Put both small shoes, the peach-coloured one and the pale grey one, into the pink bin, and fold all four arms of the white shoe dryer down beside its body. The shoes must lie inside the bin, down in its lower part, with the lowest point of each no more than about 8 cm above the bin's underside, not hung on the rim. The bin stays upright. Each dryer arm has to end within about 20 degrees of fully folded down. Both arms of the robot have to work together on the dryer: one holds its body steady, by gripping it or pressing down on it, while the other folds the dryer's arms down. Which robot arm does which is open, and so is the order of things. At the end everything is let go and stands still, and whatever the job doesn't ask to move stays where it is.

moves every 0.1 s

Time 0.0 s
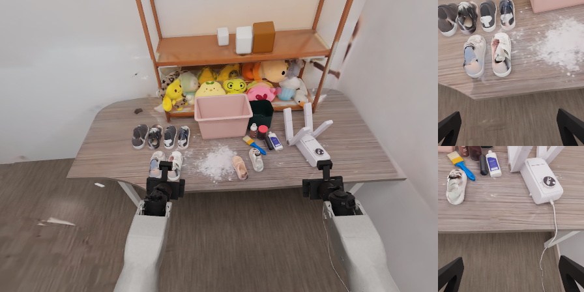C550 R589686360508564577599489499089e579652210 L445685364494563578599514495089e450652213 E500551

R496502498500498500460 L500500499499501500460 B500500499
R493505495500497501460 L501500499497502499460
R485509490501494502473 L501499498494503498460
R482512486501492502494 L500496498493504497460
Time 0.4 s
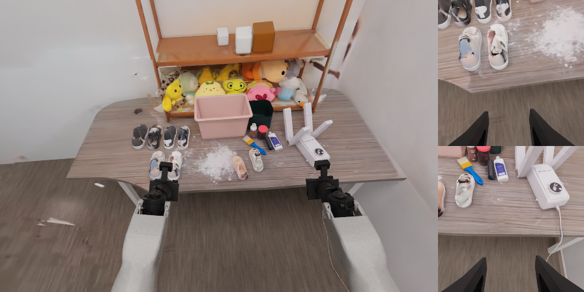C550 R585685360502561579599490505046e580652208 L446687362497568573599513492029e447652213 E500551

R477518479501490503500 L500493500492505496462
R474520477501488503500 L500493499490505496479
R481517481500491502500 L499494500493504498500
R481516482500491502500 L500493500493505498500
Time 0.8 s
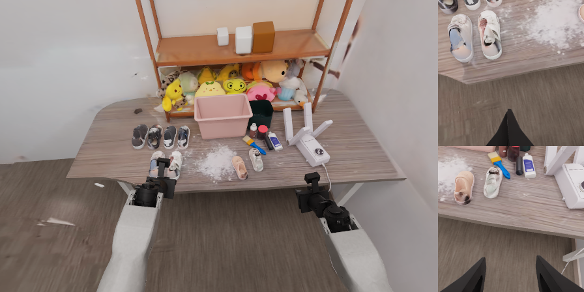C550 R574691353488560579598494520047e584651201 L445685361504576565599507485000e439650218 E500551

R477516481502490502500 L503496498490506496500
R474517479502488503500 L498497495487507496500e376449532
R474518478501488503500 L499497492486509499500e376440537
R476522476500488502500 L506498487485512500500e383437540
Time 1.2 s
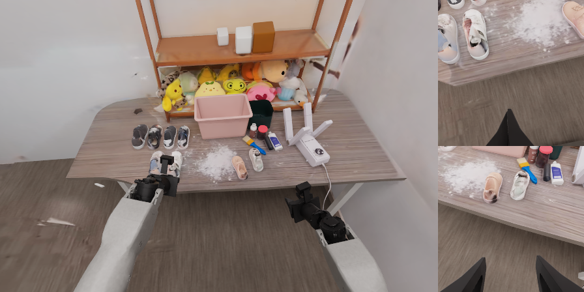C550 R563695347472555579593496536047e588650197 L450683361511579560598503478000e422645222 E500551

R475520477501488502500 L513502480484515501500e392434541
R485513485501493501500 L509505479485513501500e407439536
R486513485501493502500 L513507475486514503500e420443534
R478515482501490503500 L518507474488516504500e433447534
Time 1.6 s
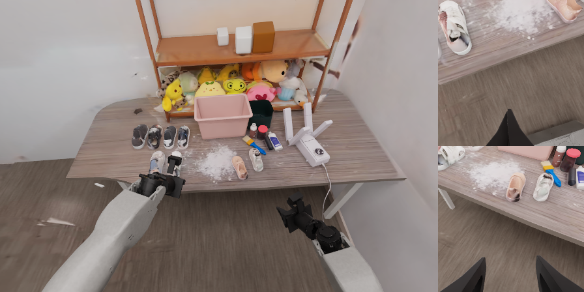C550 R554699341460551576588498548047e591649194 L457685357518584551594500466000e405635230 E500551

R473519478501488502500 L525506474490518504500e447454533
R484514485500493501500 L517502482493513503500e461463527
R485514485500493501500 L514498490496510503500e475472524
R480515483502490502500 L515494499499509502500
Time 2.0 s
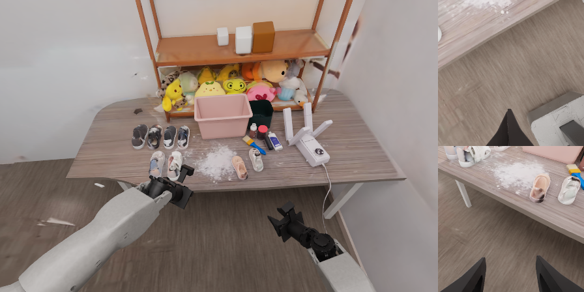C550 R545704335448548571580499559047e592649193 L464688349521590538587500450000e392623239 E500551

R475518480501488503500 L520493501500509501500
R476517481501489502500 L524497497499508500500
R481513485501491502500 L521500494499507500500e494487518
R486510489501493501500 L516500496499505500500e491483519
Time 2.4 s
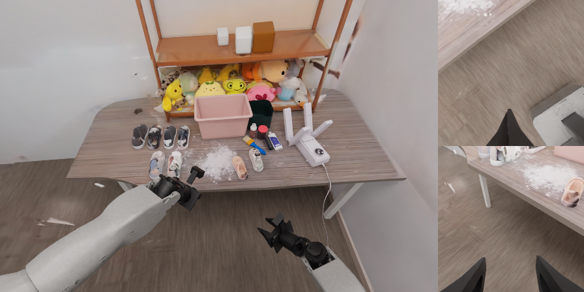C550 R535710327437545563571500571047e594649193 L473690344525591533581499441000e391620244 E500551

R491508493501495501500 L510494502500503499500
R491507493501496501500 L500489512502501500500
R492507494500496501500 L502494507e494487513
R493506494500496500500 L506500499500502500500e493486513
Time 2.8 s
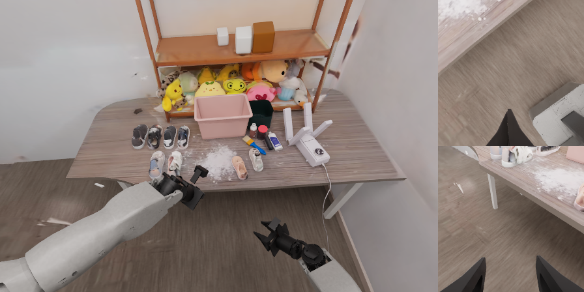C550 R531712324432543560566500575047e594649194 L475688345526591532579499439000e389616249 E500551

R494505495500497500500 L504498500
R495505496500498500500 L500493508
R497505497 L502496505e495489510
R496504496500498501500 L503499502e494486512
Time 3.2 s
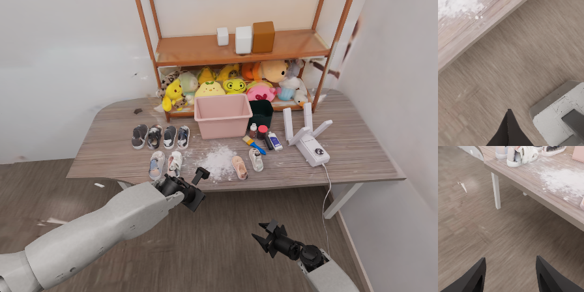C550 R529713323430542558564500577047e594649194 L476689344525591531578500438000e388613252 E500551

R495504496 L500496504
R495505496500498500500 L498492510
R497504497 L501495505
R498502499 L502498501e498494505
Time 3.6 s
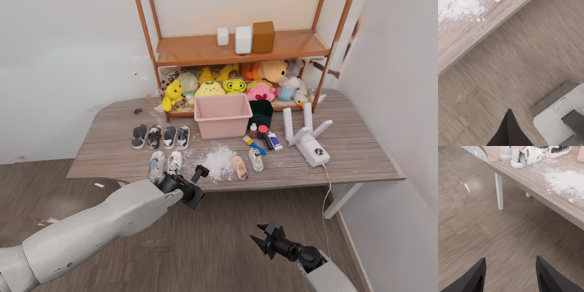C550 R527714322429541557562500578047e594649195 L475688346525591533579500438000e387611254 E500551

Le497494505
L500498502
R500502499 L499496505
R500502499
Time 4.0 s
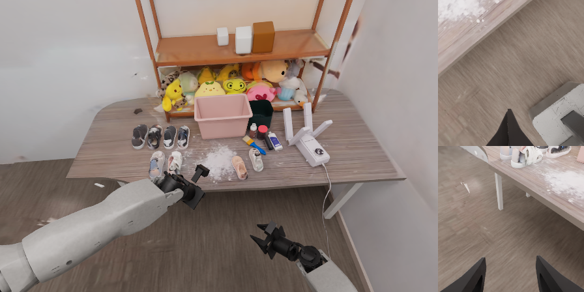C550 R528714322429541557562499578047e594649195 L476687346526591533579500438000e387610255 E500551

L501502498
L500502498
hold
hold
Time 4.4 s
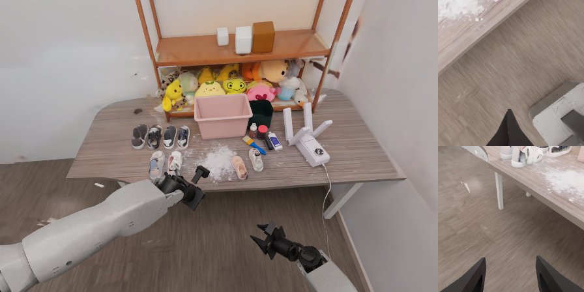C550 R528714322429542557562500578047e594649195 L475687346526591533578500438000e386609255 E500551

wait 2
B505500496
B510499493
B515499491
B518499490
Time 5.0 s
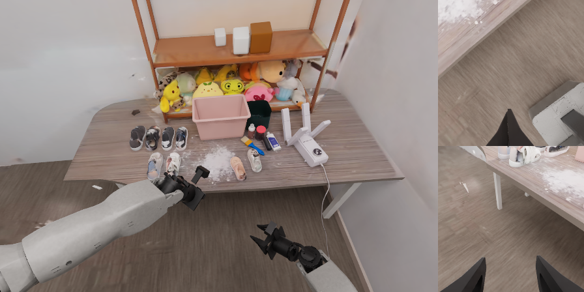C550 R526715320429542556562500579047e593650193 L474688343526591533579500438000e385610253 E500551

B519498489
B519498489
B519497489
B519497489
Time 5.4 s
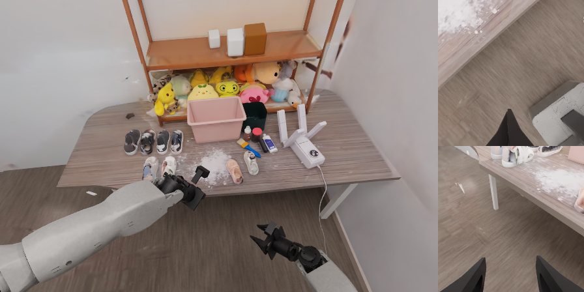C550 R525710322429542557562500578047e591645194 L473684346526591532578500438000e384605256 E500551

B519497489
B519497489
B520498489
B520498489
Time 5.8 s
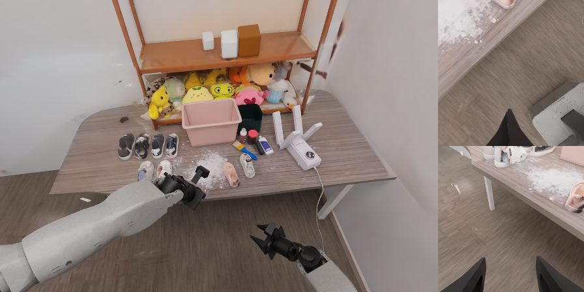C550 R526713322429542557562500578047e592648195 L474687346526591533578500438000e385608255 E500551

B520498490
B520497490
B519497489
B519497489
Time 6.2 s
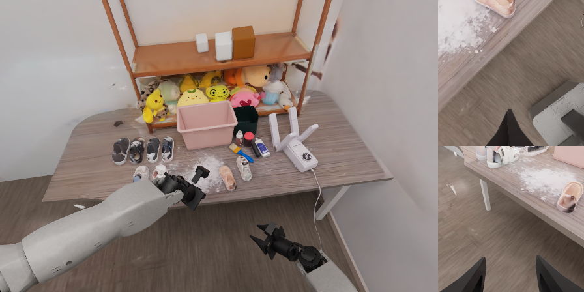C550 R523715321429542557562500578047e589650193 L471689344526591533578500438000e382611254 E500551

B519497489
B519497489
B520497489
B520497489
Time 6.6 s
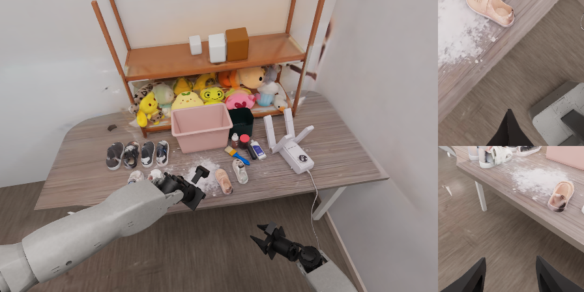C550 R526714321429542556562500579047e593649193 L474688344526591533579500438000e385609253 E500551

B520497490
B520498490
B519498490
B519498489
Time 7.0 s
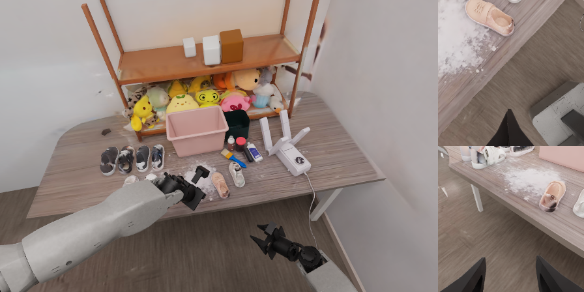C550 R527715322429542556562500579047e593650195 L474688345526591533579500438000e386610254 E500551

B519497489
B519497489
B520497489
B520497490
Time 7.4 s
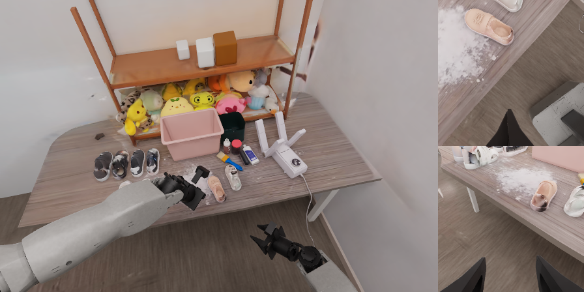C551 R527714320428542556561500579047e595649194 L474688343525591533579500439000e387609252 E500551

B520497490
B520497489
B519497489
B519498489
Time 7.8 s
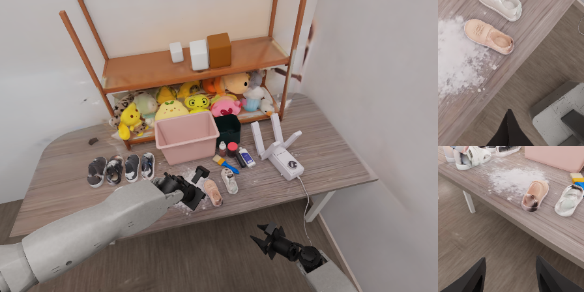C550 R530710319429542557563500578047e595645191 L478684343526591532578500437000e388606253 E500551

B519498489
B520498489
B520497490
B520497489
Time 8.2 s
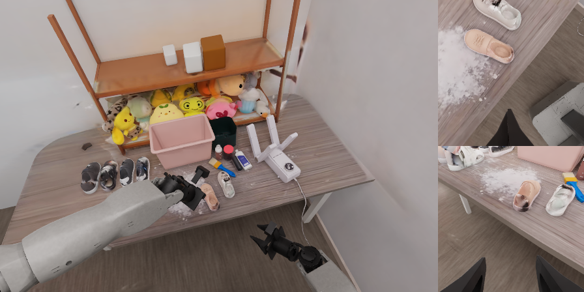C550 R527712323429542556562500578047e593647195 L475686346526591533579500438000e386607255 E500551

B520497489
B520497489
B519497489
B519498490
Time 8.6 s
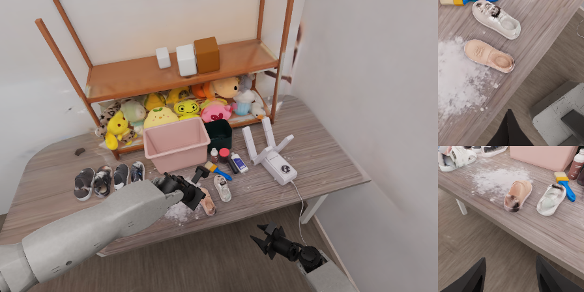C550 R528713322429542557562500578047e594648194 L476687345526591533578500438000e387608255 E500551

B519498490
B520498490
B520497489
B520497489
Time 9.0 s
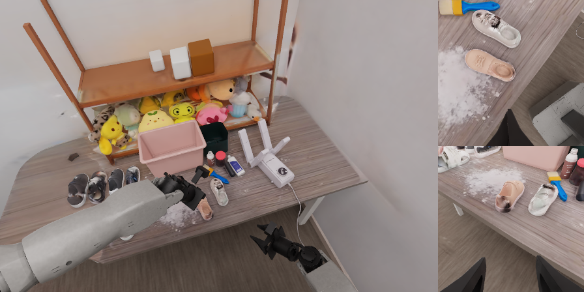C551 R525716320429542557563500578047e590650192 L473689344526591532578500437000e383611254 E500551

B520497489
B520497489
B520498489
B520498489
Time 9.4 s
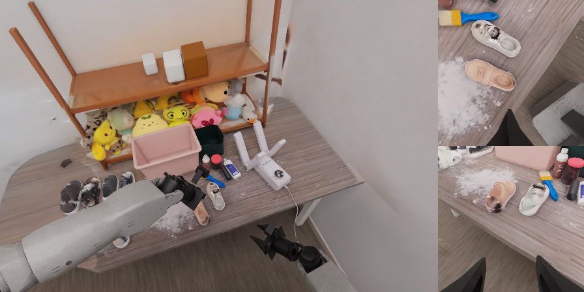C550 R527715322428542556561500579047e594650196 L474689345525591533579500439000e386610254 E500551

B520498490
B519497490
B519497489
B519497489
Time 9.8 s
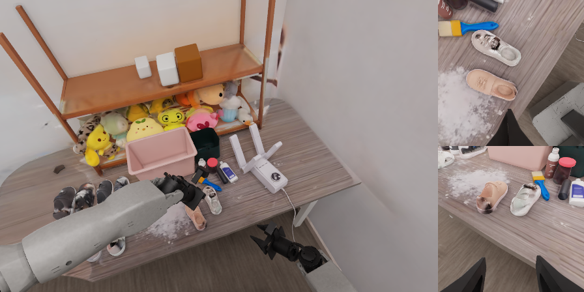C550 R527715320428542556562500579047e594650193 L475689343526591533579500439000e386610252 E500551

B520498489
B520498489
B520498490
B520497490
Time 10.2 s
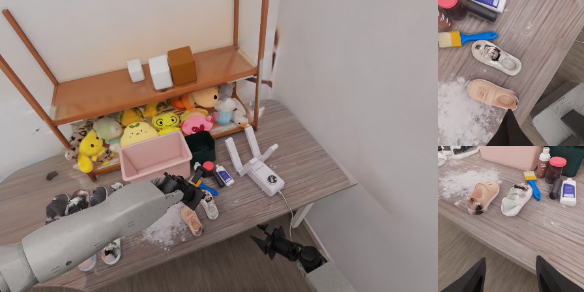C550 R527712323428542555561500580047e595647197 L474685346525591533580500440000e387607253 E500551

B520497489
B520497489
B520498489
B520498490
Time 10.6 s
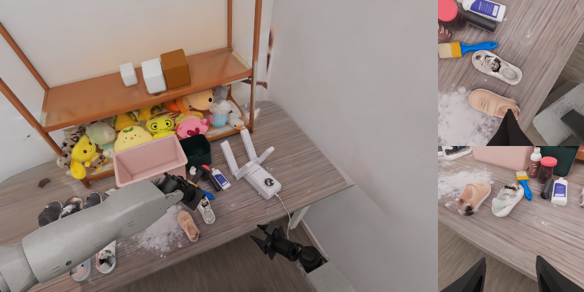C550 R524710324429542556562500579047e591645197 L472684348526591533579500438000e383605257 E500551

B519498490
B519497489
B519497489
B520497489
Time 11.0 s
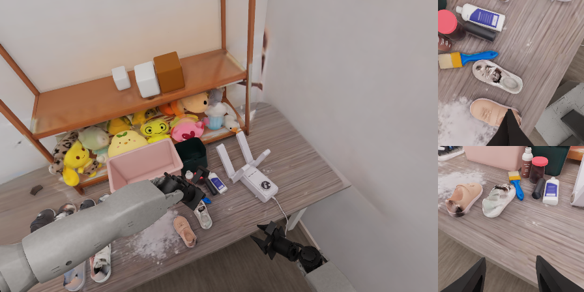C550 R525713321429542556562500579047e592648194 L473687345526591533579500438000e384608254 E500551

B520498489
B520498489
B520498489
B520498489
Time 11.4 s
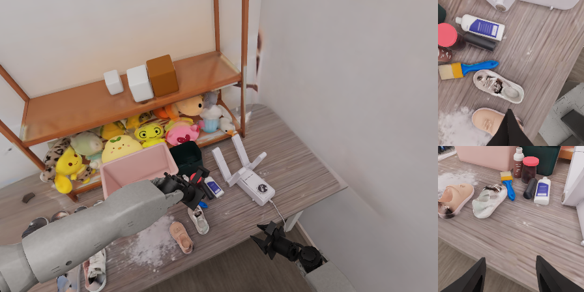C550 R530714325429542557562500578047e597649197 L478687348526591533578500438000e389609258 E500551

B520497490
B520497490
B520497490
B520498489
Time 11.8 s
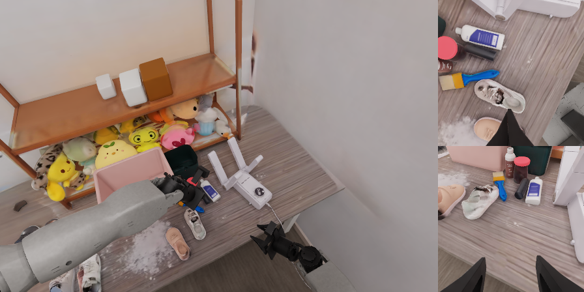C551 R525715320428542556562500579047e592650193 L473689343526591533579500439000e385611252 E500551

B520498489
B520498489
B520498489
B520497489
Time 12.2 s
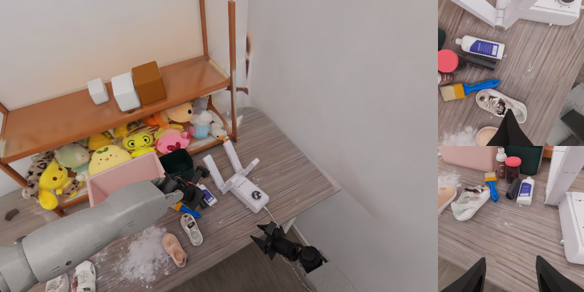C549 R524713322429542557563500578047e589647194 L472686346526591532578500437000e382608256 E500551

B520497489
B520497489
B520498489
B520498489
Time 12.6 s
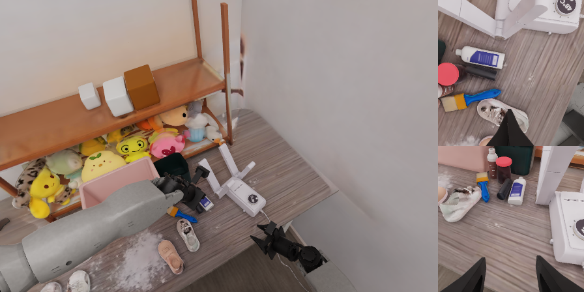C550 R524713324428542556562500579047e591648198 L472687348526591533579500439000e383608256 E500551

B520498490
B519498490
B519498489
B519498489
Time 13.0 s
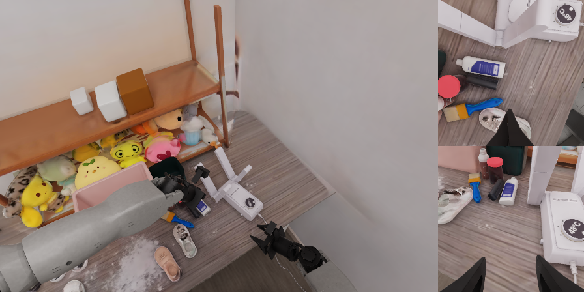C549 R525712327428542556562500579047e592646200 L473685350526591533579500438000e384607259 E500551

B520498489
B520497489
B520497489
B520497489
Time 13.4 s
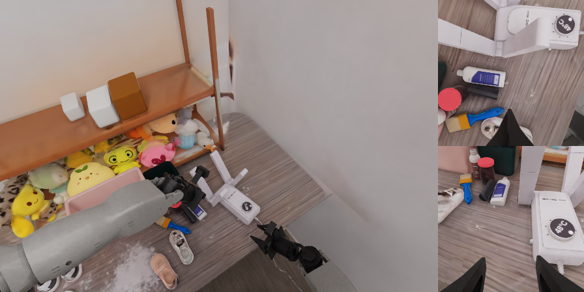C550 R528713322428542556561500579047e595648195 L476686345526591533579500439000e387608253 E500551

B520498490
B520498490
B520498489
B520498489
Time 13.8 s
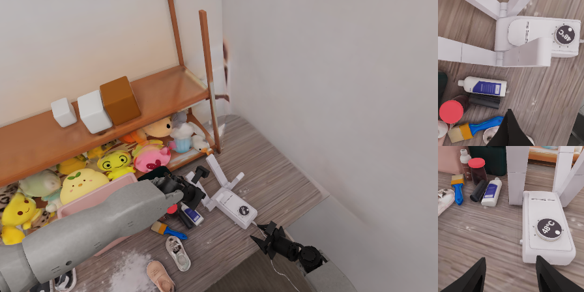C550 R528715324429542556562500579047e595650197 L476689347526591533579500438000e387611256 E500551

B520498489
B520498490
B520498490
B520498489
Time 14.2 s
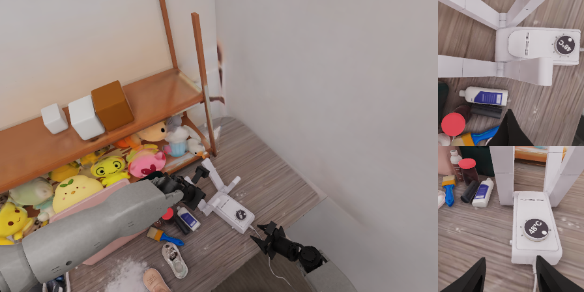C550 R526716322428542556562500579047e593650195 L474689346526591533579500439000e386611255 E500551

B520498489
B520498489
B520497489
B520497489
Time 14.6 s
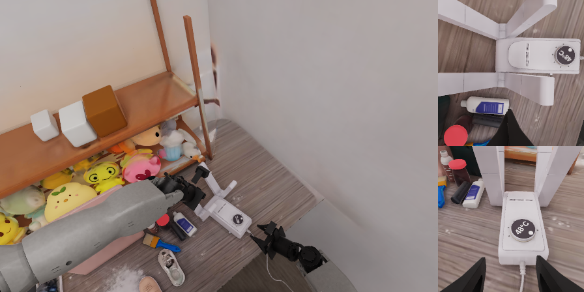C550 R526712322429542557562500578047e592647195 L474686346526591533579500438000e385608255 E500551

B520497489
B520498490
B520498490
B515499493
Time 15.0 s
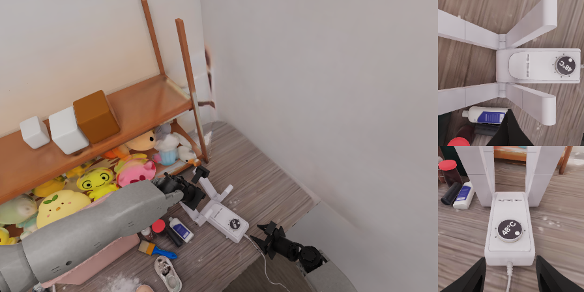C550 R525712320428542556561500579047e593647193 L473686343525591533579500439000e385608250 E500551

B510499496
B506499498
hold
hold
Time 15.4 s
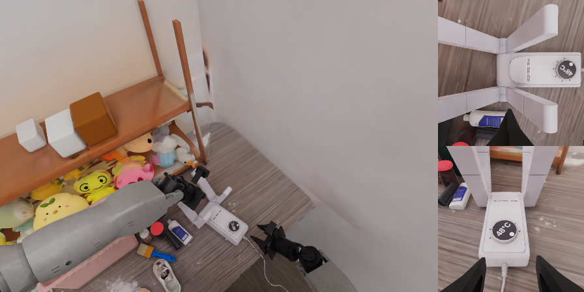C551 R523716320429542557562500578047e589651193 L471690344526591533578500438000e382611253 E500551

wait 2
R497503502 L499504500
R494505503 L498508499
R488511507 L495516497
R481513509 L492523495e497495503
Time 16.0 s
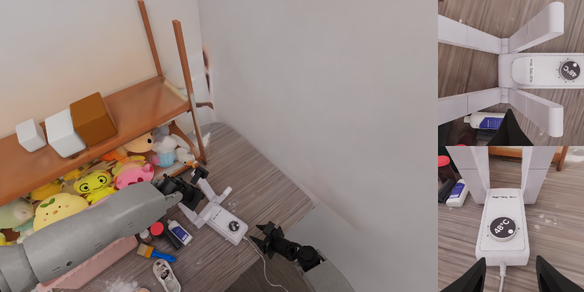C551 R522720321429543556562499578047e587652195 L470693344526591534579500438000e382611253 E500551

R477515511 L494529493e499496505
R479514511500499501500 L497525496
R484512510 L499515504
R491506508 L500509503
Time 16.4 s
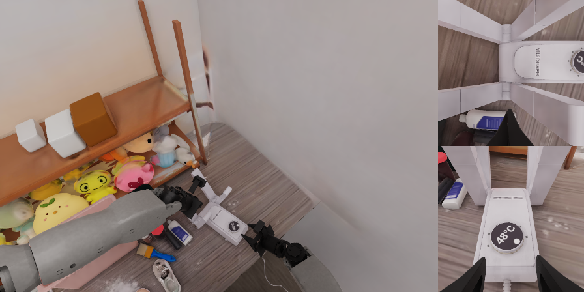C551 R515725325429542556562500579047e581653201 L467703342525591533579501439000e382611254 E500551

R492505506 L505510499
R491506504 L505511497
R491507503 L504512497e502499506
R491504504 L503511497e501497506
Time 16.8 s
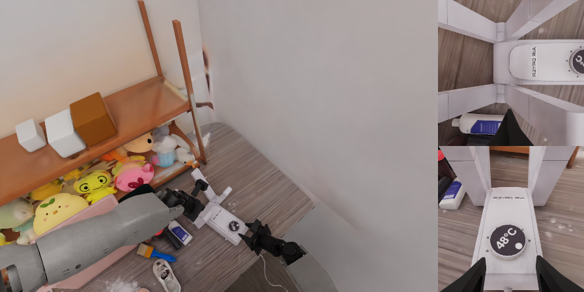C551 R512728326428542556561500579047e579654204 L469708339525591532578500438000e383612255 E500551

R493504505 L501506500
R495502503 L501499507
R494502503 L501502504
R494504502 L502506500
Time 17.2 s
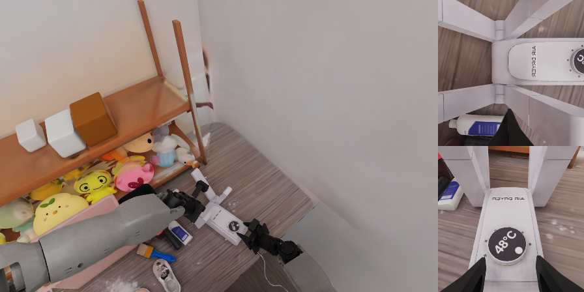C551 R511729327429542556562500579047e577654205 L469709340526591533579500438000e384612256 E500551

R494503502 L502506499
R496500502 L501503500
R498499502 L500502499e499497503
Le499497503
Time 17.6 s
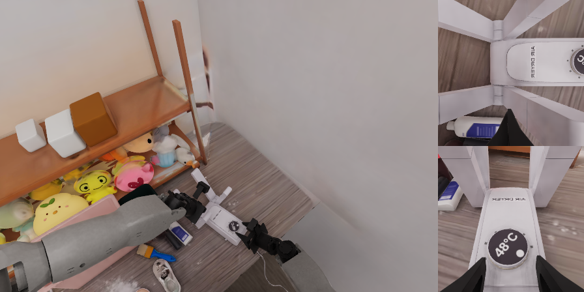C551 R510730328429542556562500579047e577654206 L470710339526591532578500438000e384612256 E500551

hold
L500498504
hold
L499502499
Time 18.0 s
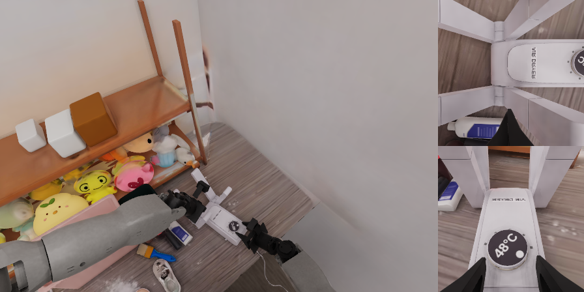C551 R510730328428542556562500579047e576654206 L470710340526591533579500438000e384612256 E500551

hold
hold
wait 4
R499506499
R497512499
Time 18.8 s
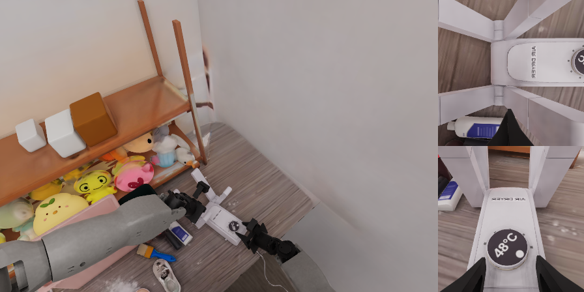C551 R510731328429542556562500579047e576654207 L470710340526591533579500438000e384612256 E500551

R499516497
R502515497
R507514496 L509499494
R511517493 L517499489
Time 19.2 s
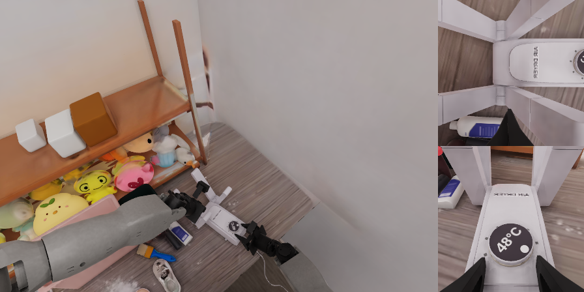C551 R509734328427538556561499580047e575654209 L470710340524591534579502439000e385612256 E500551

R513520491 L525506480e506506501
R515522491498501498500 L530514473e509510500
R513521490497501497500 L527520473
R511521491495501496500 L523523475498501499500
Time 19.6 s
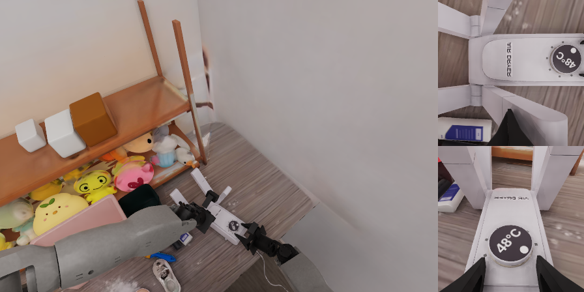C551 R509733328425534557560498580048e574654210 L479715332525591534579501439000e388616256 E500551

R511521491495501495500 L519522478
R511521491495502495500 L517528480497501501500
R512521491495502495500 L515533483
R512521491495502495500 L514531486
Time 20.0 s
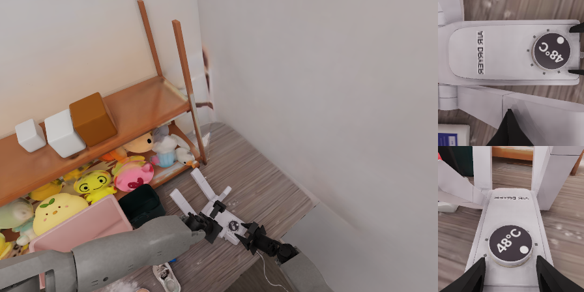C551 R509733328425534557560499580048e574654210 L485725326525592532578500438000e393621256 E500551

R511521490495502495500 L511533488498500501500
R511521490495502495500 L508536491
R511521490495502495500 L505530494
R511521490495502495500 L505526494498500501500
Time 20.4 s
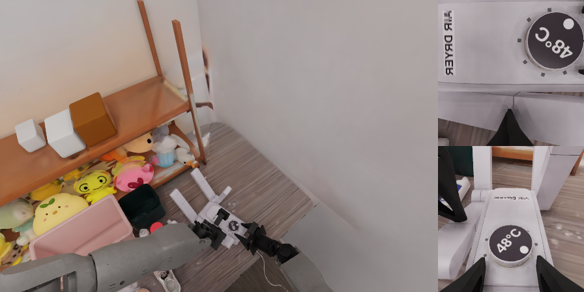C551 R509734328425534557560499580048e574654210 L487737324523592531579501438000e400627255 E500551

R511521490495502495500 L503526496
R512521490495502495500 L500526498e515513495
R511521490495502495500 L500524497e514512494
R512521490495502495500 L500516495
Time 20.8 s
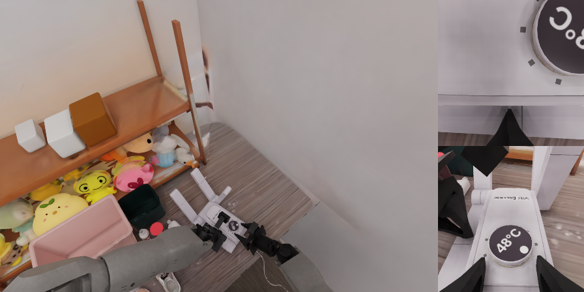C551 R509734328425534557560499580048e574654210 L487745324523593530579501439000e405630255 E500551

R512521490495502495500 L501507496
R511521490495502495500 L500489498500501499500
R511521490495502495500 L498477499
R511521490495502495500 L495467502502501498500
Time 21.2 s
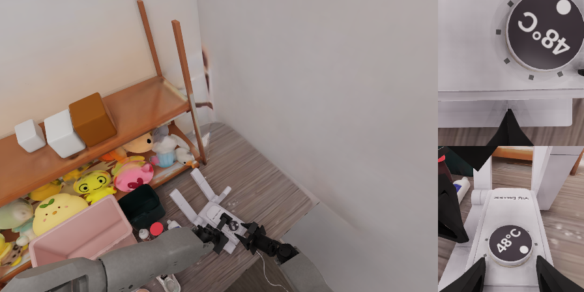C551 R509734328425534557560499580048e574654210 L489741322526592529578499437000e403629254 E500551

R512521490495502495500 L488464509503499499500
R512521490495502495500 L485463510503499499500
R512521490495502495500 L492477505
R512521490495502495500 L489481507e489494495
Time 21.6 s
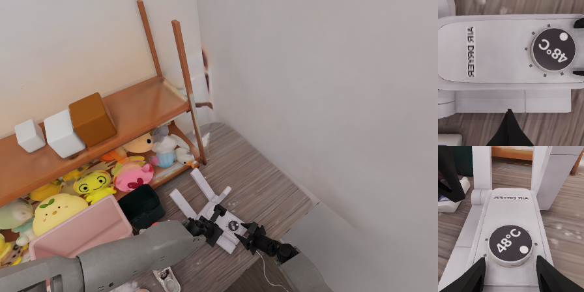C551 R509734328425534557560499580048e574654210 L484729327526591533578500438000e394624253 E500551

R512521490495501495500 L481479511e487491496
R511521490495501495500 L481474513
R512521490495502495500 L485482509
R512521491495502495500 L481483514
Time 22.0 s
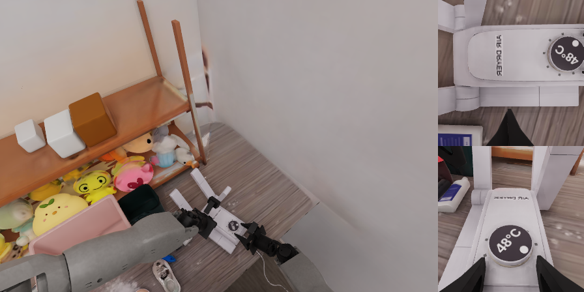C551 R509734328425534557560499580048e574654210 L478721331526591533578500438000e390620253 E500551

R512521490495502495500 L480480516
R512521490495502495500 L478476519
R512521490495502495500 L483481516
R512521490495501495500 L481482516
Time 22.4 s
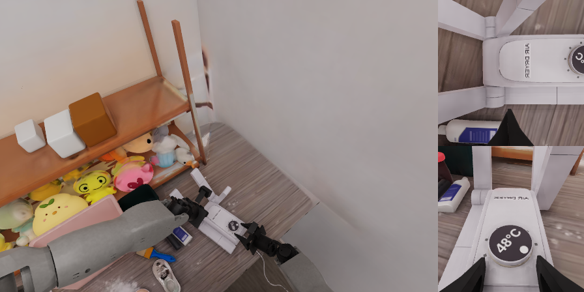C551 R509734328425534557560499580048e574654210 L471713339526591534579501438000e386615255 E500551

R511521490495501495500 L481480514
R512521490495502495500 L478478516
R512521491495502495500 L485483514
R512521491495502495500 L481482517
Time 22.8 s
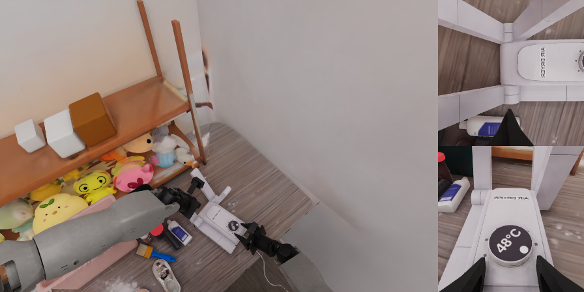C551 R509734328425534557560499580048e574654210 L464706344526591533578500438000e382610256 E500551

R512521490495502495500 L479481517
R512521490495501495500 L475480519
R511521490495502495500 L480485515
R512521490495502495500 L476488518e493485507
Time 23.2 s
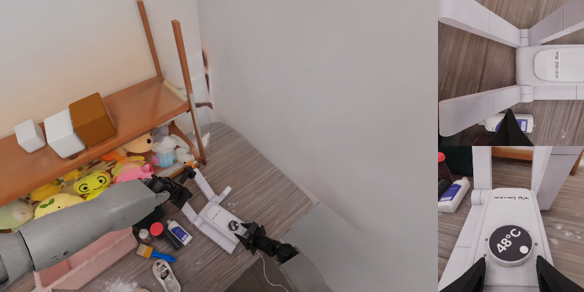C551 R509734328425534557560499580048e574654210 L457700350527591533578500438000e379605257 E500551

R512521490495502495500 L475490519e494485508
R512521490495502495500 L470488524
R512521490495502495500 L480488521
R511521490495501495500 L477493521
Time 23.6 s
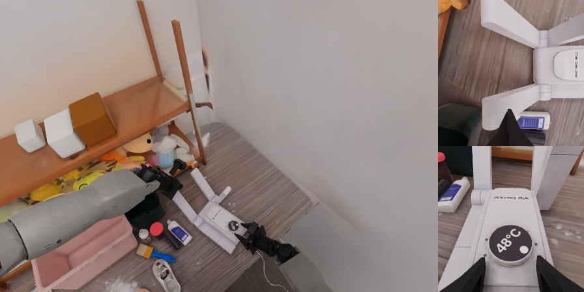C551 R509734328425534557560499580048e574654210 L448697358526591533578500438000e378601260 E500551

R511521490495501495500 L475499520
R512521490495502495500 L469501523
R512521491495502495500 L479499517
R512521491495502495500 L485508516
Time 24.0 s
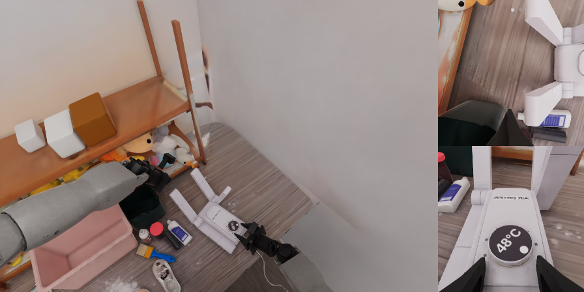C551 R509734328425534557560499580048e574654210 L437698365525591533579500439000e378599262 E500551

R512521490495502495500 L488520515
R511521490495501495500 L490519511
R511521490495501495500 L498525503
R512521490495502495500 L506531500
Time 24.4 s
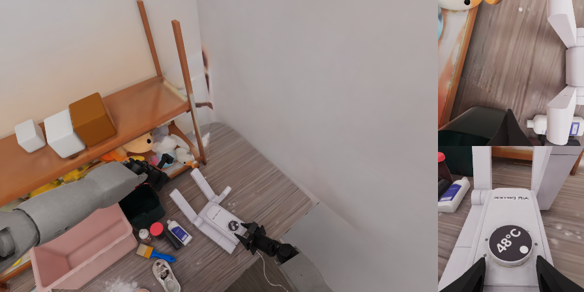C551 R509734328425534557560499580048e574654210 L434705370526591534579501439000e382602265 E500551

R512521491495502495500 L504527499
R512521490495502495500 L511529492
R512521490495502495500 L513529493
R511521490495502495500 L517515488
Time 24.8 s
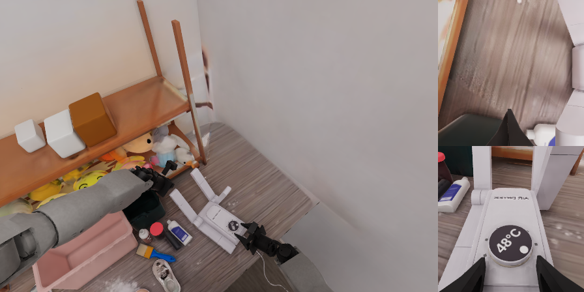C551 R509734328425534557560499580048e574654210 L437716369525591534579501439000e387607266 E500551

R511521490495501495500 L527499480
R511521490495501495500 L533487475
R512521491495502495500 L532485474498501497500
R513521490495502495500 L522491478
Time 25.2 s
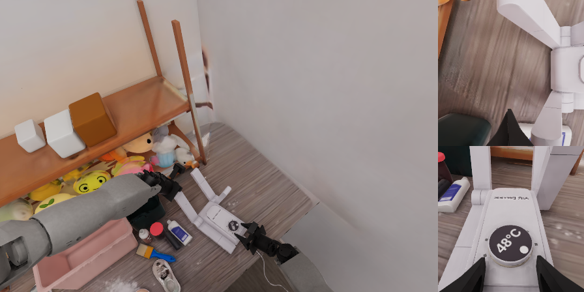C551 R509734328425534557560499580048e574654210 L446710362525590535579502438000e384607263 E500551

R512521490495502495500 L522494477
R511521490495501495500 L527494473
R512521490495501495500 L528495473e497506488
R512521490495502495500 L529500472e500509489
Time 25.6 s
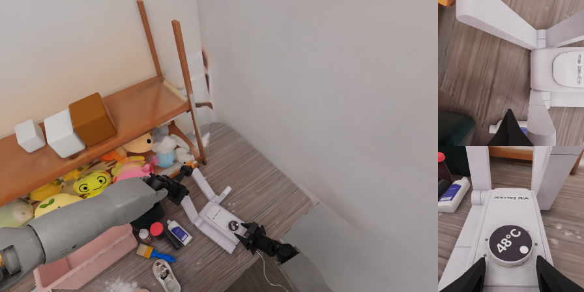C551 R509734328425534557560499580048e574654210 L454706356525590535579502439000e383607260 E500551

R512521491495502495500 L530503470
R512521490495502495500 L531504469
R512521490495501495500 L532507468
R511521490495501495500 L531509469
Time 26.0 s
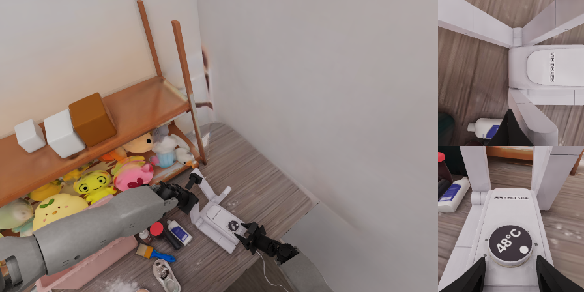C551 R509734328425534557560499580048e574654210 L464707346525590535579502439000e383610257 E500551

R512521490495502495500 L531509471
R512521491495502495500 L531512470
R512521490495501495500 L528515469
R512521490495501495500 L526516470498500500500
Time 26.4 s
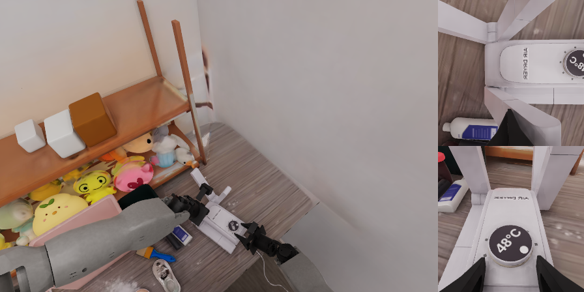C551 R509734328425534557560499580048e574654210 L474710337525591535579502439000e386615255 E500551

R512521490495502495500 L524523471497500500500e511512499
R512521490495502495500 L525528473497501500500e514513501
R512521490495501495500 L522527478497501500500
R511521490495501495500 L517528485
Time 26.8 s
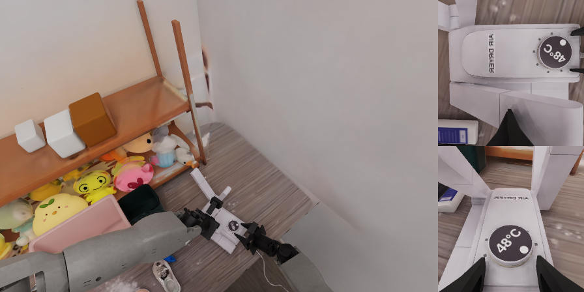C551 R509734328425534557560499580048e574654210 L482720328525592531578500438000e391620254 E500551

R512521490495502495500 L515532488498500501500
R512521491495502495500 L513532488
R512521490495501495500 L512532489
R511521490495501495500 L509534491498500501500
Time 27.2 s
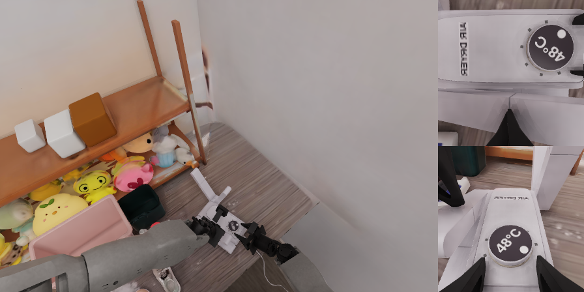C551 R509734328425534557560499580048e574654210 L486732325524592530579500438000e398625254 E500551

R511521490495502495500 L504532493
R512521490495502495500 L504527495
R512521490495502495500 L502510497
R512521490495502495500 L500496499501501500500
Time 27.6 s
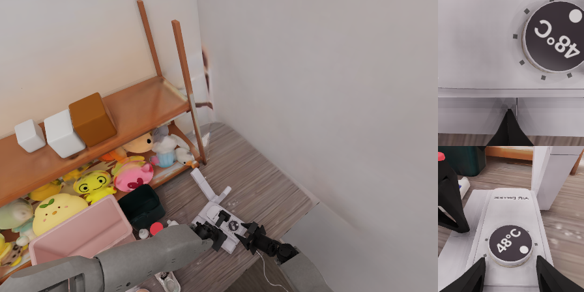C551 R509734328425534557560499580048e574654210 L488740323524593529579500438000e402629254 E500551

R512521490495501495500 L499481501502501498500
R511521490495501495500 L494474503503500498500
R512521490495502495500 L488470512e483491494
R512521490495502495500 L486470519e486490498
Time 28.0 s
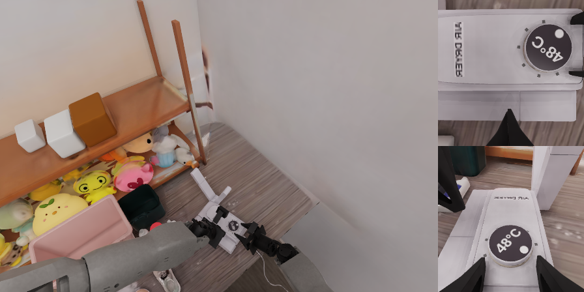C551 R509734328425534557560499580048e574654210 L486730326525591532579500438000e397626253 E500551

R512521490495501495500 L489477516
R511521490495501495500 L490481517499501501500
R512521490495502495500 L488482522498500501500
R512521490495502495500 L487479529498500501500
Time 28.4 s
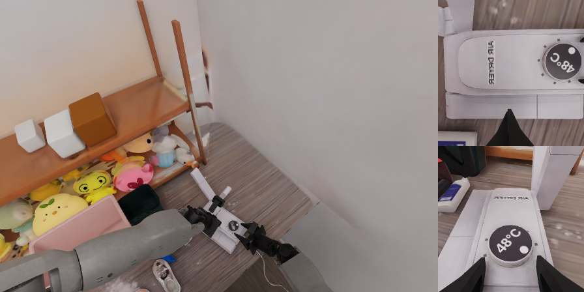C551 R509734328425534557560499580048e574654210 L483723333525592530578499437000e395622256 E500551

R511521490495501495500 L491483524
R511521490495501495500 L489484525499499502500
R512521490495502495500 L490484523497500502500
R512521491495502495500 L488482527497500501500
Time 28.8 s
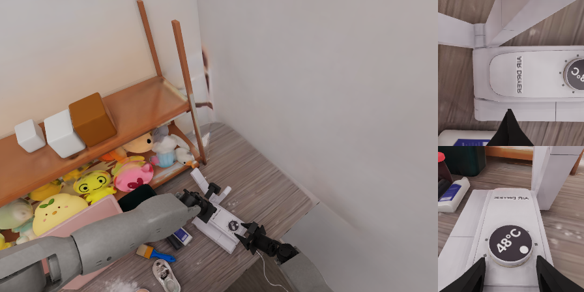C551 R509734328425534557560499580048e574654210 L478716343523593528578500437000e394619261 E500551

R512521490495502495500 L493485522e498486517
R511521490495501495500 L501486525e505488522
R511521490495501495500 L508488529499500501500
R512521490495502495500 L508488532
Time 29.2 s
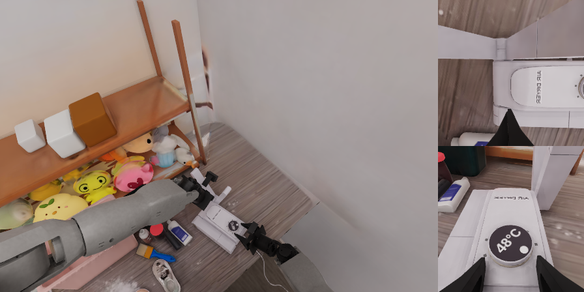C551 R509734328425534557560499580048e574654210 L476712353520594527579501439000e397615268 E500551

R512521490495502495500 L520490528
R511521490495501495500 L524494521
R512521490495501495500 L521498515e518496521
R512521490495502495500 L515500508e511492518
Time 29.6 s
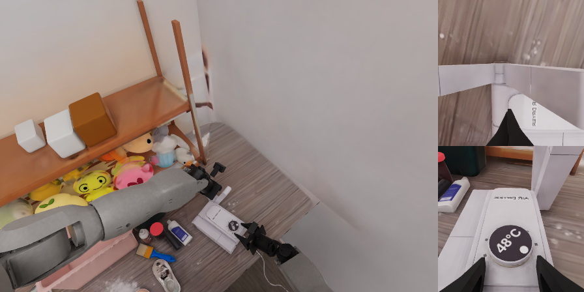C551 R509734328425534557560499580048e574654210 L485711360522594525578499438000e404614275 E500551

R512521491495502495500 L511497510
R511521490495501495500 L509494514
R511521490495501495500 L508497511
R512521490495502495500 L508500506e507494511
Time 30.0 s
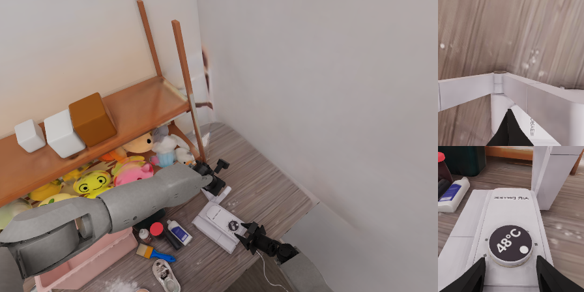C551 R509734328425534557560499580048e574654210 L487710364521594527579500438000e407613279 E500551

R512521490495502495500 L507500504e506492512
R512521490495501495500 L508497507
R511521490495501495500 L509494511
R512521490495502495500 L507497508
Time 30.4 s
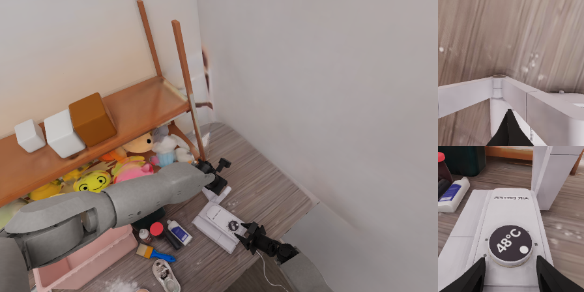C551 R509734328425534557560499580048e574654210 L489710366521594527579500438000e409611282 E500551

R512521490495502495500 L505500502
R512521490495501495500 L502500500e501496505
R511521490495501495500 Le500496504
R512521490495502495500 L500498501
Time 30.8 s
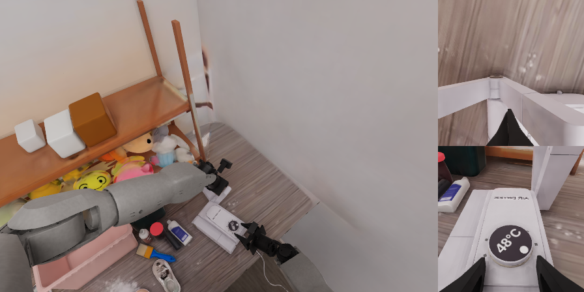C551 R509734328425534557560499580048e574654210 L490711365521594526578499438000e410610283 E500551

R512521490495502495500 L501497503
R512521490495501495500 L501498502
R511521490495501495500
R511521490495502495500
R512521490495502495500
R512521490495501495500 L509500493
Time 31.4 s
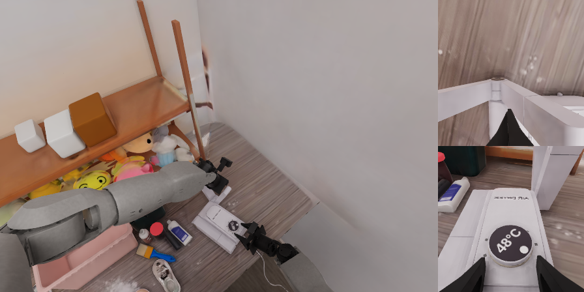C551 R509734328425534557560499580048e574654210 L490710366521594527579500438000e410611283 E500551

R511521490495501495500 L518501486
R512521490495502495500 L526509477497501501500
R512521490495502495500 L529519471494501502500
R512521490495501495500 L524520475495501502500
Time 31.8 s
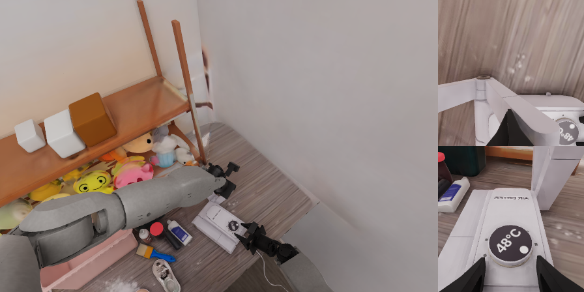C551 R509734328425534557560499580048e574654210 L498712360518595525579501438000e414614283 E500551

R511521490495501495500 L521524478494501503500
R511521490495502495500 L519529480492500504500e527509507
R512521490495502495500 L518531481492500505500e530509507
R512521490495501495500 L520531486492501505500
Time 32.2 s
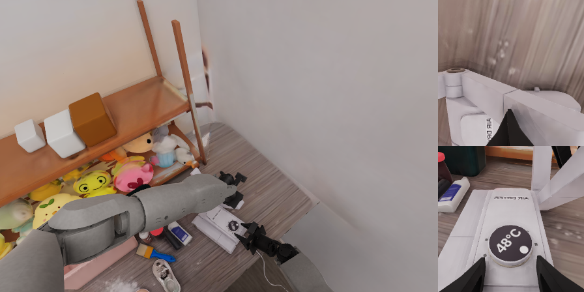C551 R509734328425534557560499580048e574654210 L503724353511598516579501438000e424617285 E500551

R511521490495501495500 L518533491492501505500
R512521490495502495500 L515533493492500504500
R512521490495502495500 L511535492492500504500
R511521490495501495500 L507538494493500505500
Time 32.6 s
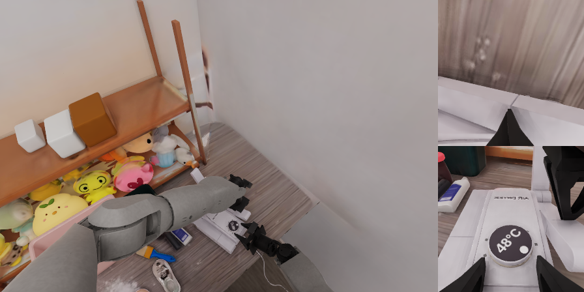C551 R509734328425534557560499580048e574654210 L508736352505600506579499439000e439621286 E500551

R511521490495501495500 L504525497496501504500
R512521490495502495500 L504518497
R512521490495502495500 L506518497498500500500e524510493
R511521490495501495500 L497515501e517509493
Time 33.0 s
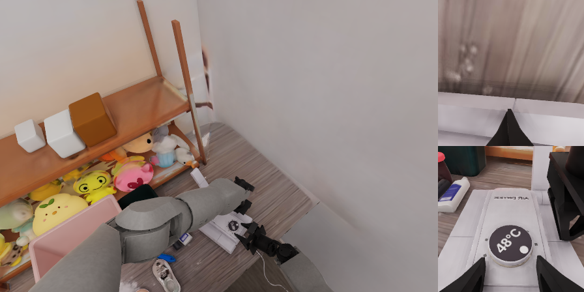C551 R509734328425534557560499580048e574654210 L510743352503600503578500438000e450624285 E500551

R511521490495501495500 L499510495
R512521490495502495500 L499491496500500499500
R512521490495502495500 L497476499501500498500
R511521490495501495500 L488460504502500497500
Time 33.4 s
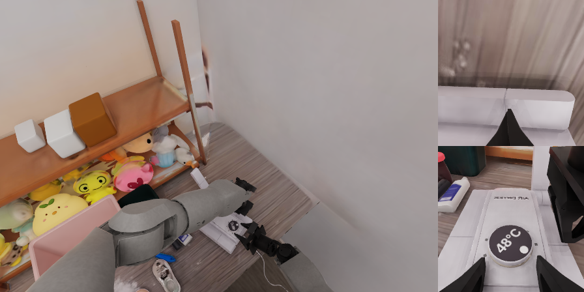C551 R509734328425534557560499580048e574654210 L511739350504600504578499437000e445624285 E500551

R512521490495501495500 L478450512504500497500
R512521490495502495500 L467449522506499496500
R512521490495502495500 L459453528508499495500
R511521490495501495500 L454459531508499495500
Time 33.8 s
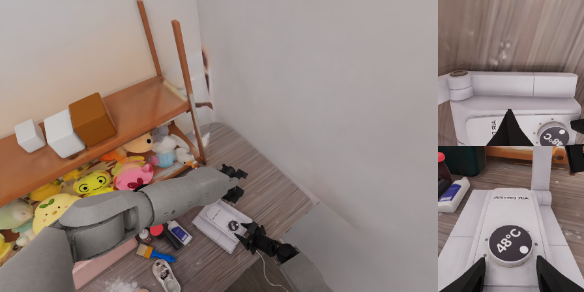C551 R509734328425534557560499580048e574654210 L501720358511599512578499438000e425616286 E500551

R511521490495501495500 L453462531508500495500
R512521490495502495500 L455462532509500495500e457470501
R512521490495502495500 L457461531509499494500e460470500
R511521490495501495500 L462468528507499495500
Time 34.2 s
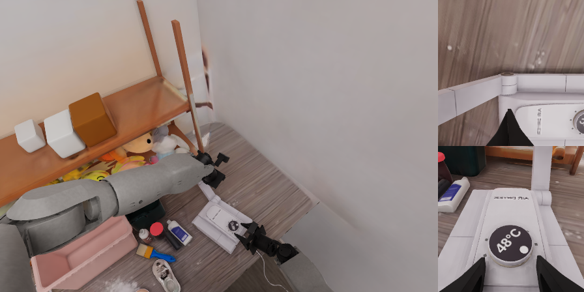C551 R509734328425534557560499580048e574654210 L485706371519596523578499438000e409606287 E500551

R511521490495501495500 L467475524506500496500
R512521490495502495500 L470480521506500497500
R512521490495502495500 L481488513503500498500
R511521490495501495500 L480493513
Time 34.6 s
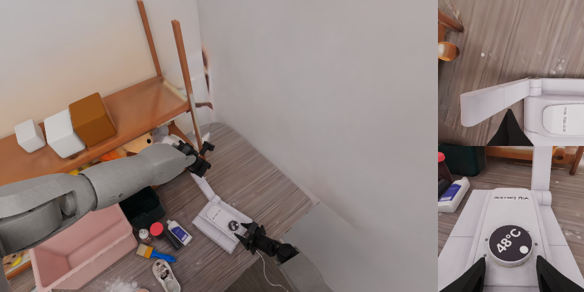C551 R509734328425534557560499580048e574654210 L473699379523593528579500438000e402600286 E500551

R511521490495501495500 L476495518
R512521490495502495500 L469493524
R512521490495502495500 L477492520
R511521490495501495500 L479497520e503501501
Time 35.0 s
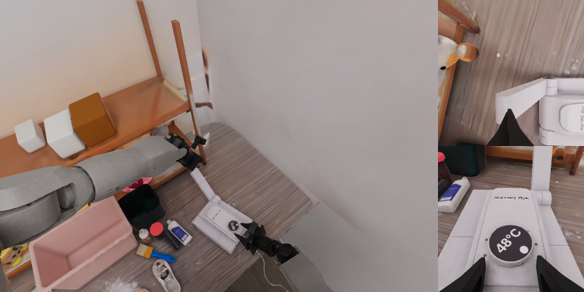C551 R509734328425534557560499580048e574654210 L465696387523593529578500438000e402597288 E500551

R511521490495501495500 L476503520e507505502
R512521490495502495500 L468510521
R512521490495502495500 L479523513
R511521490495501495500 L491532509
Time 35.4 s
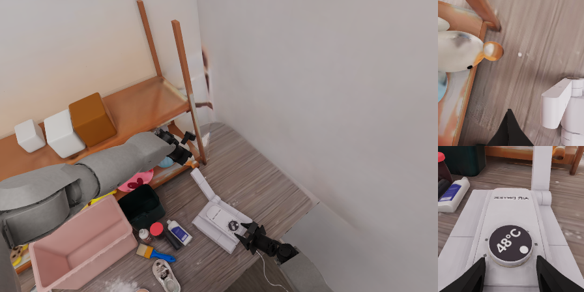C551 R509734328425534557560499580048e574654210 L453701395522593529579501439000e406599289 E500551

R511521490495501495500 L502524504
R512521490495502495500 L508530497e521521498
R512521490495502495500 L507534497e525525497
R511521490495501495500 L502532495
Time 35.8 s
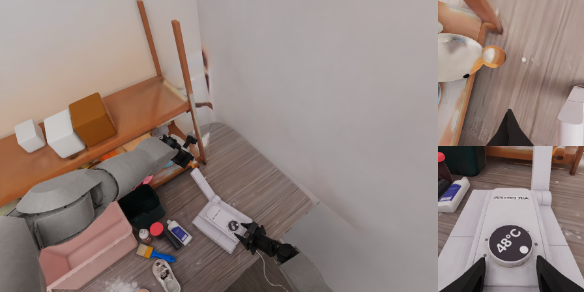C551 R509734328425534557560499580048e574654210 L455711397522593530579501439000e415606290 E500551

R511521490495501495500 L512525485
R511521490495502495500 L521515485
R512521490495502495500 L525499483
R511521490495501495500 L526488480
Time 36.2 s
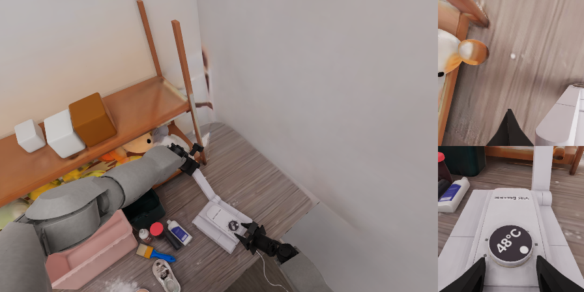C551 R509734328425534557560499580048e574654210 L462714391521593530579503439000e415609288 E500551

R511521490495501495500 L526488480499501497500
R512521490495501495500 L522492479
R512521490495501495500 L522493475
R512521489495501495500 L526494474498501498500
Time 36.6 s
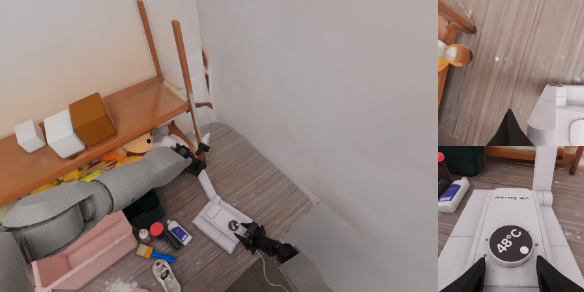C551 R509734328425534557560499580048e574654210 L469708386521592532579503439000e409608284 E500551

R512521490495501495500 L528497473497501498500
R512521490495501495500 L530499471
R512521489495501495500 L531501471498501499500
R512521490495501495500 L532505469498502498500
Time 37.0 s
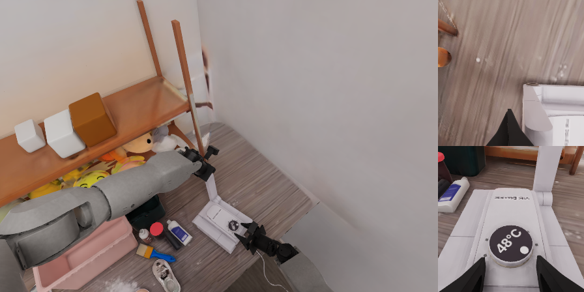C551 R509734328425534557560499580048e574654210 L479705378522592532579503439000e407610282 E500551

R512521490495501495500 L531508468497501499500
R512521489495501495500 L531509469
R512521490495501495500 L531513469497501500500e506507498
R512521490495501495500 L532515468496501500500e508506501
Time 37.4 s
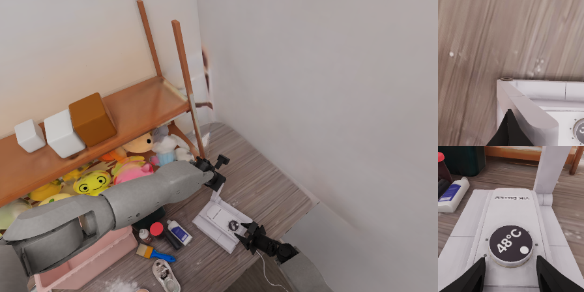C551 R509734328425534557560499580048e574654210 L489709367521593529579501439000e409614280 E500551

R512521490495501495500 L530513472497501500500
R512521490495501495500 L528515477496501501500
R511521490495501495500 L527522475494501502500
R512521489495501495500 L527524475494501502500
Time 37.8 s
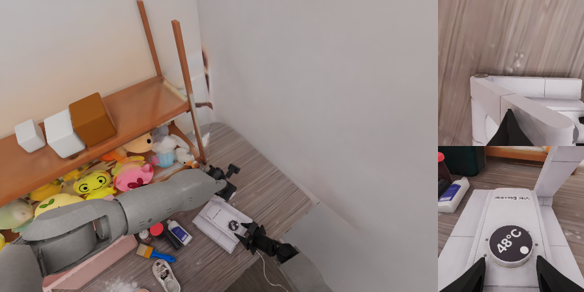C551 R509734328425534557560499580048e574654210 L499714359518595525579501438000e415617280 E500551

R512521490495501495500 L524531477493501503500e526507508
R512521490495501495500 L519536481492500504500e530506511
R512521490495501495500 L517531490494500505500
R512521489495501495500 L516528496495500504500
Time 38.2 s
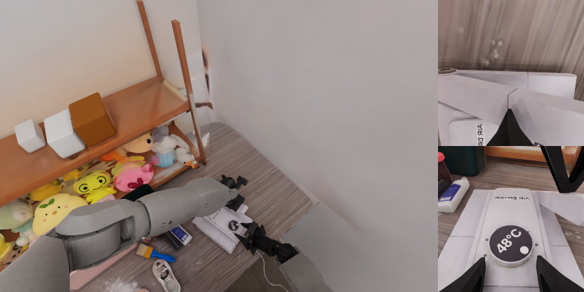C551 R509734328425534557560499580048e574654210 L505727353512598516579501438000e426621282 E500551

R512521490495501495500 L513534493494500503500
R512521490495501495500 L509526493495500502500
R511521490495501495500 L505522494497501502500
R512521489495501495500 L505521495
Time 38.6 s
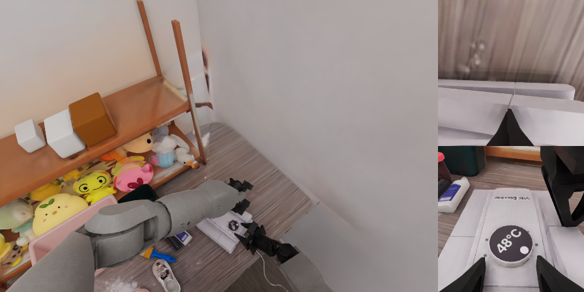C551 R509734328425534557560499580048e574654210 L510737351510599511578499438000e437623283 E500551

R512521490495501495500 L500515498
R512521490495501495500 L499507498
R512521490495501495500 L498498499
R512521490495501495500 L497494500
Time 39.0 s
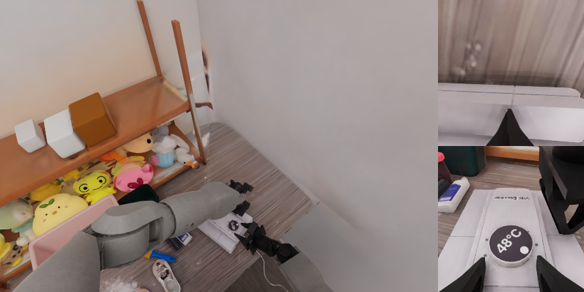C551 R509734328425534557560499580048e574654210 L510739350510599511578499437000e438624283 E500551

R512521490495501495500 L496487500501500499500
R512521490495501495500 L495482502502499499500
R512521489495501495500 L494480503502499498500
R512521489495501495500 L493480503
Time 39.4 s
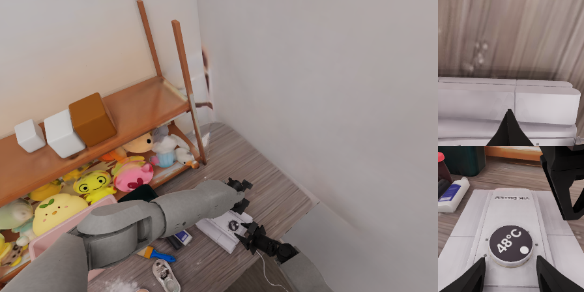C551 R509734328425534557560499580048e574654210 L509732351511598513578500438000e432623283 E500551

R512521490495501495500 L494485502501500499500
R512521490495501495500 L496489501
R512521490495501495500 L498495500
R512521490495501495500
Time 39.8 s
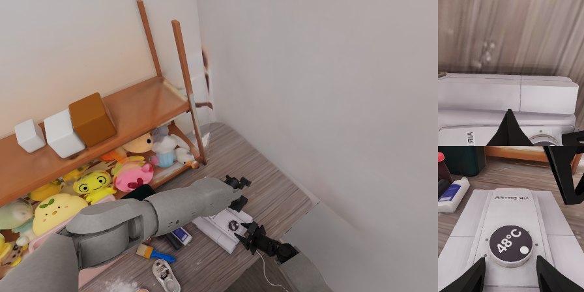C551 R509734328425534557560499580048e574654210 L507729352512598515578500438000e429621283 E500551

R512521490495501495500
R512521490495501495500
R511521489495501495500
R512521490495501495500
R512521490495502495500
R512521490495501495500
R512521489495501495500
R510517491495501495500 L497498497500499500500
R508514493495501495500 L495496493501498500500
R505507496496501496500 L489493486501495500500
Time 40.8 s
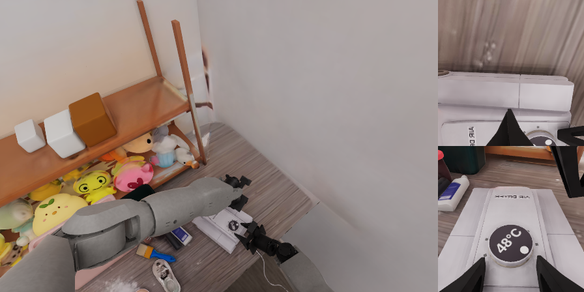C551 R509734328426537556560499580048e575654210 L507725351512598516580501440000e426621282 E500551

R503499499497501496500 L484494479500493500500
R505487496498501497500 L480494471499492499500e468496486
R508475493 L477491469500492500500e464493486
R509478493 L481490479501494500500
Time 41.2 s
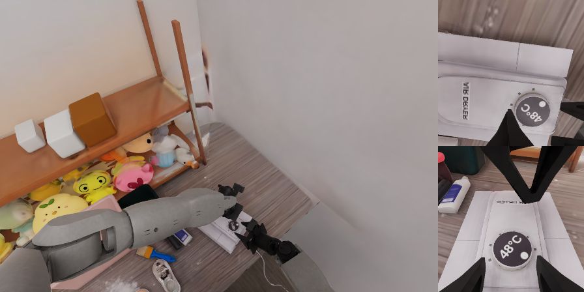C551 R509728327428540556561499579048e577654205 L500722340510598516585500448000e414620277 E500551

R514482490499500500540 L482487484502493500500
R517480487499500500540 L479487478501491501500
R519476486500501500528 L482487468500491499500e470492483
R520481485499500499509 L478493465500491499540e469491482
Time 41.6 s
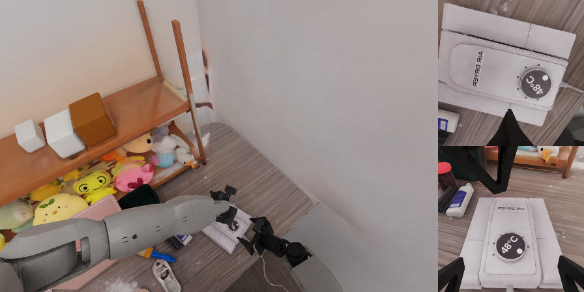C551 R514719323428540556561499579088e583653198 L494716332509598520591500459005e404619271 E500551

R518484485 L472493470501490500540
R518483487 L470491475502489501540
R514489492 L481496482500493500540
R511492492 L482501479500492500540
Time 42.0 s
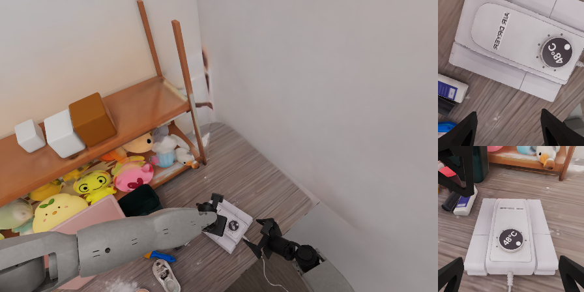C551 R520713319428541556561499579089e588651192 L483713324505597522596502471067e393616263 E500551

R511492491 L477501478501488500530
R511490492 L477501472501488499514
R510494493 L471506471500488500500
R509496495 L466508473500487501500e479491480
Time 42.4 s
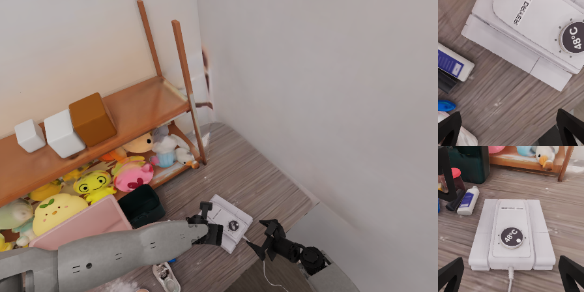C551 R522709317428541556561499579089e591650189 L475713315503597525599500487088e387615256 E500551

R506497496 L469506475501487501500e481490482
R504498497 L470504477502487501500
R504499499 L471504477502487500500
R504500499 L470507473500487500500
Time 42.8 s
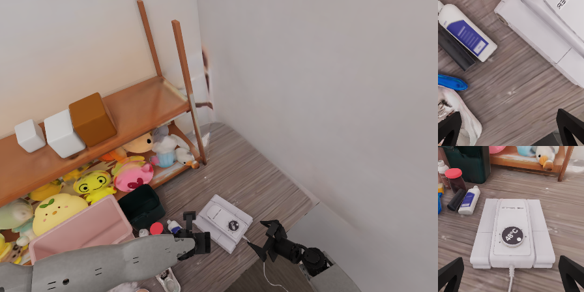C551 R523708316428541556561499580089e592650188 L464714307498596528600500506088e379611248 E500551

R503501499 L469507472500487501500
R502501499 L469507472501487501500
L471506474501487500500
L470506473500487500500e486487484
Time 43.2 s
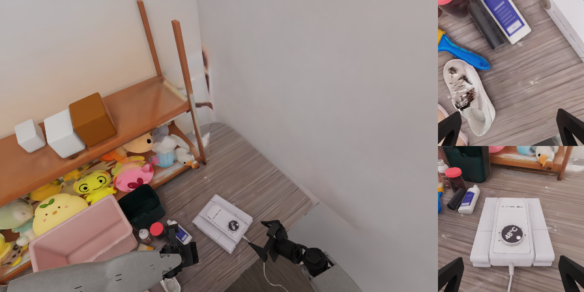C551 R523709316428541556561499579089e592649188 L452716297493596528597500524088e373608240 E500551

L469506473501487501500e486486485
L471504477501488501500
L472509481502485500500
L473516480501484500500
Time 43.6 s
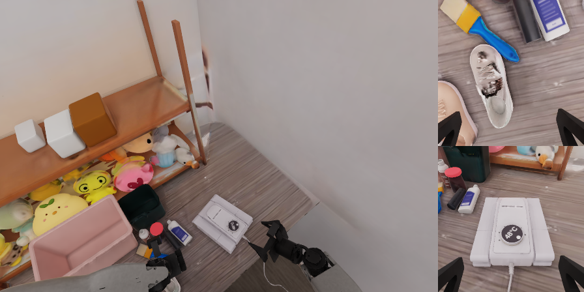C551 R523709316428541556561499579089e592649188 L441718290487595528590499543088e369604235 E500551

L481515482500490500500
L488518491500492501500
L493520498500491500500
L494520501500491500500
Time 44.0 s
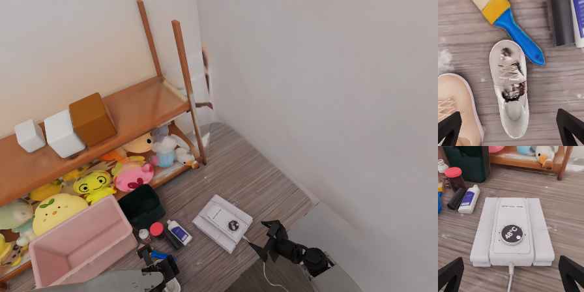C551 R523709316428541556561499579089e592649188 L435725287483595526584500555088e369606233 E500551

L499513500500495500500e505506507
L500512498500496500500e505504507
L499510503500496500500
L498508509502496500500
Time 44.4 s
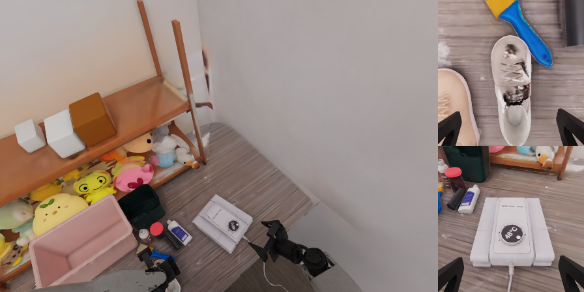C551 R523709316428541556561499579089e592649188 L435730286482595524580500560088e371608234 E500551

L499508505501497500500
L499508500500497500500
L499508500
L499509500500497500500
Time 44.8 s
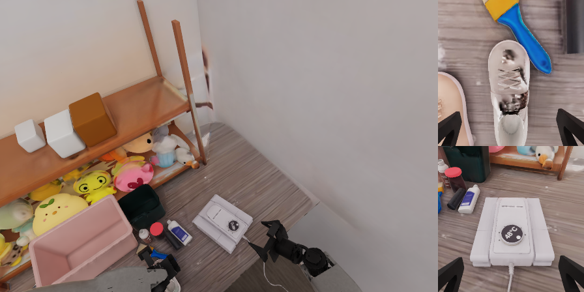C551 R523709316428541556561499579089e592649188 L434732288481595524578500562088e373609235 E500551

L499508499
L500504499
L500502499
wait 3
L499506500
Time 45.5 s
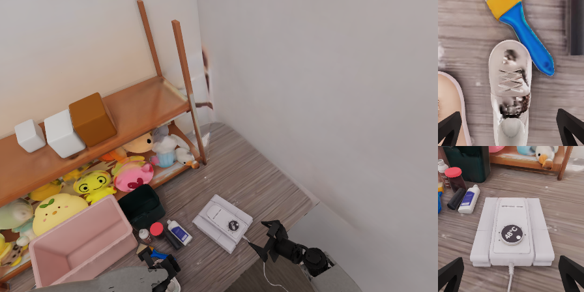C551 R523709316428541556561499579089e592649188 L434734288481595524577500564088e374611235 E500551

L499510501
L499519503
L499525503
L499528503
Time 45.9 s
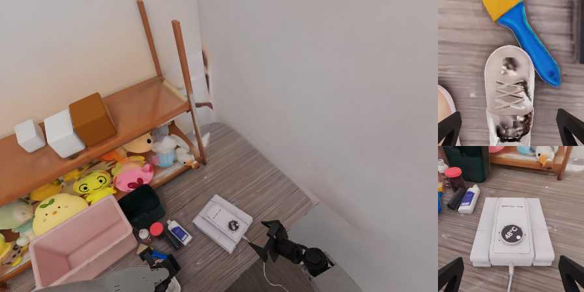C551 R523709316428541556561499579089e592649188 L433741290480595524577499564088e377614235 E500551

L500527502
L500520501
L501514500
L502507500500500500460e505507495
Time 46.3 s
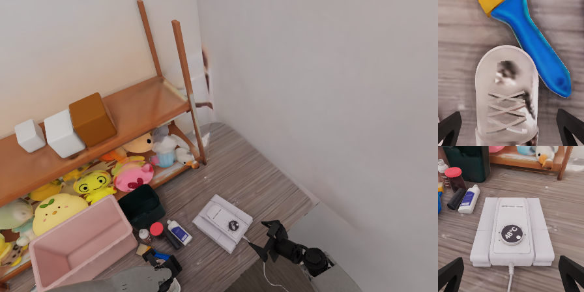C551 R523709316428541556561499579089e592649188 L433748291481595524577499564081e380618236 E500551

L500503499500500501460e503505495
L500502497499500500460
L501502496499501500460
L501501498500501500460
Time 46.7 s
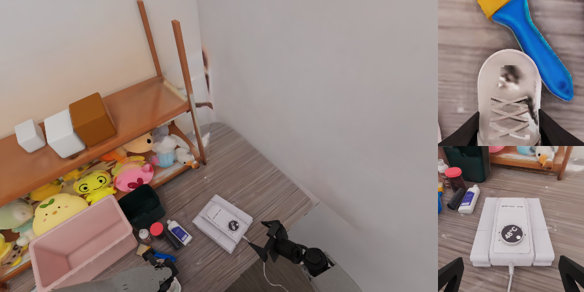C551 R523709316428541556561499579089e592649188 L432748291480595524576500565051e381619235 E500551

L501501498500501500460
L501501498500500500460
L501496498
L501492498
L500482499
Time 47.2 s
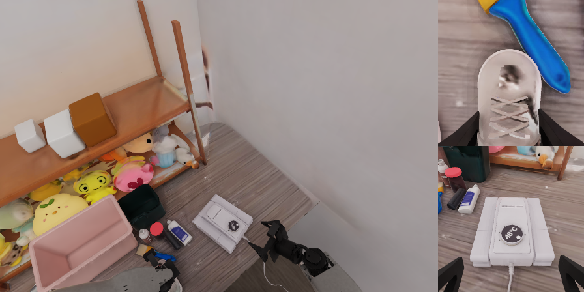C551 R523709316428541556561499579089e592649188 L435747289481595524577499564051e380618235 E500551

L499473502
L494462504
L491454509
L489445513503505501490
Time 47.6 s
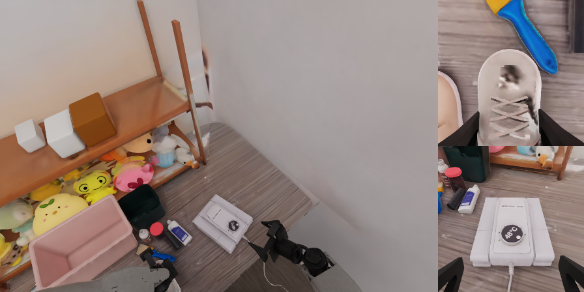C551 R523709316428541556561499579089e592649188 L435733288482596523578500563051e373611233 E500551

L487441514504510501490
L482438513504512502490
L480438512503512503490
L478439513503513503490
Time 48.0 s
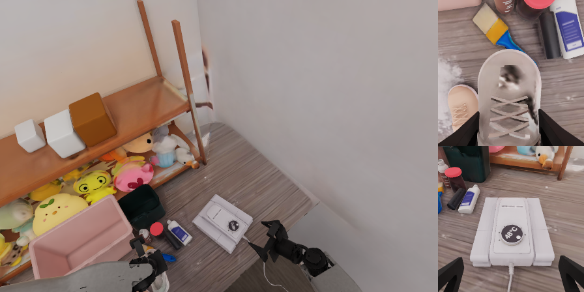C551 R523709316428541556561499579089e592649188 L430711291485595529588499547051e363595231 E500551

L477440516504513503490
L464451522504514503490
L454460528504515502490
L451476528503511502490
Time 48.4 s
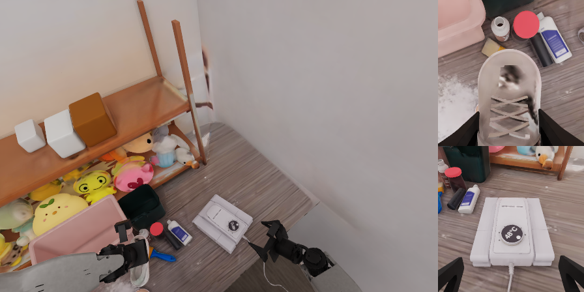C551 R523709316428541556561499579089e592649188 L419694298492594534596498527051e356579227 E500551

L454487525502508502490
L458495522501507502490
L476496515502505501490
L475495517502505502490
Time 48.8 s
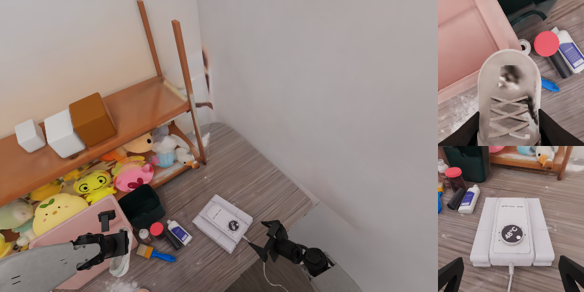C551 R523709316428541556561499579089e592649188 L406694304495593535599499517051e354572224 E500551

L471496520501507501490
L462496524502507501490
L469494520503504502490
L470494518502504502490
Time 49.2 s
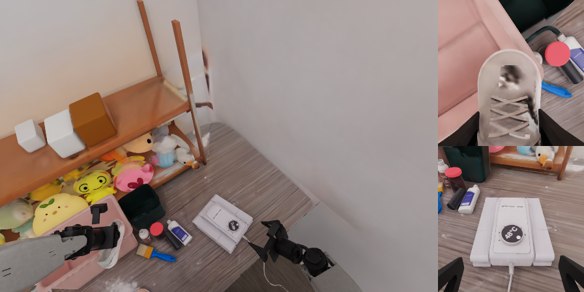C551 R523709316428541556561499579089e592649188 L396694311498593536600499507051e353571223 E500551

L471496519501507501490
L462496524502507502490
L463495525502506502490
L470495521502505501490
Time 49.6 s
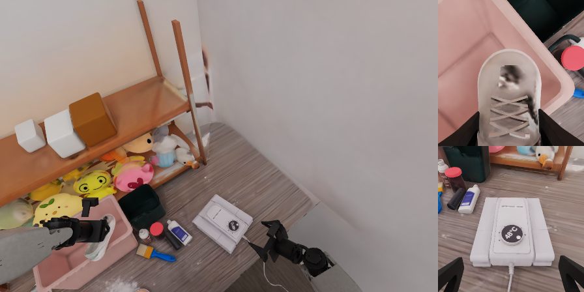C551 R523709316428541556561499579089e592649188 L384694317502593536600499497051e353570224 E500551

L476495518502505501490
L482495514502503501490
L486495513502502501490
L487495512502502501490
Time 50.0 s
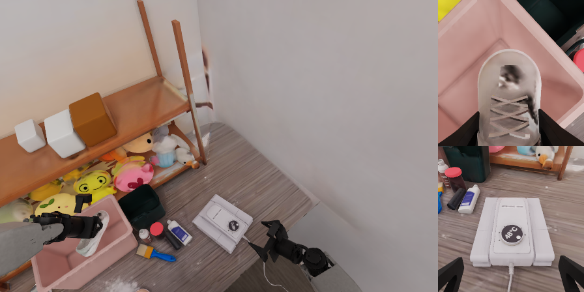C551 R523709316428541556561499579089e592649188 L377694320503593536600500492050e353570224 E500551

L488495512501502501490
L490494511501502500490
L491494511
L493495510502501501490
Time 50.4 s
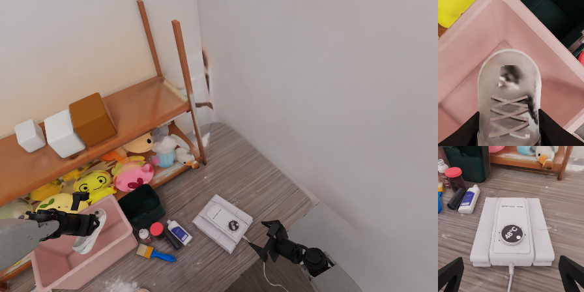C551 R523709316428541556561499579089e592649188 L374694322505594535599499489050e353570225 E500551

L494495509
L494495510502502500490
L493495510
L493495509
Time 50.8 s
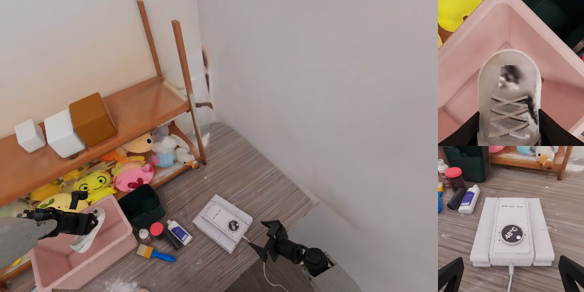C551 R523709316428541556561499579089e592649188 L372695323505593535599499487050e353570225 E500551

L497495507
L499495506
L499494506
L498495505
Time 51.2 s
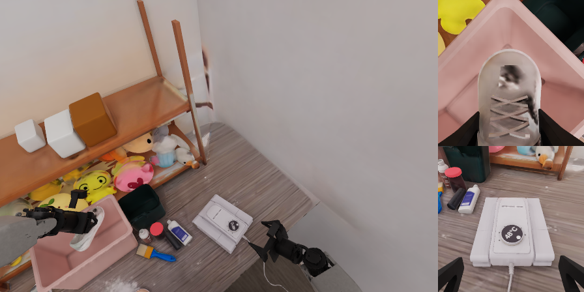C551 R523709316428541556561499579089e592649188 L372694324505593536599499487050e353570225 E500551

L499497503
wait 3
L500505500
L500510500499500500490
L499521500498500501490
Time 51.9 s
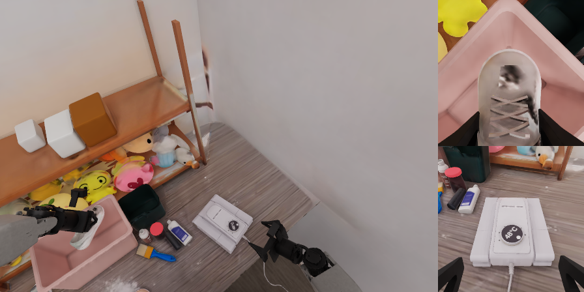C551 R523709316428541556561499579089e592649188 L371695326504593536599500487050e354572226 E500551

L500529499497500500490
L501537498496500500490
L501540497495500500490
L501535498496500500490
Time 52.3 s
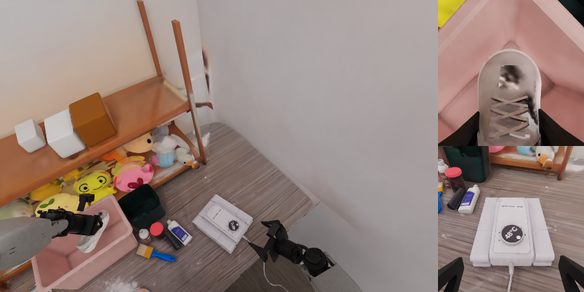C551 R523709316428541556561499579089e592649188 L371708326504595532599500487050e357580231 E500551

L502534498
L502536498
L500540498
L500527498
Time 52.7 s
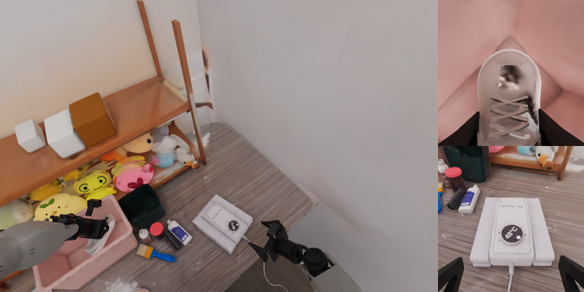C551 R523709316428541556561499579089e592649188 L371721326504595531599500487050e361589236 E500551

L500527497
L504533498
L497535500e516529505
L500533497e516528504
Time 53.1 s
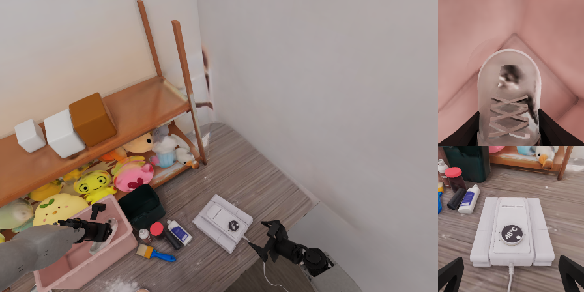C551 R523709316428541556561499579089e592649188 L370731327503595532599501488050e366597239 E500551

L505532492
L504527491
L501518497
L500513500
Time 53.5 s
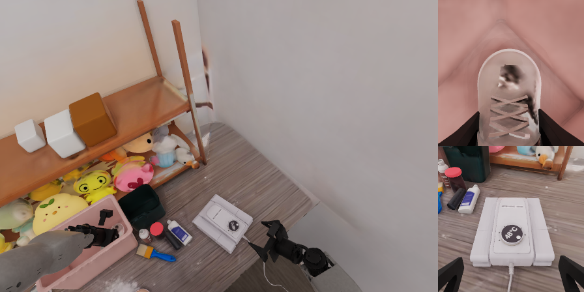C551 R523709316428541556561499579089e592649188 L373741325505595530599499487050e371604240 E500551

L498511500
L496510498
L500510498
L500508498
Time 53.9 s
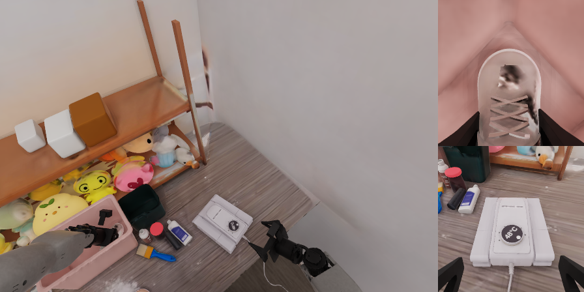C551 R523709316428541556561499579089e592649188 L371743326504595531599500488050e373606241 E500551

L499509497
L501509497
L501508498
L500505497499500500518
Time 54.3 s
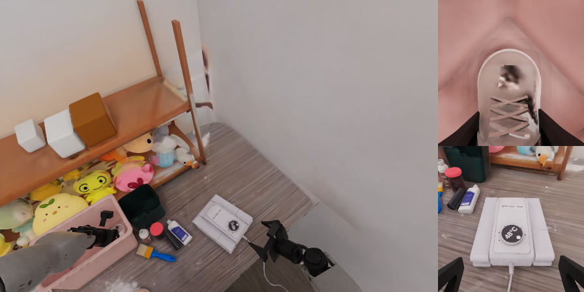C551 R523709316428541556561499579089e592649188 L372746326504595531599500488051e374608242 E500551

L499503498499500500518
L499502497500500500516
L498502498
L499502497
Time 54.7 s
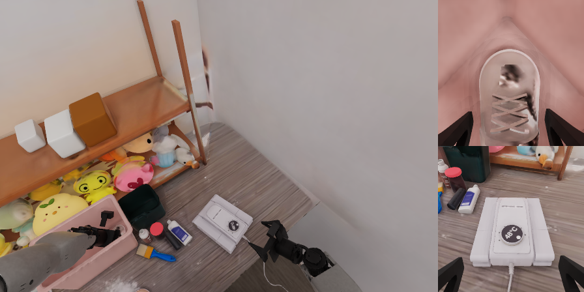C551 R523709316428541556561499579089e592649188 L372746326504595531599499487067e375609242 E500551

L499502497
L498501498
L499501498
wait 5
L500495500
L500490500
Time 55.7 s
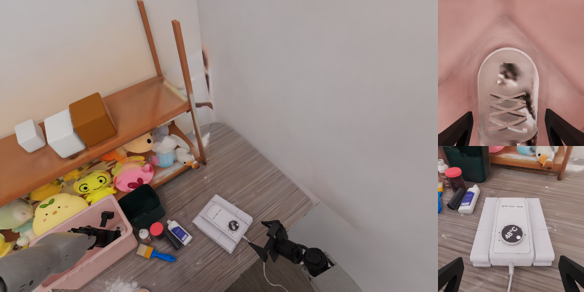C551 R523709316428541556561499579089e592649188 L373746325505595531599499487067e374608242 E500551

L502481501
L496472500
L494460501
L493451503
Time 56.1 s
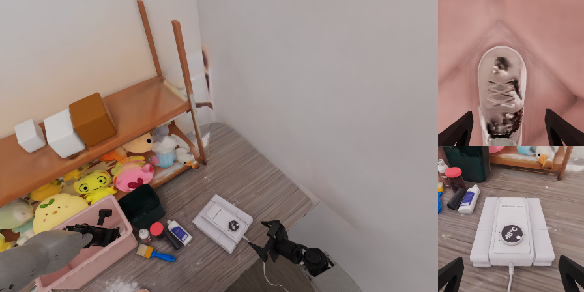C551 R523709316428541556561499579089e592649188 L374735324505595530599499486067e368600238 E500551

L494443503
L495439503
L496437502
L495436502
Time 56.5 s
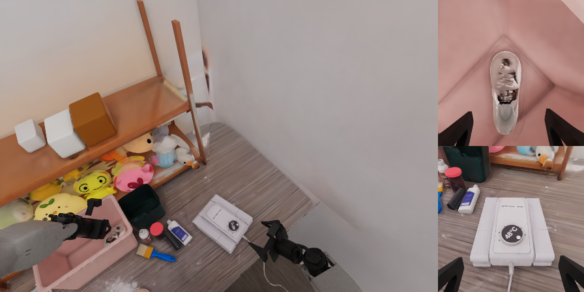C551 R523709316428541556561499579089e592649188 L373712325505595530599499487067e359584232 E500551

L501442491501496500522e483462474
L507449481502493501522e485462471
L514471463499490500512e489468474
L521492451497490499500
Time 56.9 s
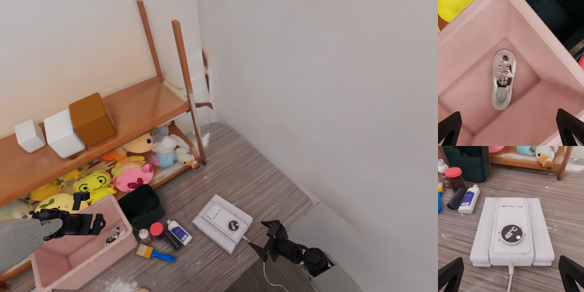C551 R523709316428541556561499579089e592649188 L376695319501594533600500498088e353571223 E500551

L516500457498489500500
L513499475499493499500
L515498477499493499500
L513497475500490500500
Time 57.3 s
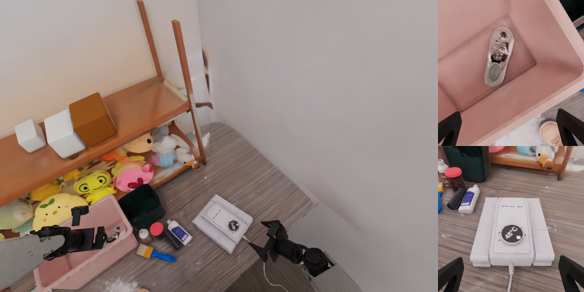C551 R523709316428541556561499579089e592649188 L382695308497595532599500511088e352567219 E500551

L521498467500489499500
L512501472499493500500
L514503475499493500500
L517504476500491500500
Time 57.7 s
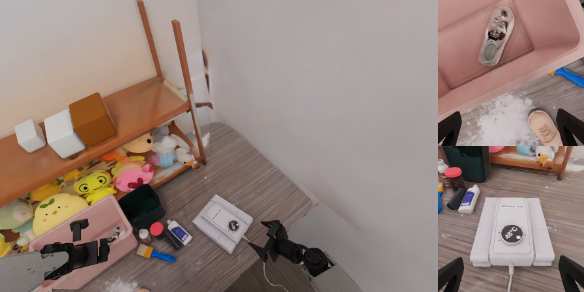C551 R523709316428541556561499579089e592649188 L387695297492595532597500523088e351564217 E500551

L525506471499490499500
L519506475498493499500
L519510479499495499500
L522512482500494499500
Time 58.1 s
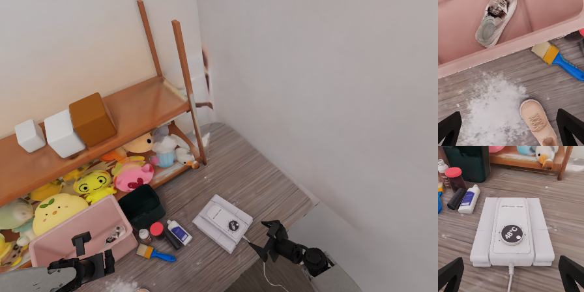C551 R523709316428541556561499579089e592649188 L393697288488595531594501534088e351565216 E500551

L528516479499493499500
L526514481499496498500
L524514482499496499500
L524515482500494500500
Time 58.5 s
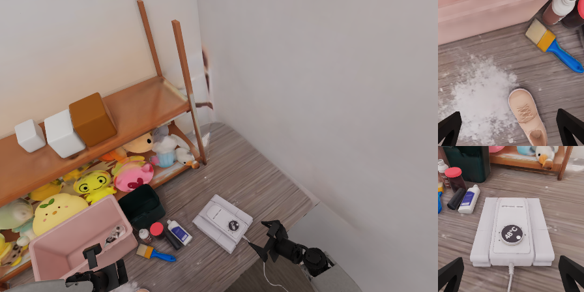C551 R523709316428541556561499579089e592649188 L402703280487595530591500541088e353572217 E500551

L528517480500494499500
L523514482498496498500
L525514482498496498500
L525515483500494500500
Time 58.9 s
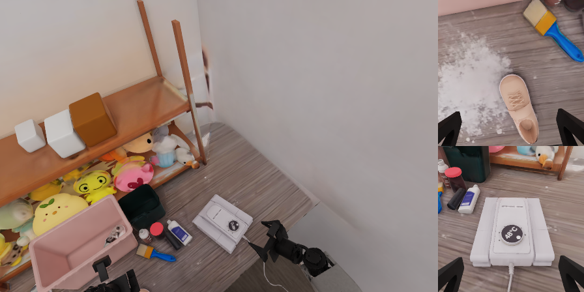C551 R523709316428541556561499579089e592649188 L410709273485595528588500548088e355579218 E500551

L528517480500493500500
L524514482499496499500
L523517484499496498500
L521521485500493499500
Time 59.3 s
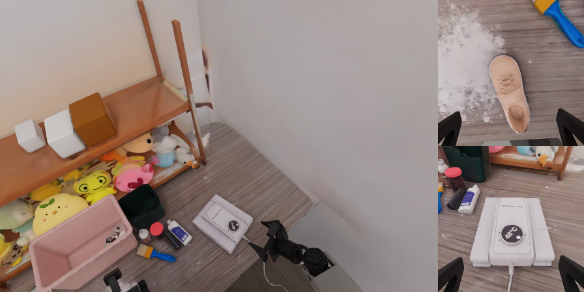C551 R523709316428541556561499579089e592649188 L419715267484595527584499555088e358588218 E500551

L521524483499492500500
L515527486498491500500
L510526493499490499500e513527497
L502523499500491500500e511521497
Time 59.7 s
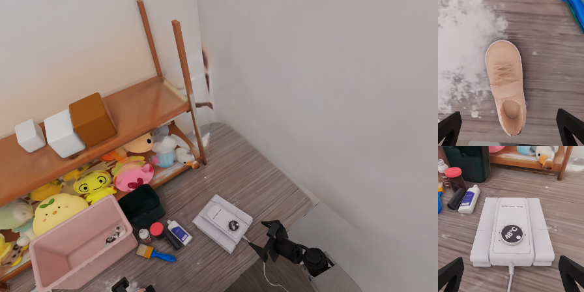C551 R523709316428541556561499579089e592649188 L424725263480595524576499565088e362597218 E500551

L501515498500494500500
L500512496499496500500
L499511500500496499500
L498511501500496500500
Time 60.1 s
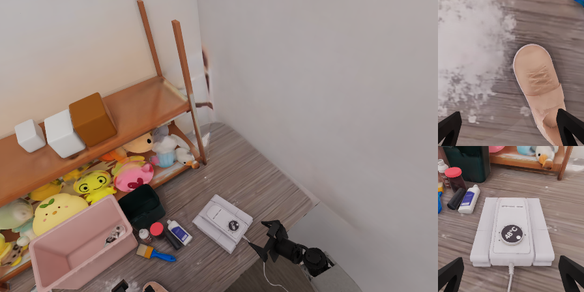C551 R523709316428541556561499579089e592649188 L422729263478595523572500570088e364601218 E500551

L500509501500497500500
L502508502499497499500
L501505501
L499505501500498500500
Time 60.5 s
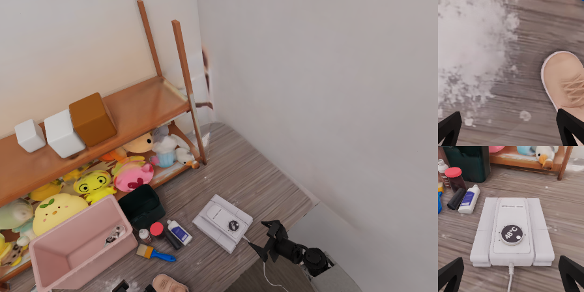C551 R523709316428541556561499579089e592649188 L422732263477595521569500572088e365603218 E500551

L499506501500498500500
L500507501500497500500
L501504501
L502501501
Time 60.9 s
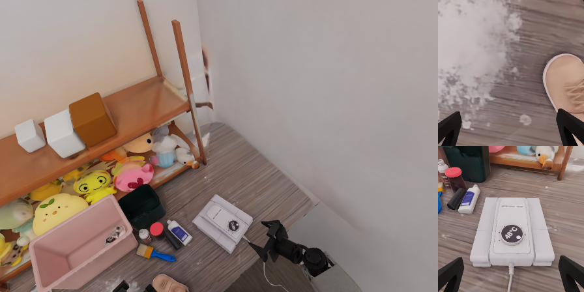C551 R523709316428541556561499579089e592649188 L421734263477595521567500574088e366604218 E500551

hold
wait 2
L503500503500499500500
L506500505500497500500
L512500510500494499500
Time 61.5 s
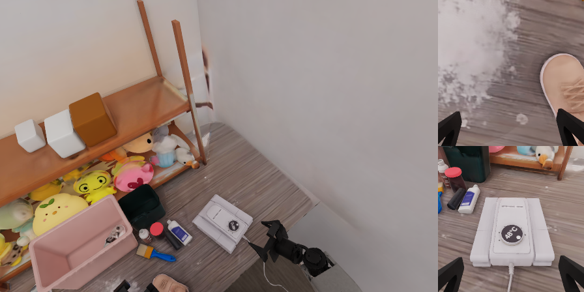C551 R523709316428541556561499579089e592649188 L423734264476595520565500576088e367606218 E500551

L516500513500492500500
L521499520501489500500
L525499523501487499500
L518499516500492499500
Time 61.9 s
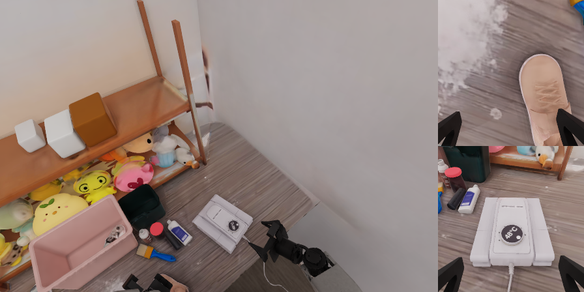C551 R523709316428541556561499579089e592649188 L431733271474595517552499585088e372612221 E500551

L515500513500494500500
L515500511500492500500e513517499
L513500511500492500500e513516497
L511501506500495500500
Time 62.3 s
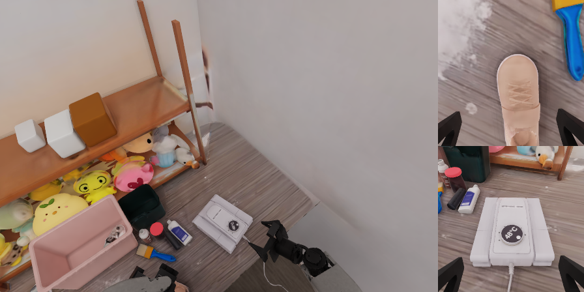C551 R523709316428541556561499579089e592649188 L435732277472595515543498590088e376617221 E500551

L511503499498497500500
L507502503499496500500
L506500506500496500500
L505499507500497500500
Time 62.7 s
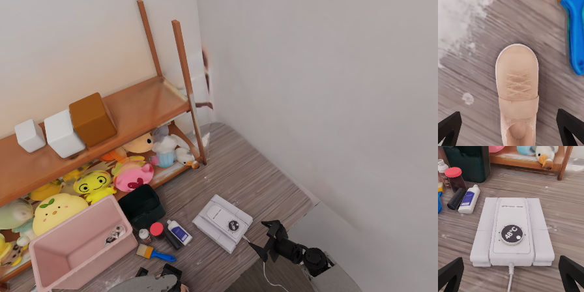C551 R523709316428541556561499579089e592649188 L438733276472595512539500592088e379620222 E500551

L505499506500498500500e506507499
L505500506500497500500e506506502
L506501504500497500500
L504502500
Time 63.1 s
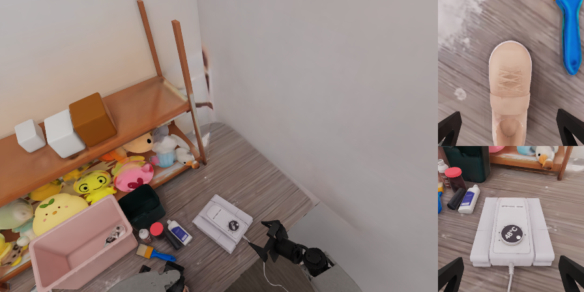C551 R523709316428541556561499579089e592649188 L440733278471595511535500594088e380622223 E500551

L502500502
L499499502
L499499502
hold
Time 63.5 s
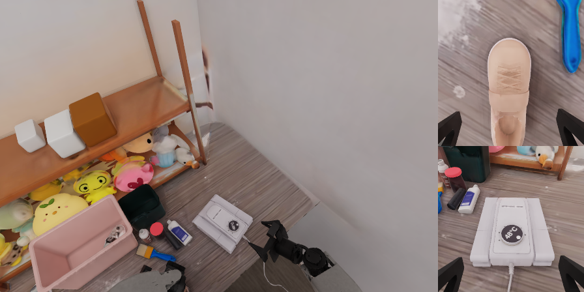C551 R523709316428541556561499579089e592649188 L441733279472595511535499594088e381622223 E500551

L499499502
hold
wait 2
L499505500
L498510500
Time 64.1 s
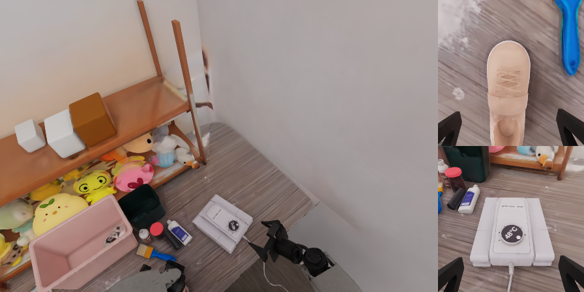C551 R523709316428541556561499579089e592649188 L440734279471595511534500594088e381622223 E500551

L496519500
L497526500500502500500
L498529498e516517487
L498528499e517517485
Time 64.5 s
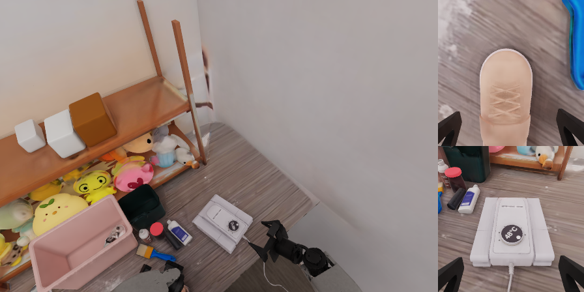C551 R523709316428541556561499579089e592649188 L437743281470595512535499594088e385626222 E500551

L500523494
L502517491498502499500
L502507497500502499460
L501502500501501500460
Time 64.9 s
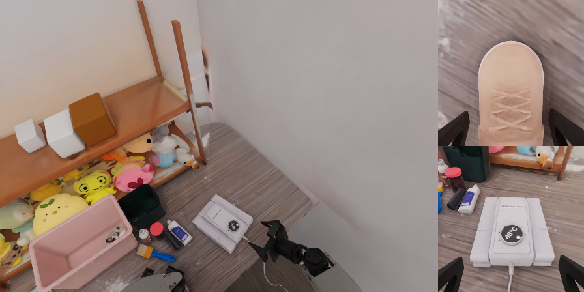C551 R523709316428541556561499579089e592649188 L438749279471595511537500593063e388629219 E500551

L501500501500500500460
L501500501500500500460
L500500500500501500460
L499500500500501500460
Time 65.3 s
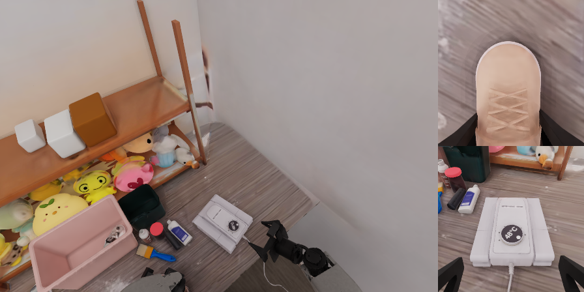C551 R523709316428541556561499579089e592649188 L438749279471595512537500593050e388629219 E500551

L500500501500500500460
L501496501
L500491500
L500482500e493495493
L499475502e490492492
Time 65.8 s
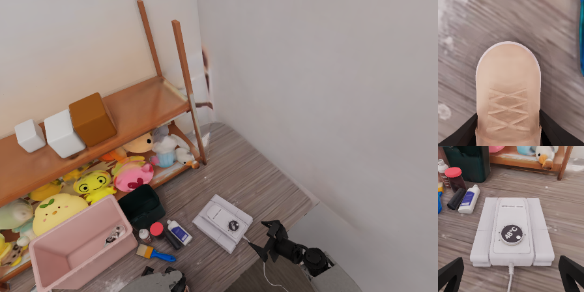C551 R523709316428541556561499579089e592649188 L439744280471595511536500593050e386628219 E500551

L497467501
L496461496
L488454503501507501490
L478447513502513502490
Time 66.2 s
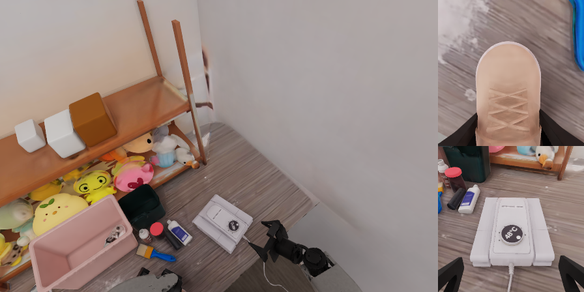C551 R523709316428541556561499579089e592649188 L438732276472595510541502591050e377619222 E500551

L467437525505518502490e457441520
L461433525505521502490e457436509
L459434518504523503490e459434499
L459435513503524503490e462432493
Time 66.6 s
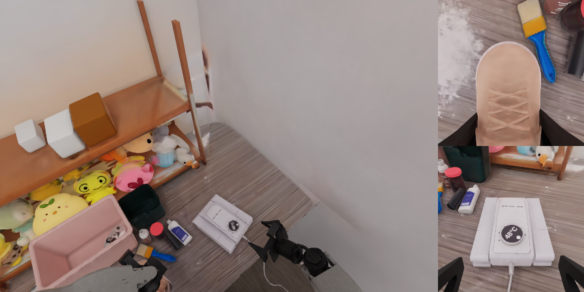C551 R523709316428541556561499579089e592649188 L428712283474594521561499580050e365600226 E500551

L457439511502524503490e466432488
L454442514502525503490e470431485
L452453516502523503490e475437484
L451464515502521503490e481444484
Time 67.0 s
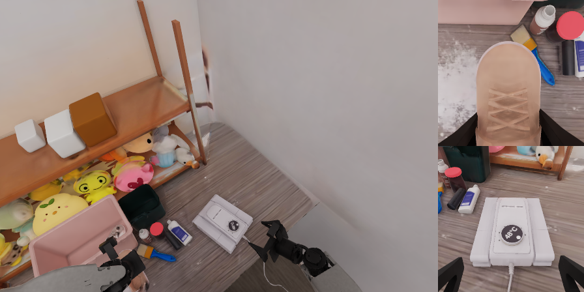C551 R523709316428541556561499579089e592649188 L415697287479593529580499560050e356581222 E500551

L456475513501517502490e486455486
L458486511501513502490
L461494511501512501490
L464498511500512500490
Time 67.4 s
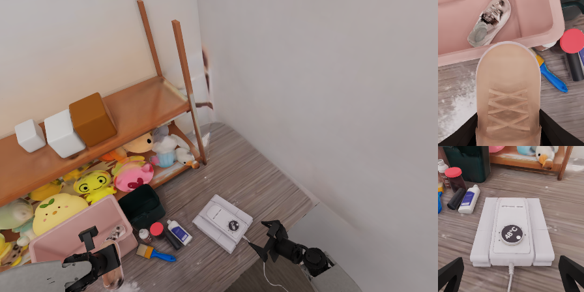C551 R523709316428541556561499579089e592649188 L400693292486593534591499542050e352568218 E500551

L476498507500507501490
L474498507500507502490
L471499510500510500490
L463499512501511500490
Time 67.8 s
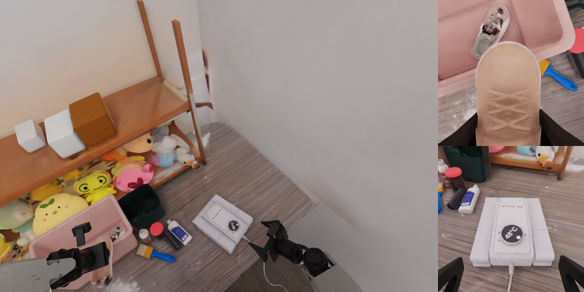C551 R523709316428541556561499579089e592649188 L390693295491593535596498529050e351564217 E500551

L470497509501507502490
L471497508500507502490
L472498510500511500490
L464499513501512500490
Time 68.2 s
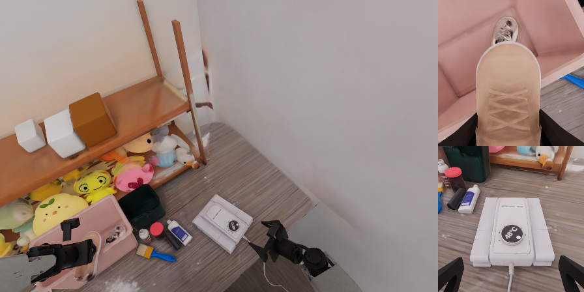C551 R523709316428541556561499579089e592649188 L379693299496593536599498516050e351560215 E500551

L474499509501506501490
L472498508500506502490
L472499510500511500490
L463498512501511501490
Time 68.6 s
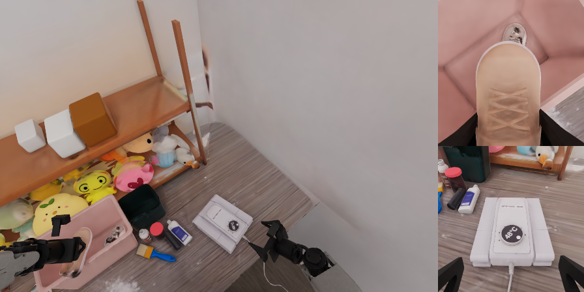C551 R523709316428541556561499579089e592649188 L368694303500593537600499502050e351559215 E500551

L464498511500509501490
L471499509500509501490
L477499509501507501490
L485499507500505500490
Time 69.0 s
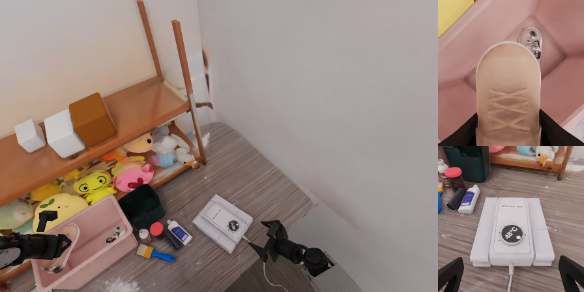C551 R523709316428541556561499579089e592649188 L355693305503593537600500491050e351559215 E500551

L488498505500504500490
L490499506500504500490
L491499505500503500490
L492499505501502500490
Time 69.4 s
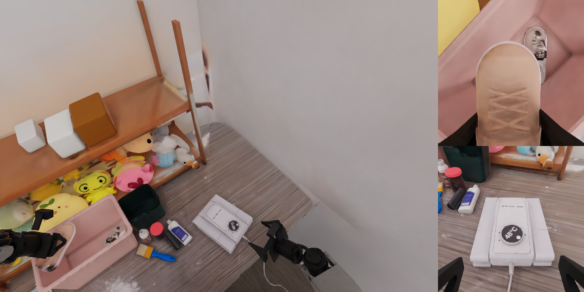C551 R523709316428541556561499579089e592649188 L351693307504593536599500487050e351560216 E500551

L494499505501503499490
L496499503
L496498504
L495498505501502500490
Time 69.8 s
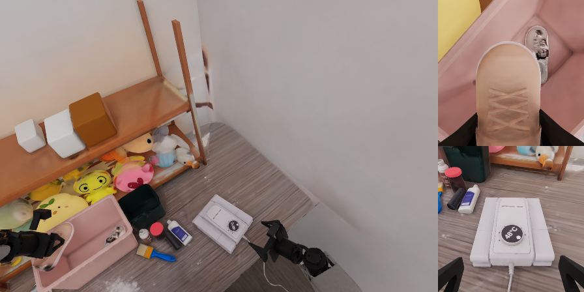C551 R523709316428541556561499579089e592649188 L349693307506593536599500484050e351560216 E500551

L495498505
L496498505
L500498503
L501499503
L502499503
L501499503
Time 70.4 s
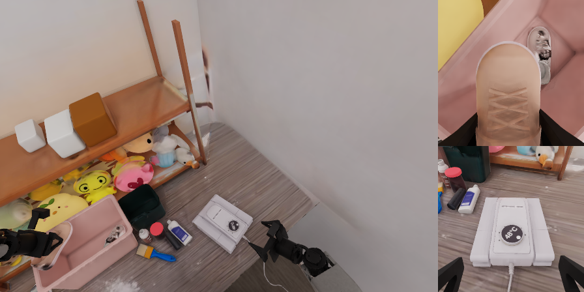C551 R523709316428541556561499579089e592649188 L348693308506593536599500483050e351561216 E500551

L501498503
hold
hold
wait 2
L500505500499501500490
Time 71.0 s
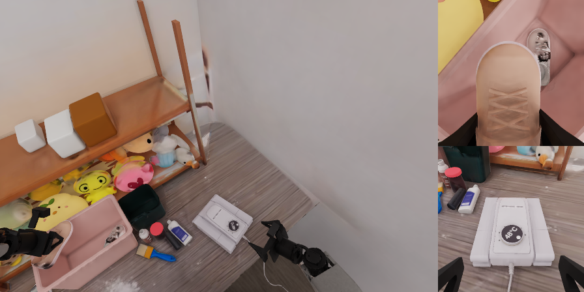C551 R523709316428541556561499579089e592649188 L348693308506593536598500483050e351562217 E500551

L500510500
L501521500498500500490
L504529500497500500490
L505536499496500500490
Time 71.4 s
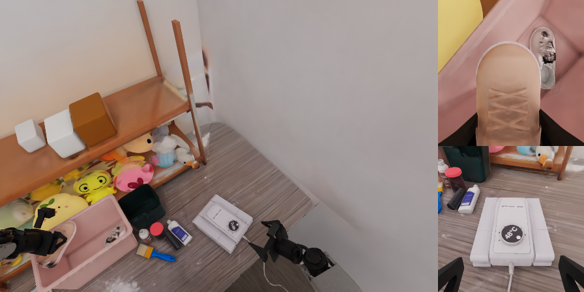C551 R523709316428541556561499579089e592649188 L348700310506593535598501482050e352568219 E500551

L506540498495500500490
L504535498495500500490
L503535498
L503537498
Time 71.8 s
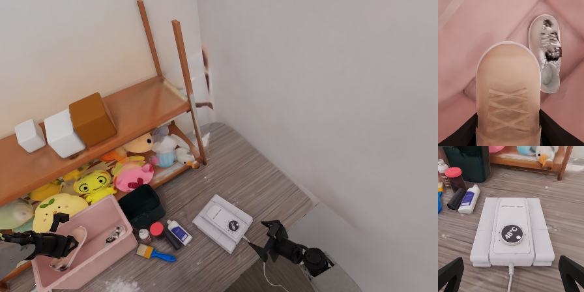C551 R523709316428541556561499579089e592649188 L350714311506595531598499482050e355579224 E500551

L501540498
L502527497
L502528496
L502533498
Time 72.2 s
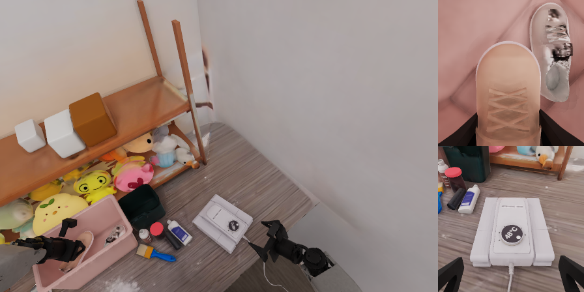C551 R523709316428541556561499579089e592649188 L350726310507595530598499482050e359589227 E500551

L497534498
L503532498
L507530497e515528503
L504525497e514525502
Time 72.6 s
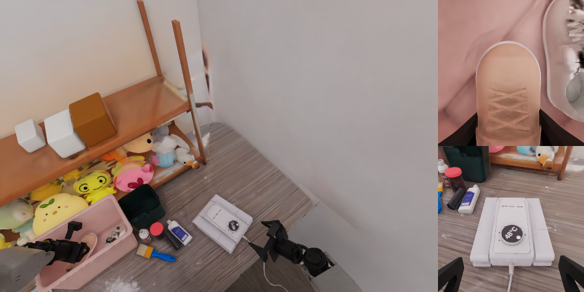C551 R523709316428541556561499579089e592649188 L349736312506595531598500482050e365599230 E500551

L502521492
L502518491
L497512496
L498510498
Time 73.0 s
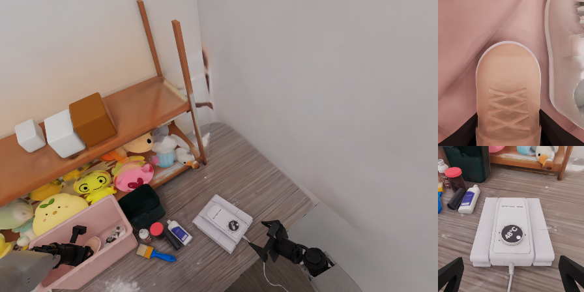C551 R523709316428541556561499579089e592649188 L350743309506595530598499482050e368604231 E500551

L501509499
L501507499
L500507499
L501508499
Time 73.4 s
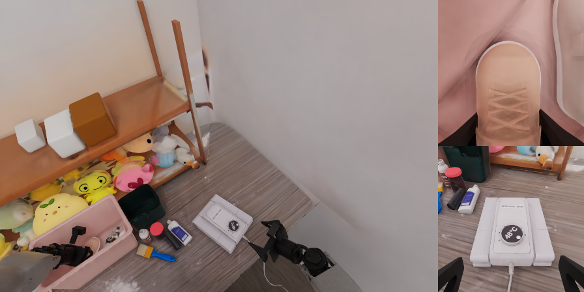C551 R523709316428541556561499579089e592649188 L349745310506595530598500482050e369606231 E500551

L501507499
L501504499499500500518
L501501500500500500518
L500501499500500500516
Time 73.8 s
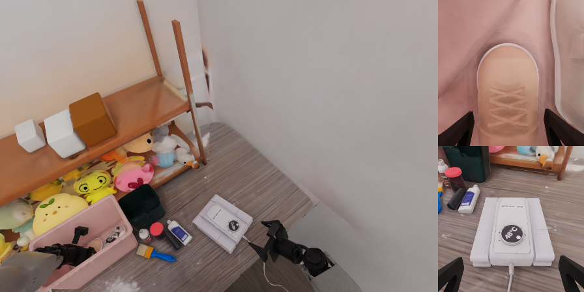C551 R523709316428541556561499579089e592649188 L350746310506595530598499482066e371608232 E500551

L500501497
L500501497
L499501498
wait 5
L500496500
L500491500
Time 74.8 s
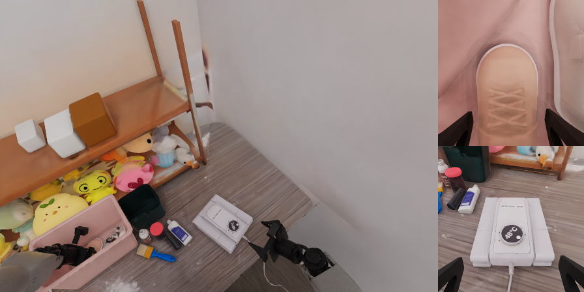C551 R523709316428541556561499579089e592649188 L351746310507595530598499482067e370607232 E500551

L500482500
L497475499
L495465499
L495458499
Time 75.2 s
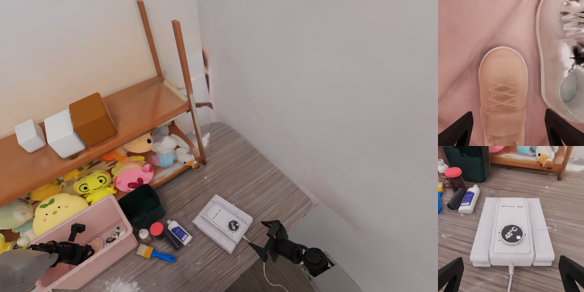C551 R523709316428541556561499579089e592649188 L351736310507595530598499481067e364598228 E500551

L495450500
L495445500
L495441499
L495440499
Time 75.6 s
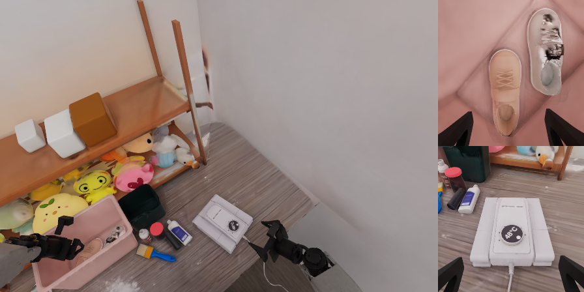C551 R523709316428541556561499579089e592649188 L351715309507595530598499481067e356580223 E500551

L498440496501499501500
L502441495502500501500
L512450483506500499523
L518460473510500499522
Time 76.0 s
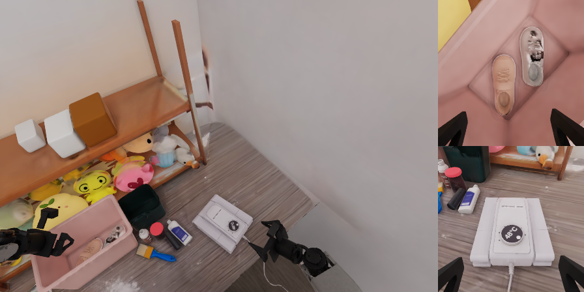C551 R523709316428541556561499579089e592649188 L354693307507592537598500482083e351561216 E500551

L520475467508500499512
L516487468504500499500
L511489482504500500500
L510492491503500499500
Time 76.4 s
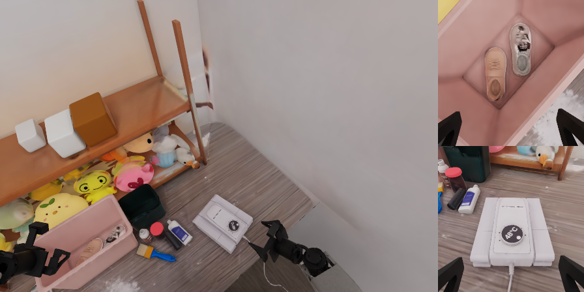C551 R523709316428541556561499579089e592649188 L359687296508590543598500482088e350549211 E500551

L508493493503500499500
L506494492
L507496490501500500500e500489502
L504496492502500500500e500489502
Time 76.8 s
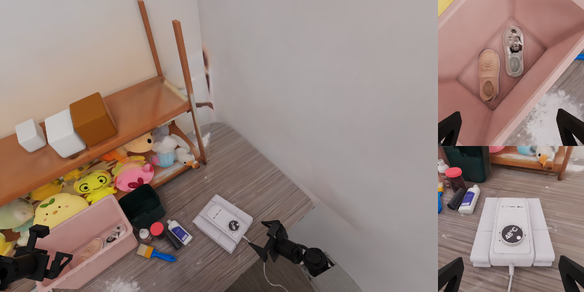C551 R523709316428541556561499579089e592649188 L362685295509588547598499481088e350546211 E500551

L504497492
L503500490
L503499493500499500500
L504497495
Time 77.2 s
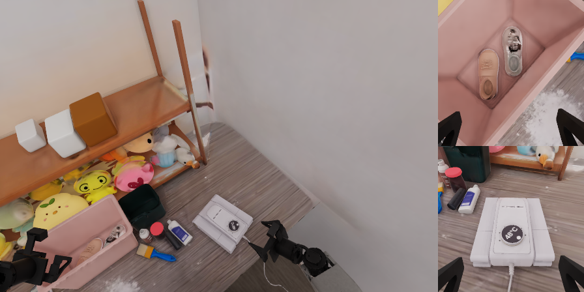C551 R523709316428541556561499579089e592649188 L363685292509587548598500482088e350544211 E500551

L504497496502500500500
L502499497
L501500498
hold
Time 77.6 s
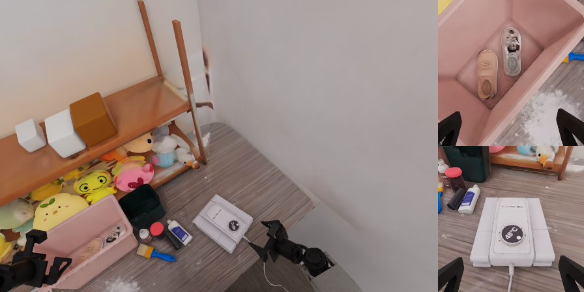C551 R523709316428541556561499579089e592649188 L364684291509587549598500482088e350543211 E500551

hold
hold
hold
hold
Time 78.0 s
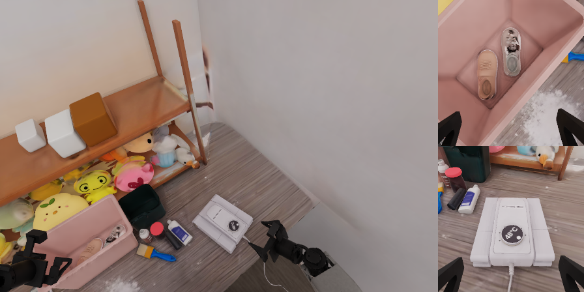C551 R523709316428541556561499579089e592649188 L364684291509587549598500482088e350543211 E500551

hold
hold
hold
hold
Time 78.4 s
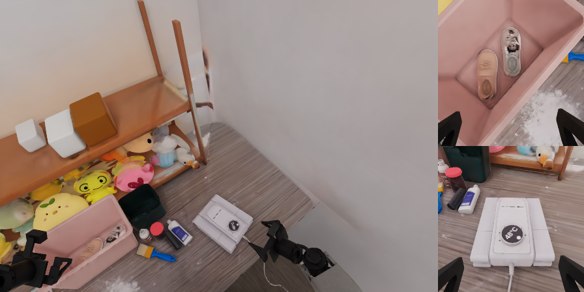C551 R523709316428541556561499579089e592649188 L364684291509587549598500482088e350542211 E500551

hold
hold
hold
hold
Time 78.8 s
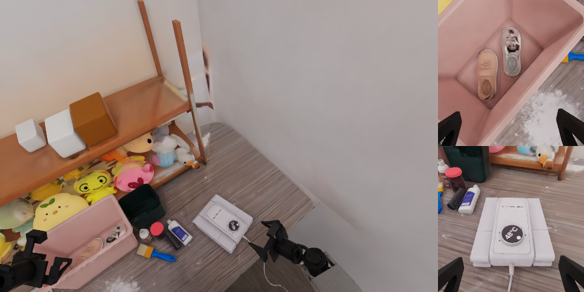C551 R523709316428541556561499579089e592649188 L364684291509587549598500482088e350542211 E500551

done
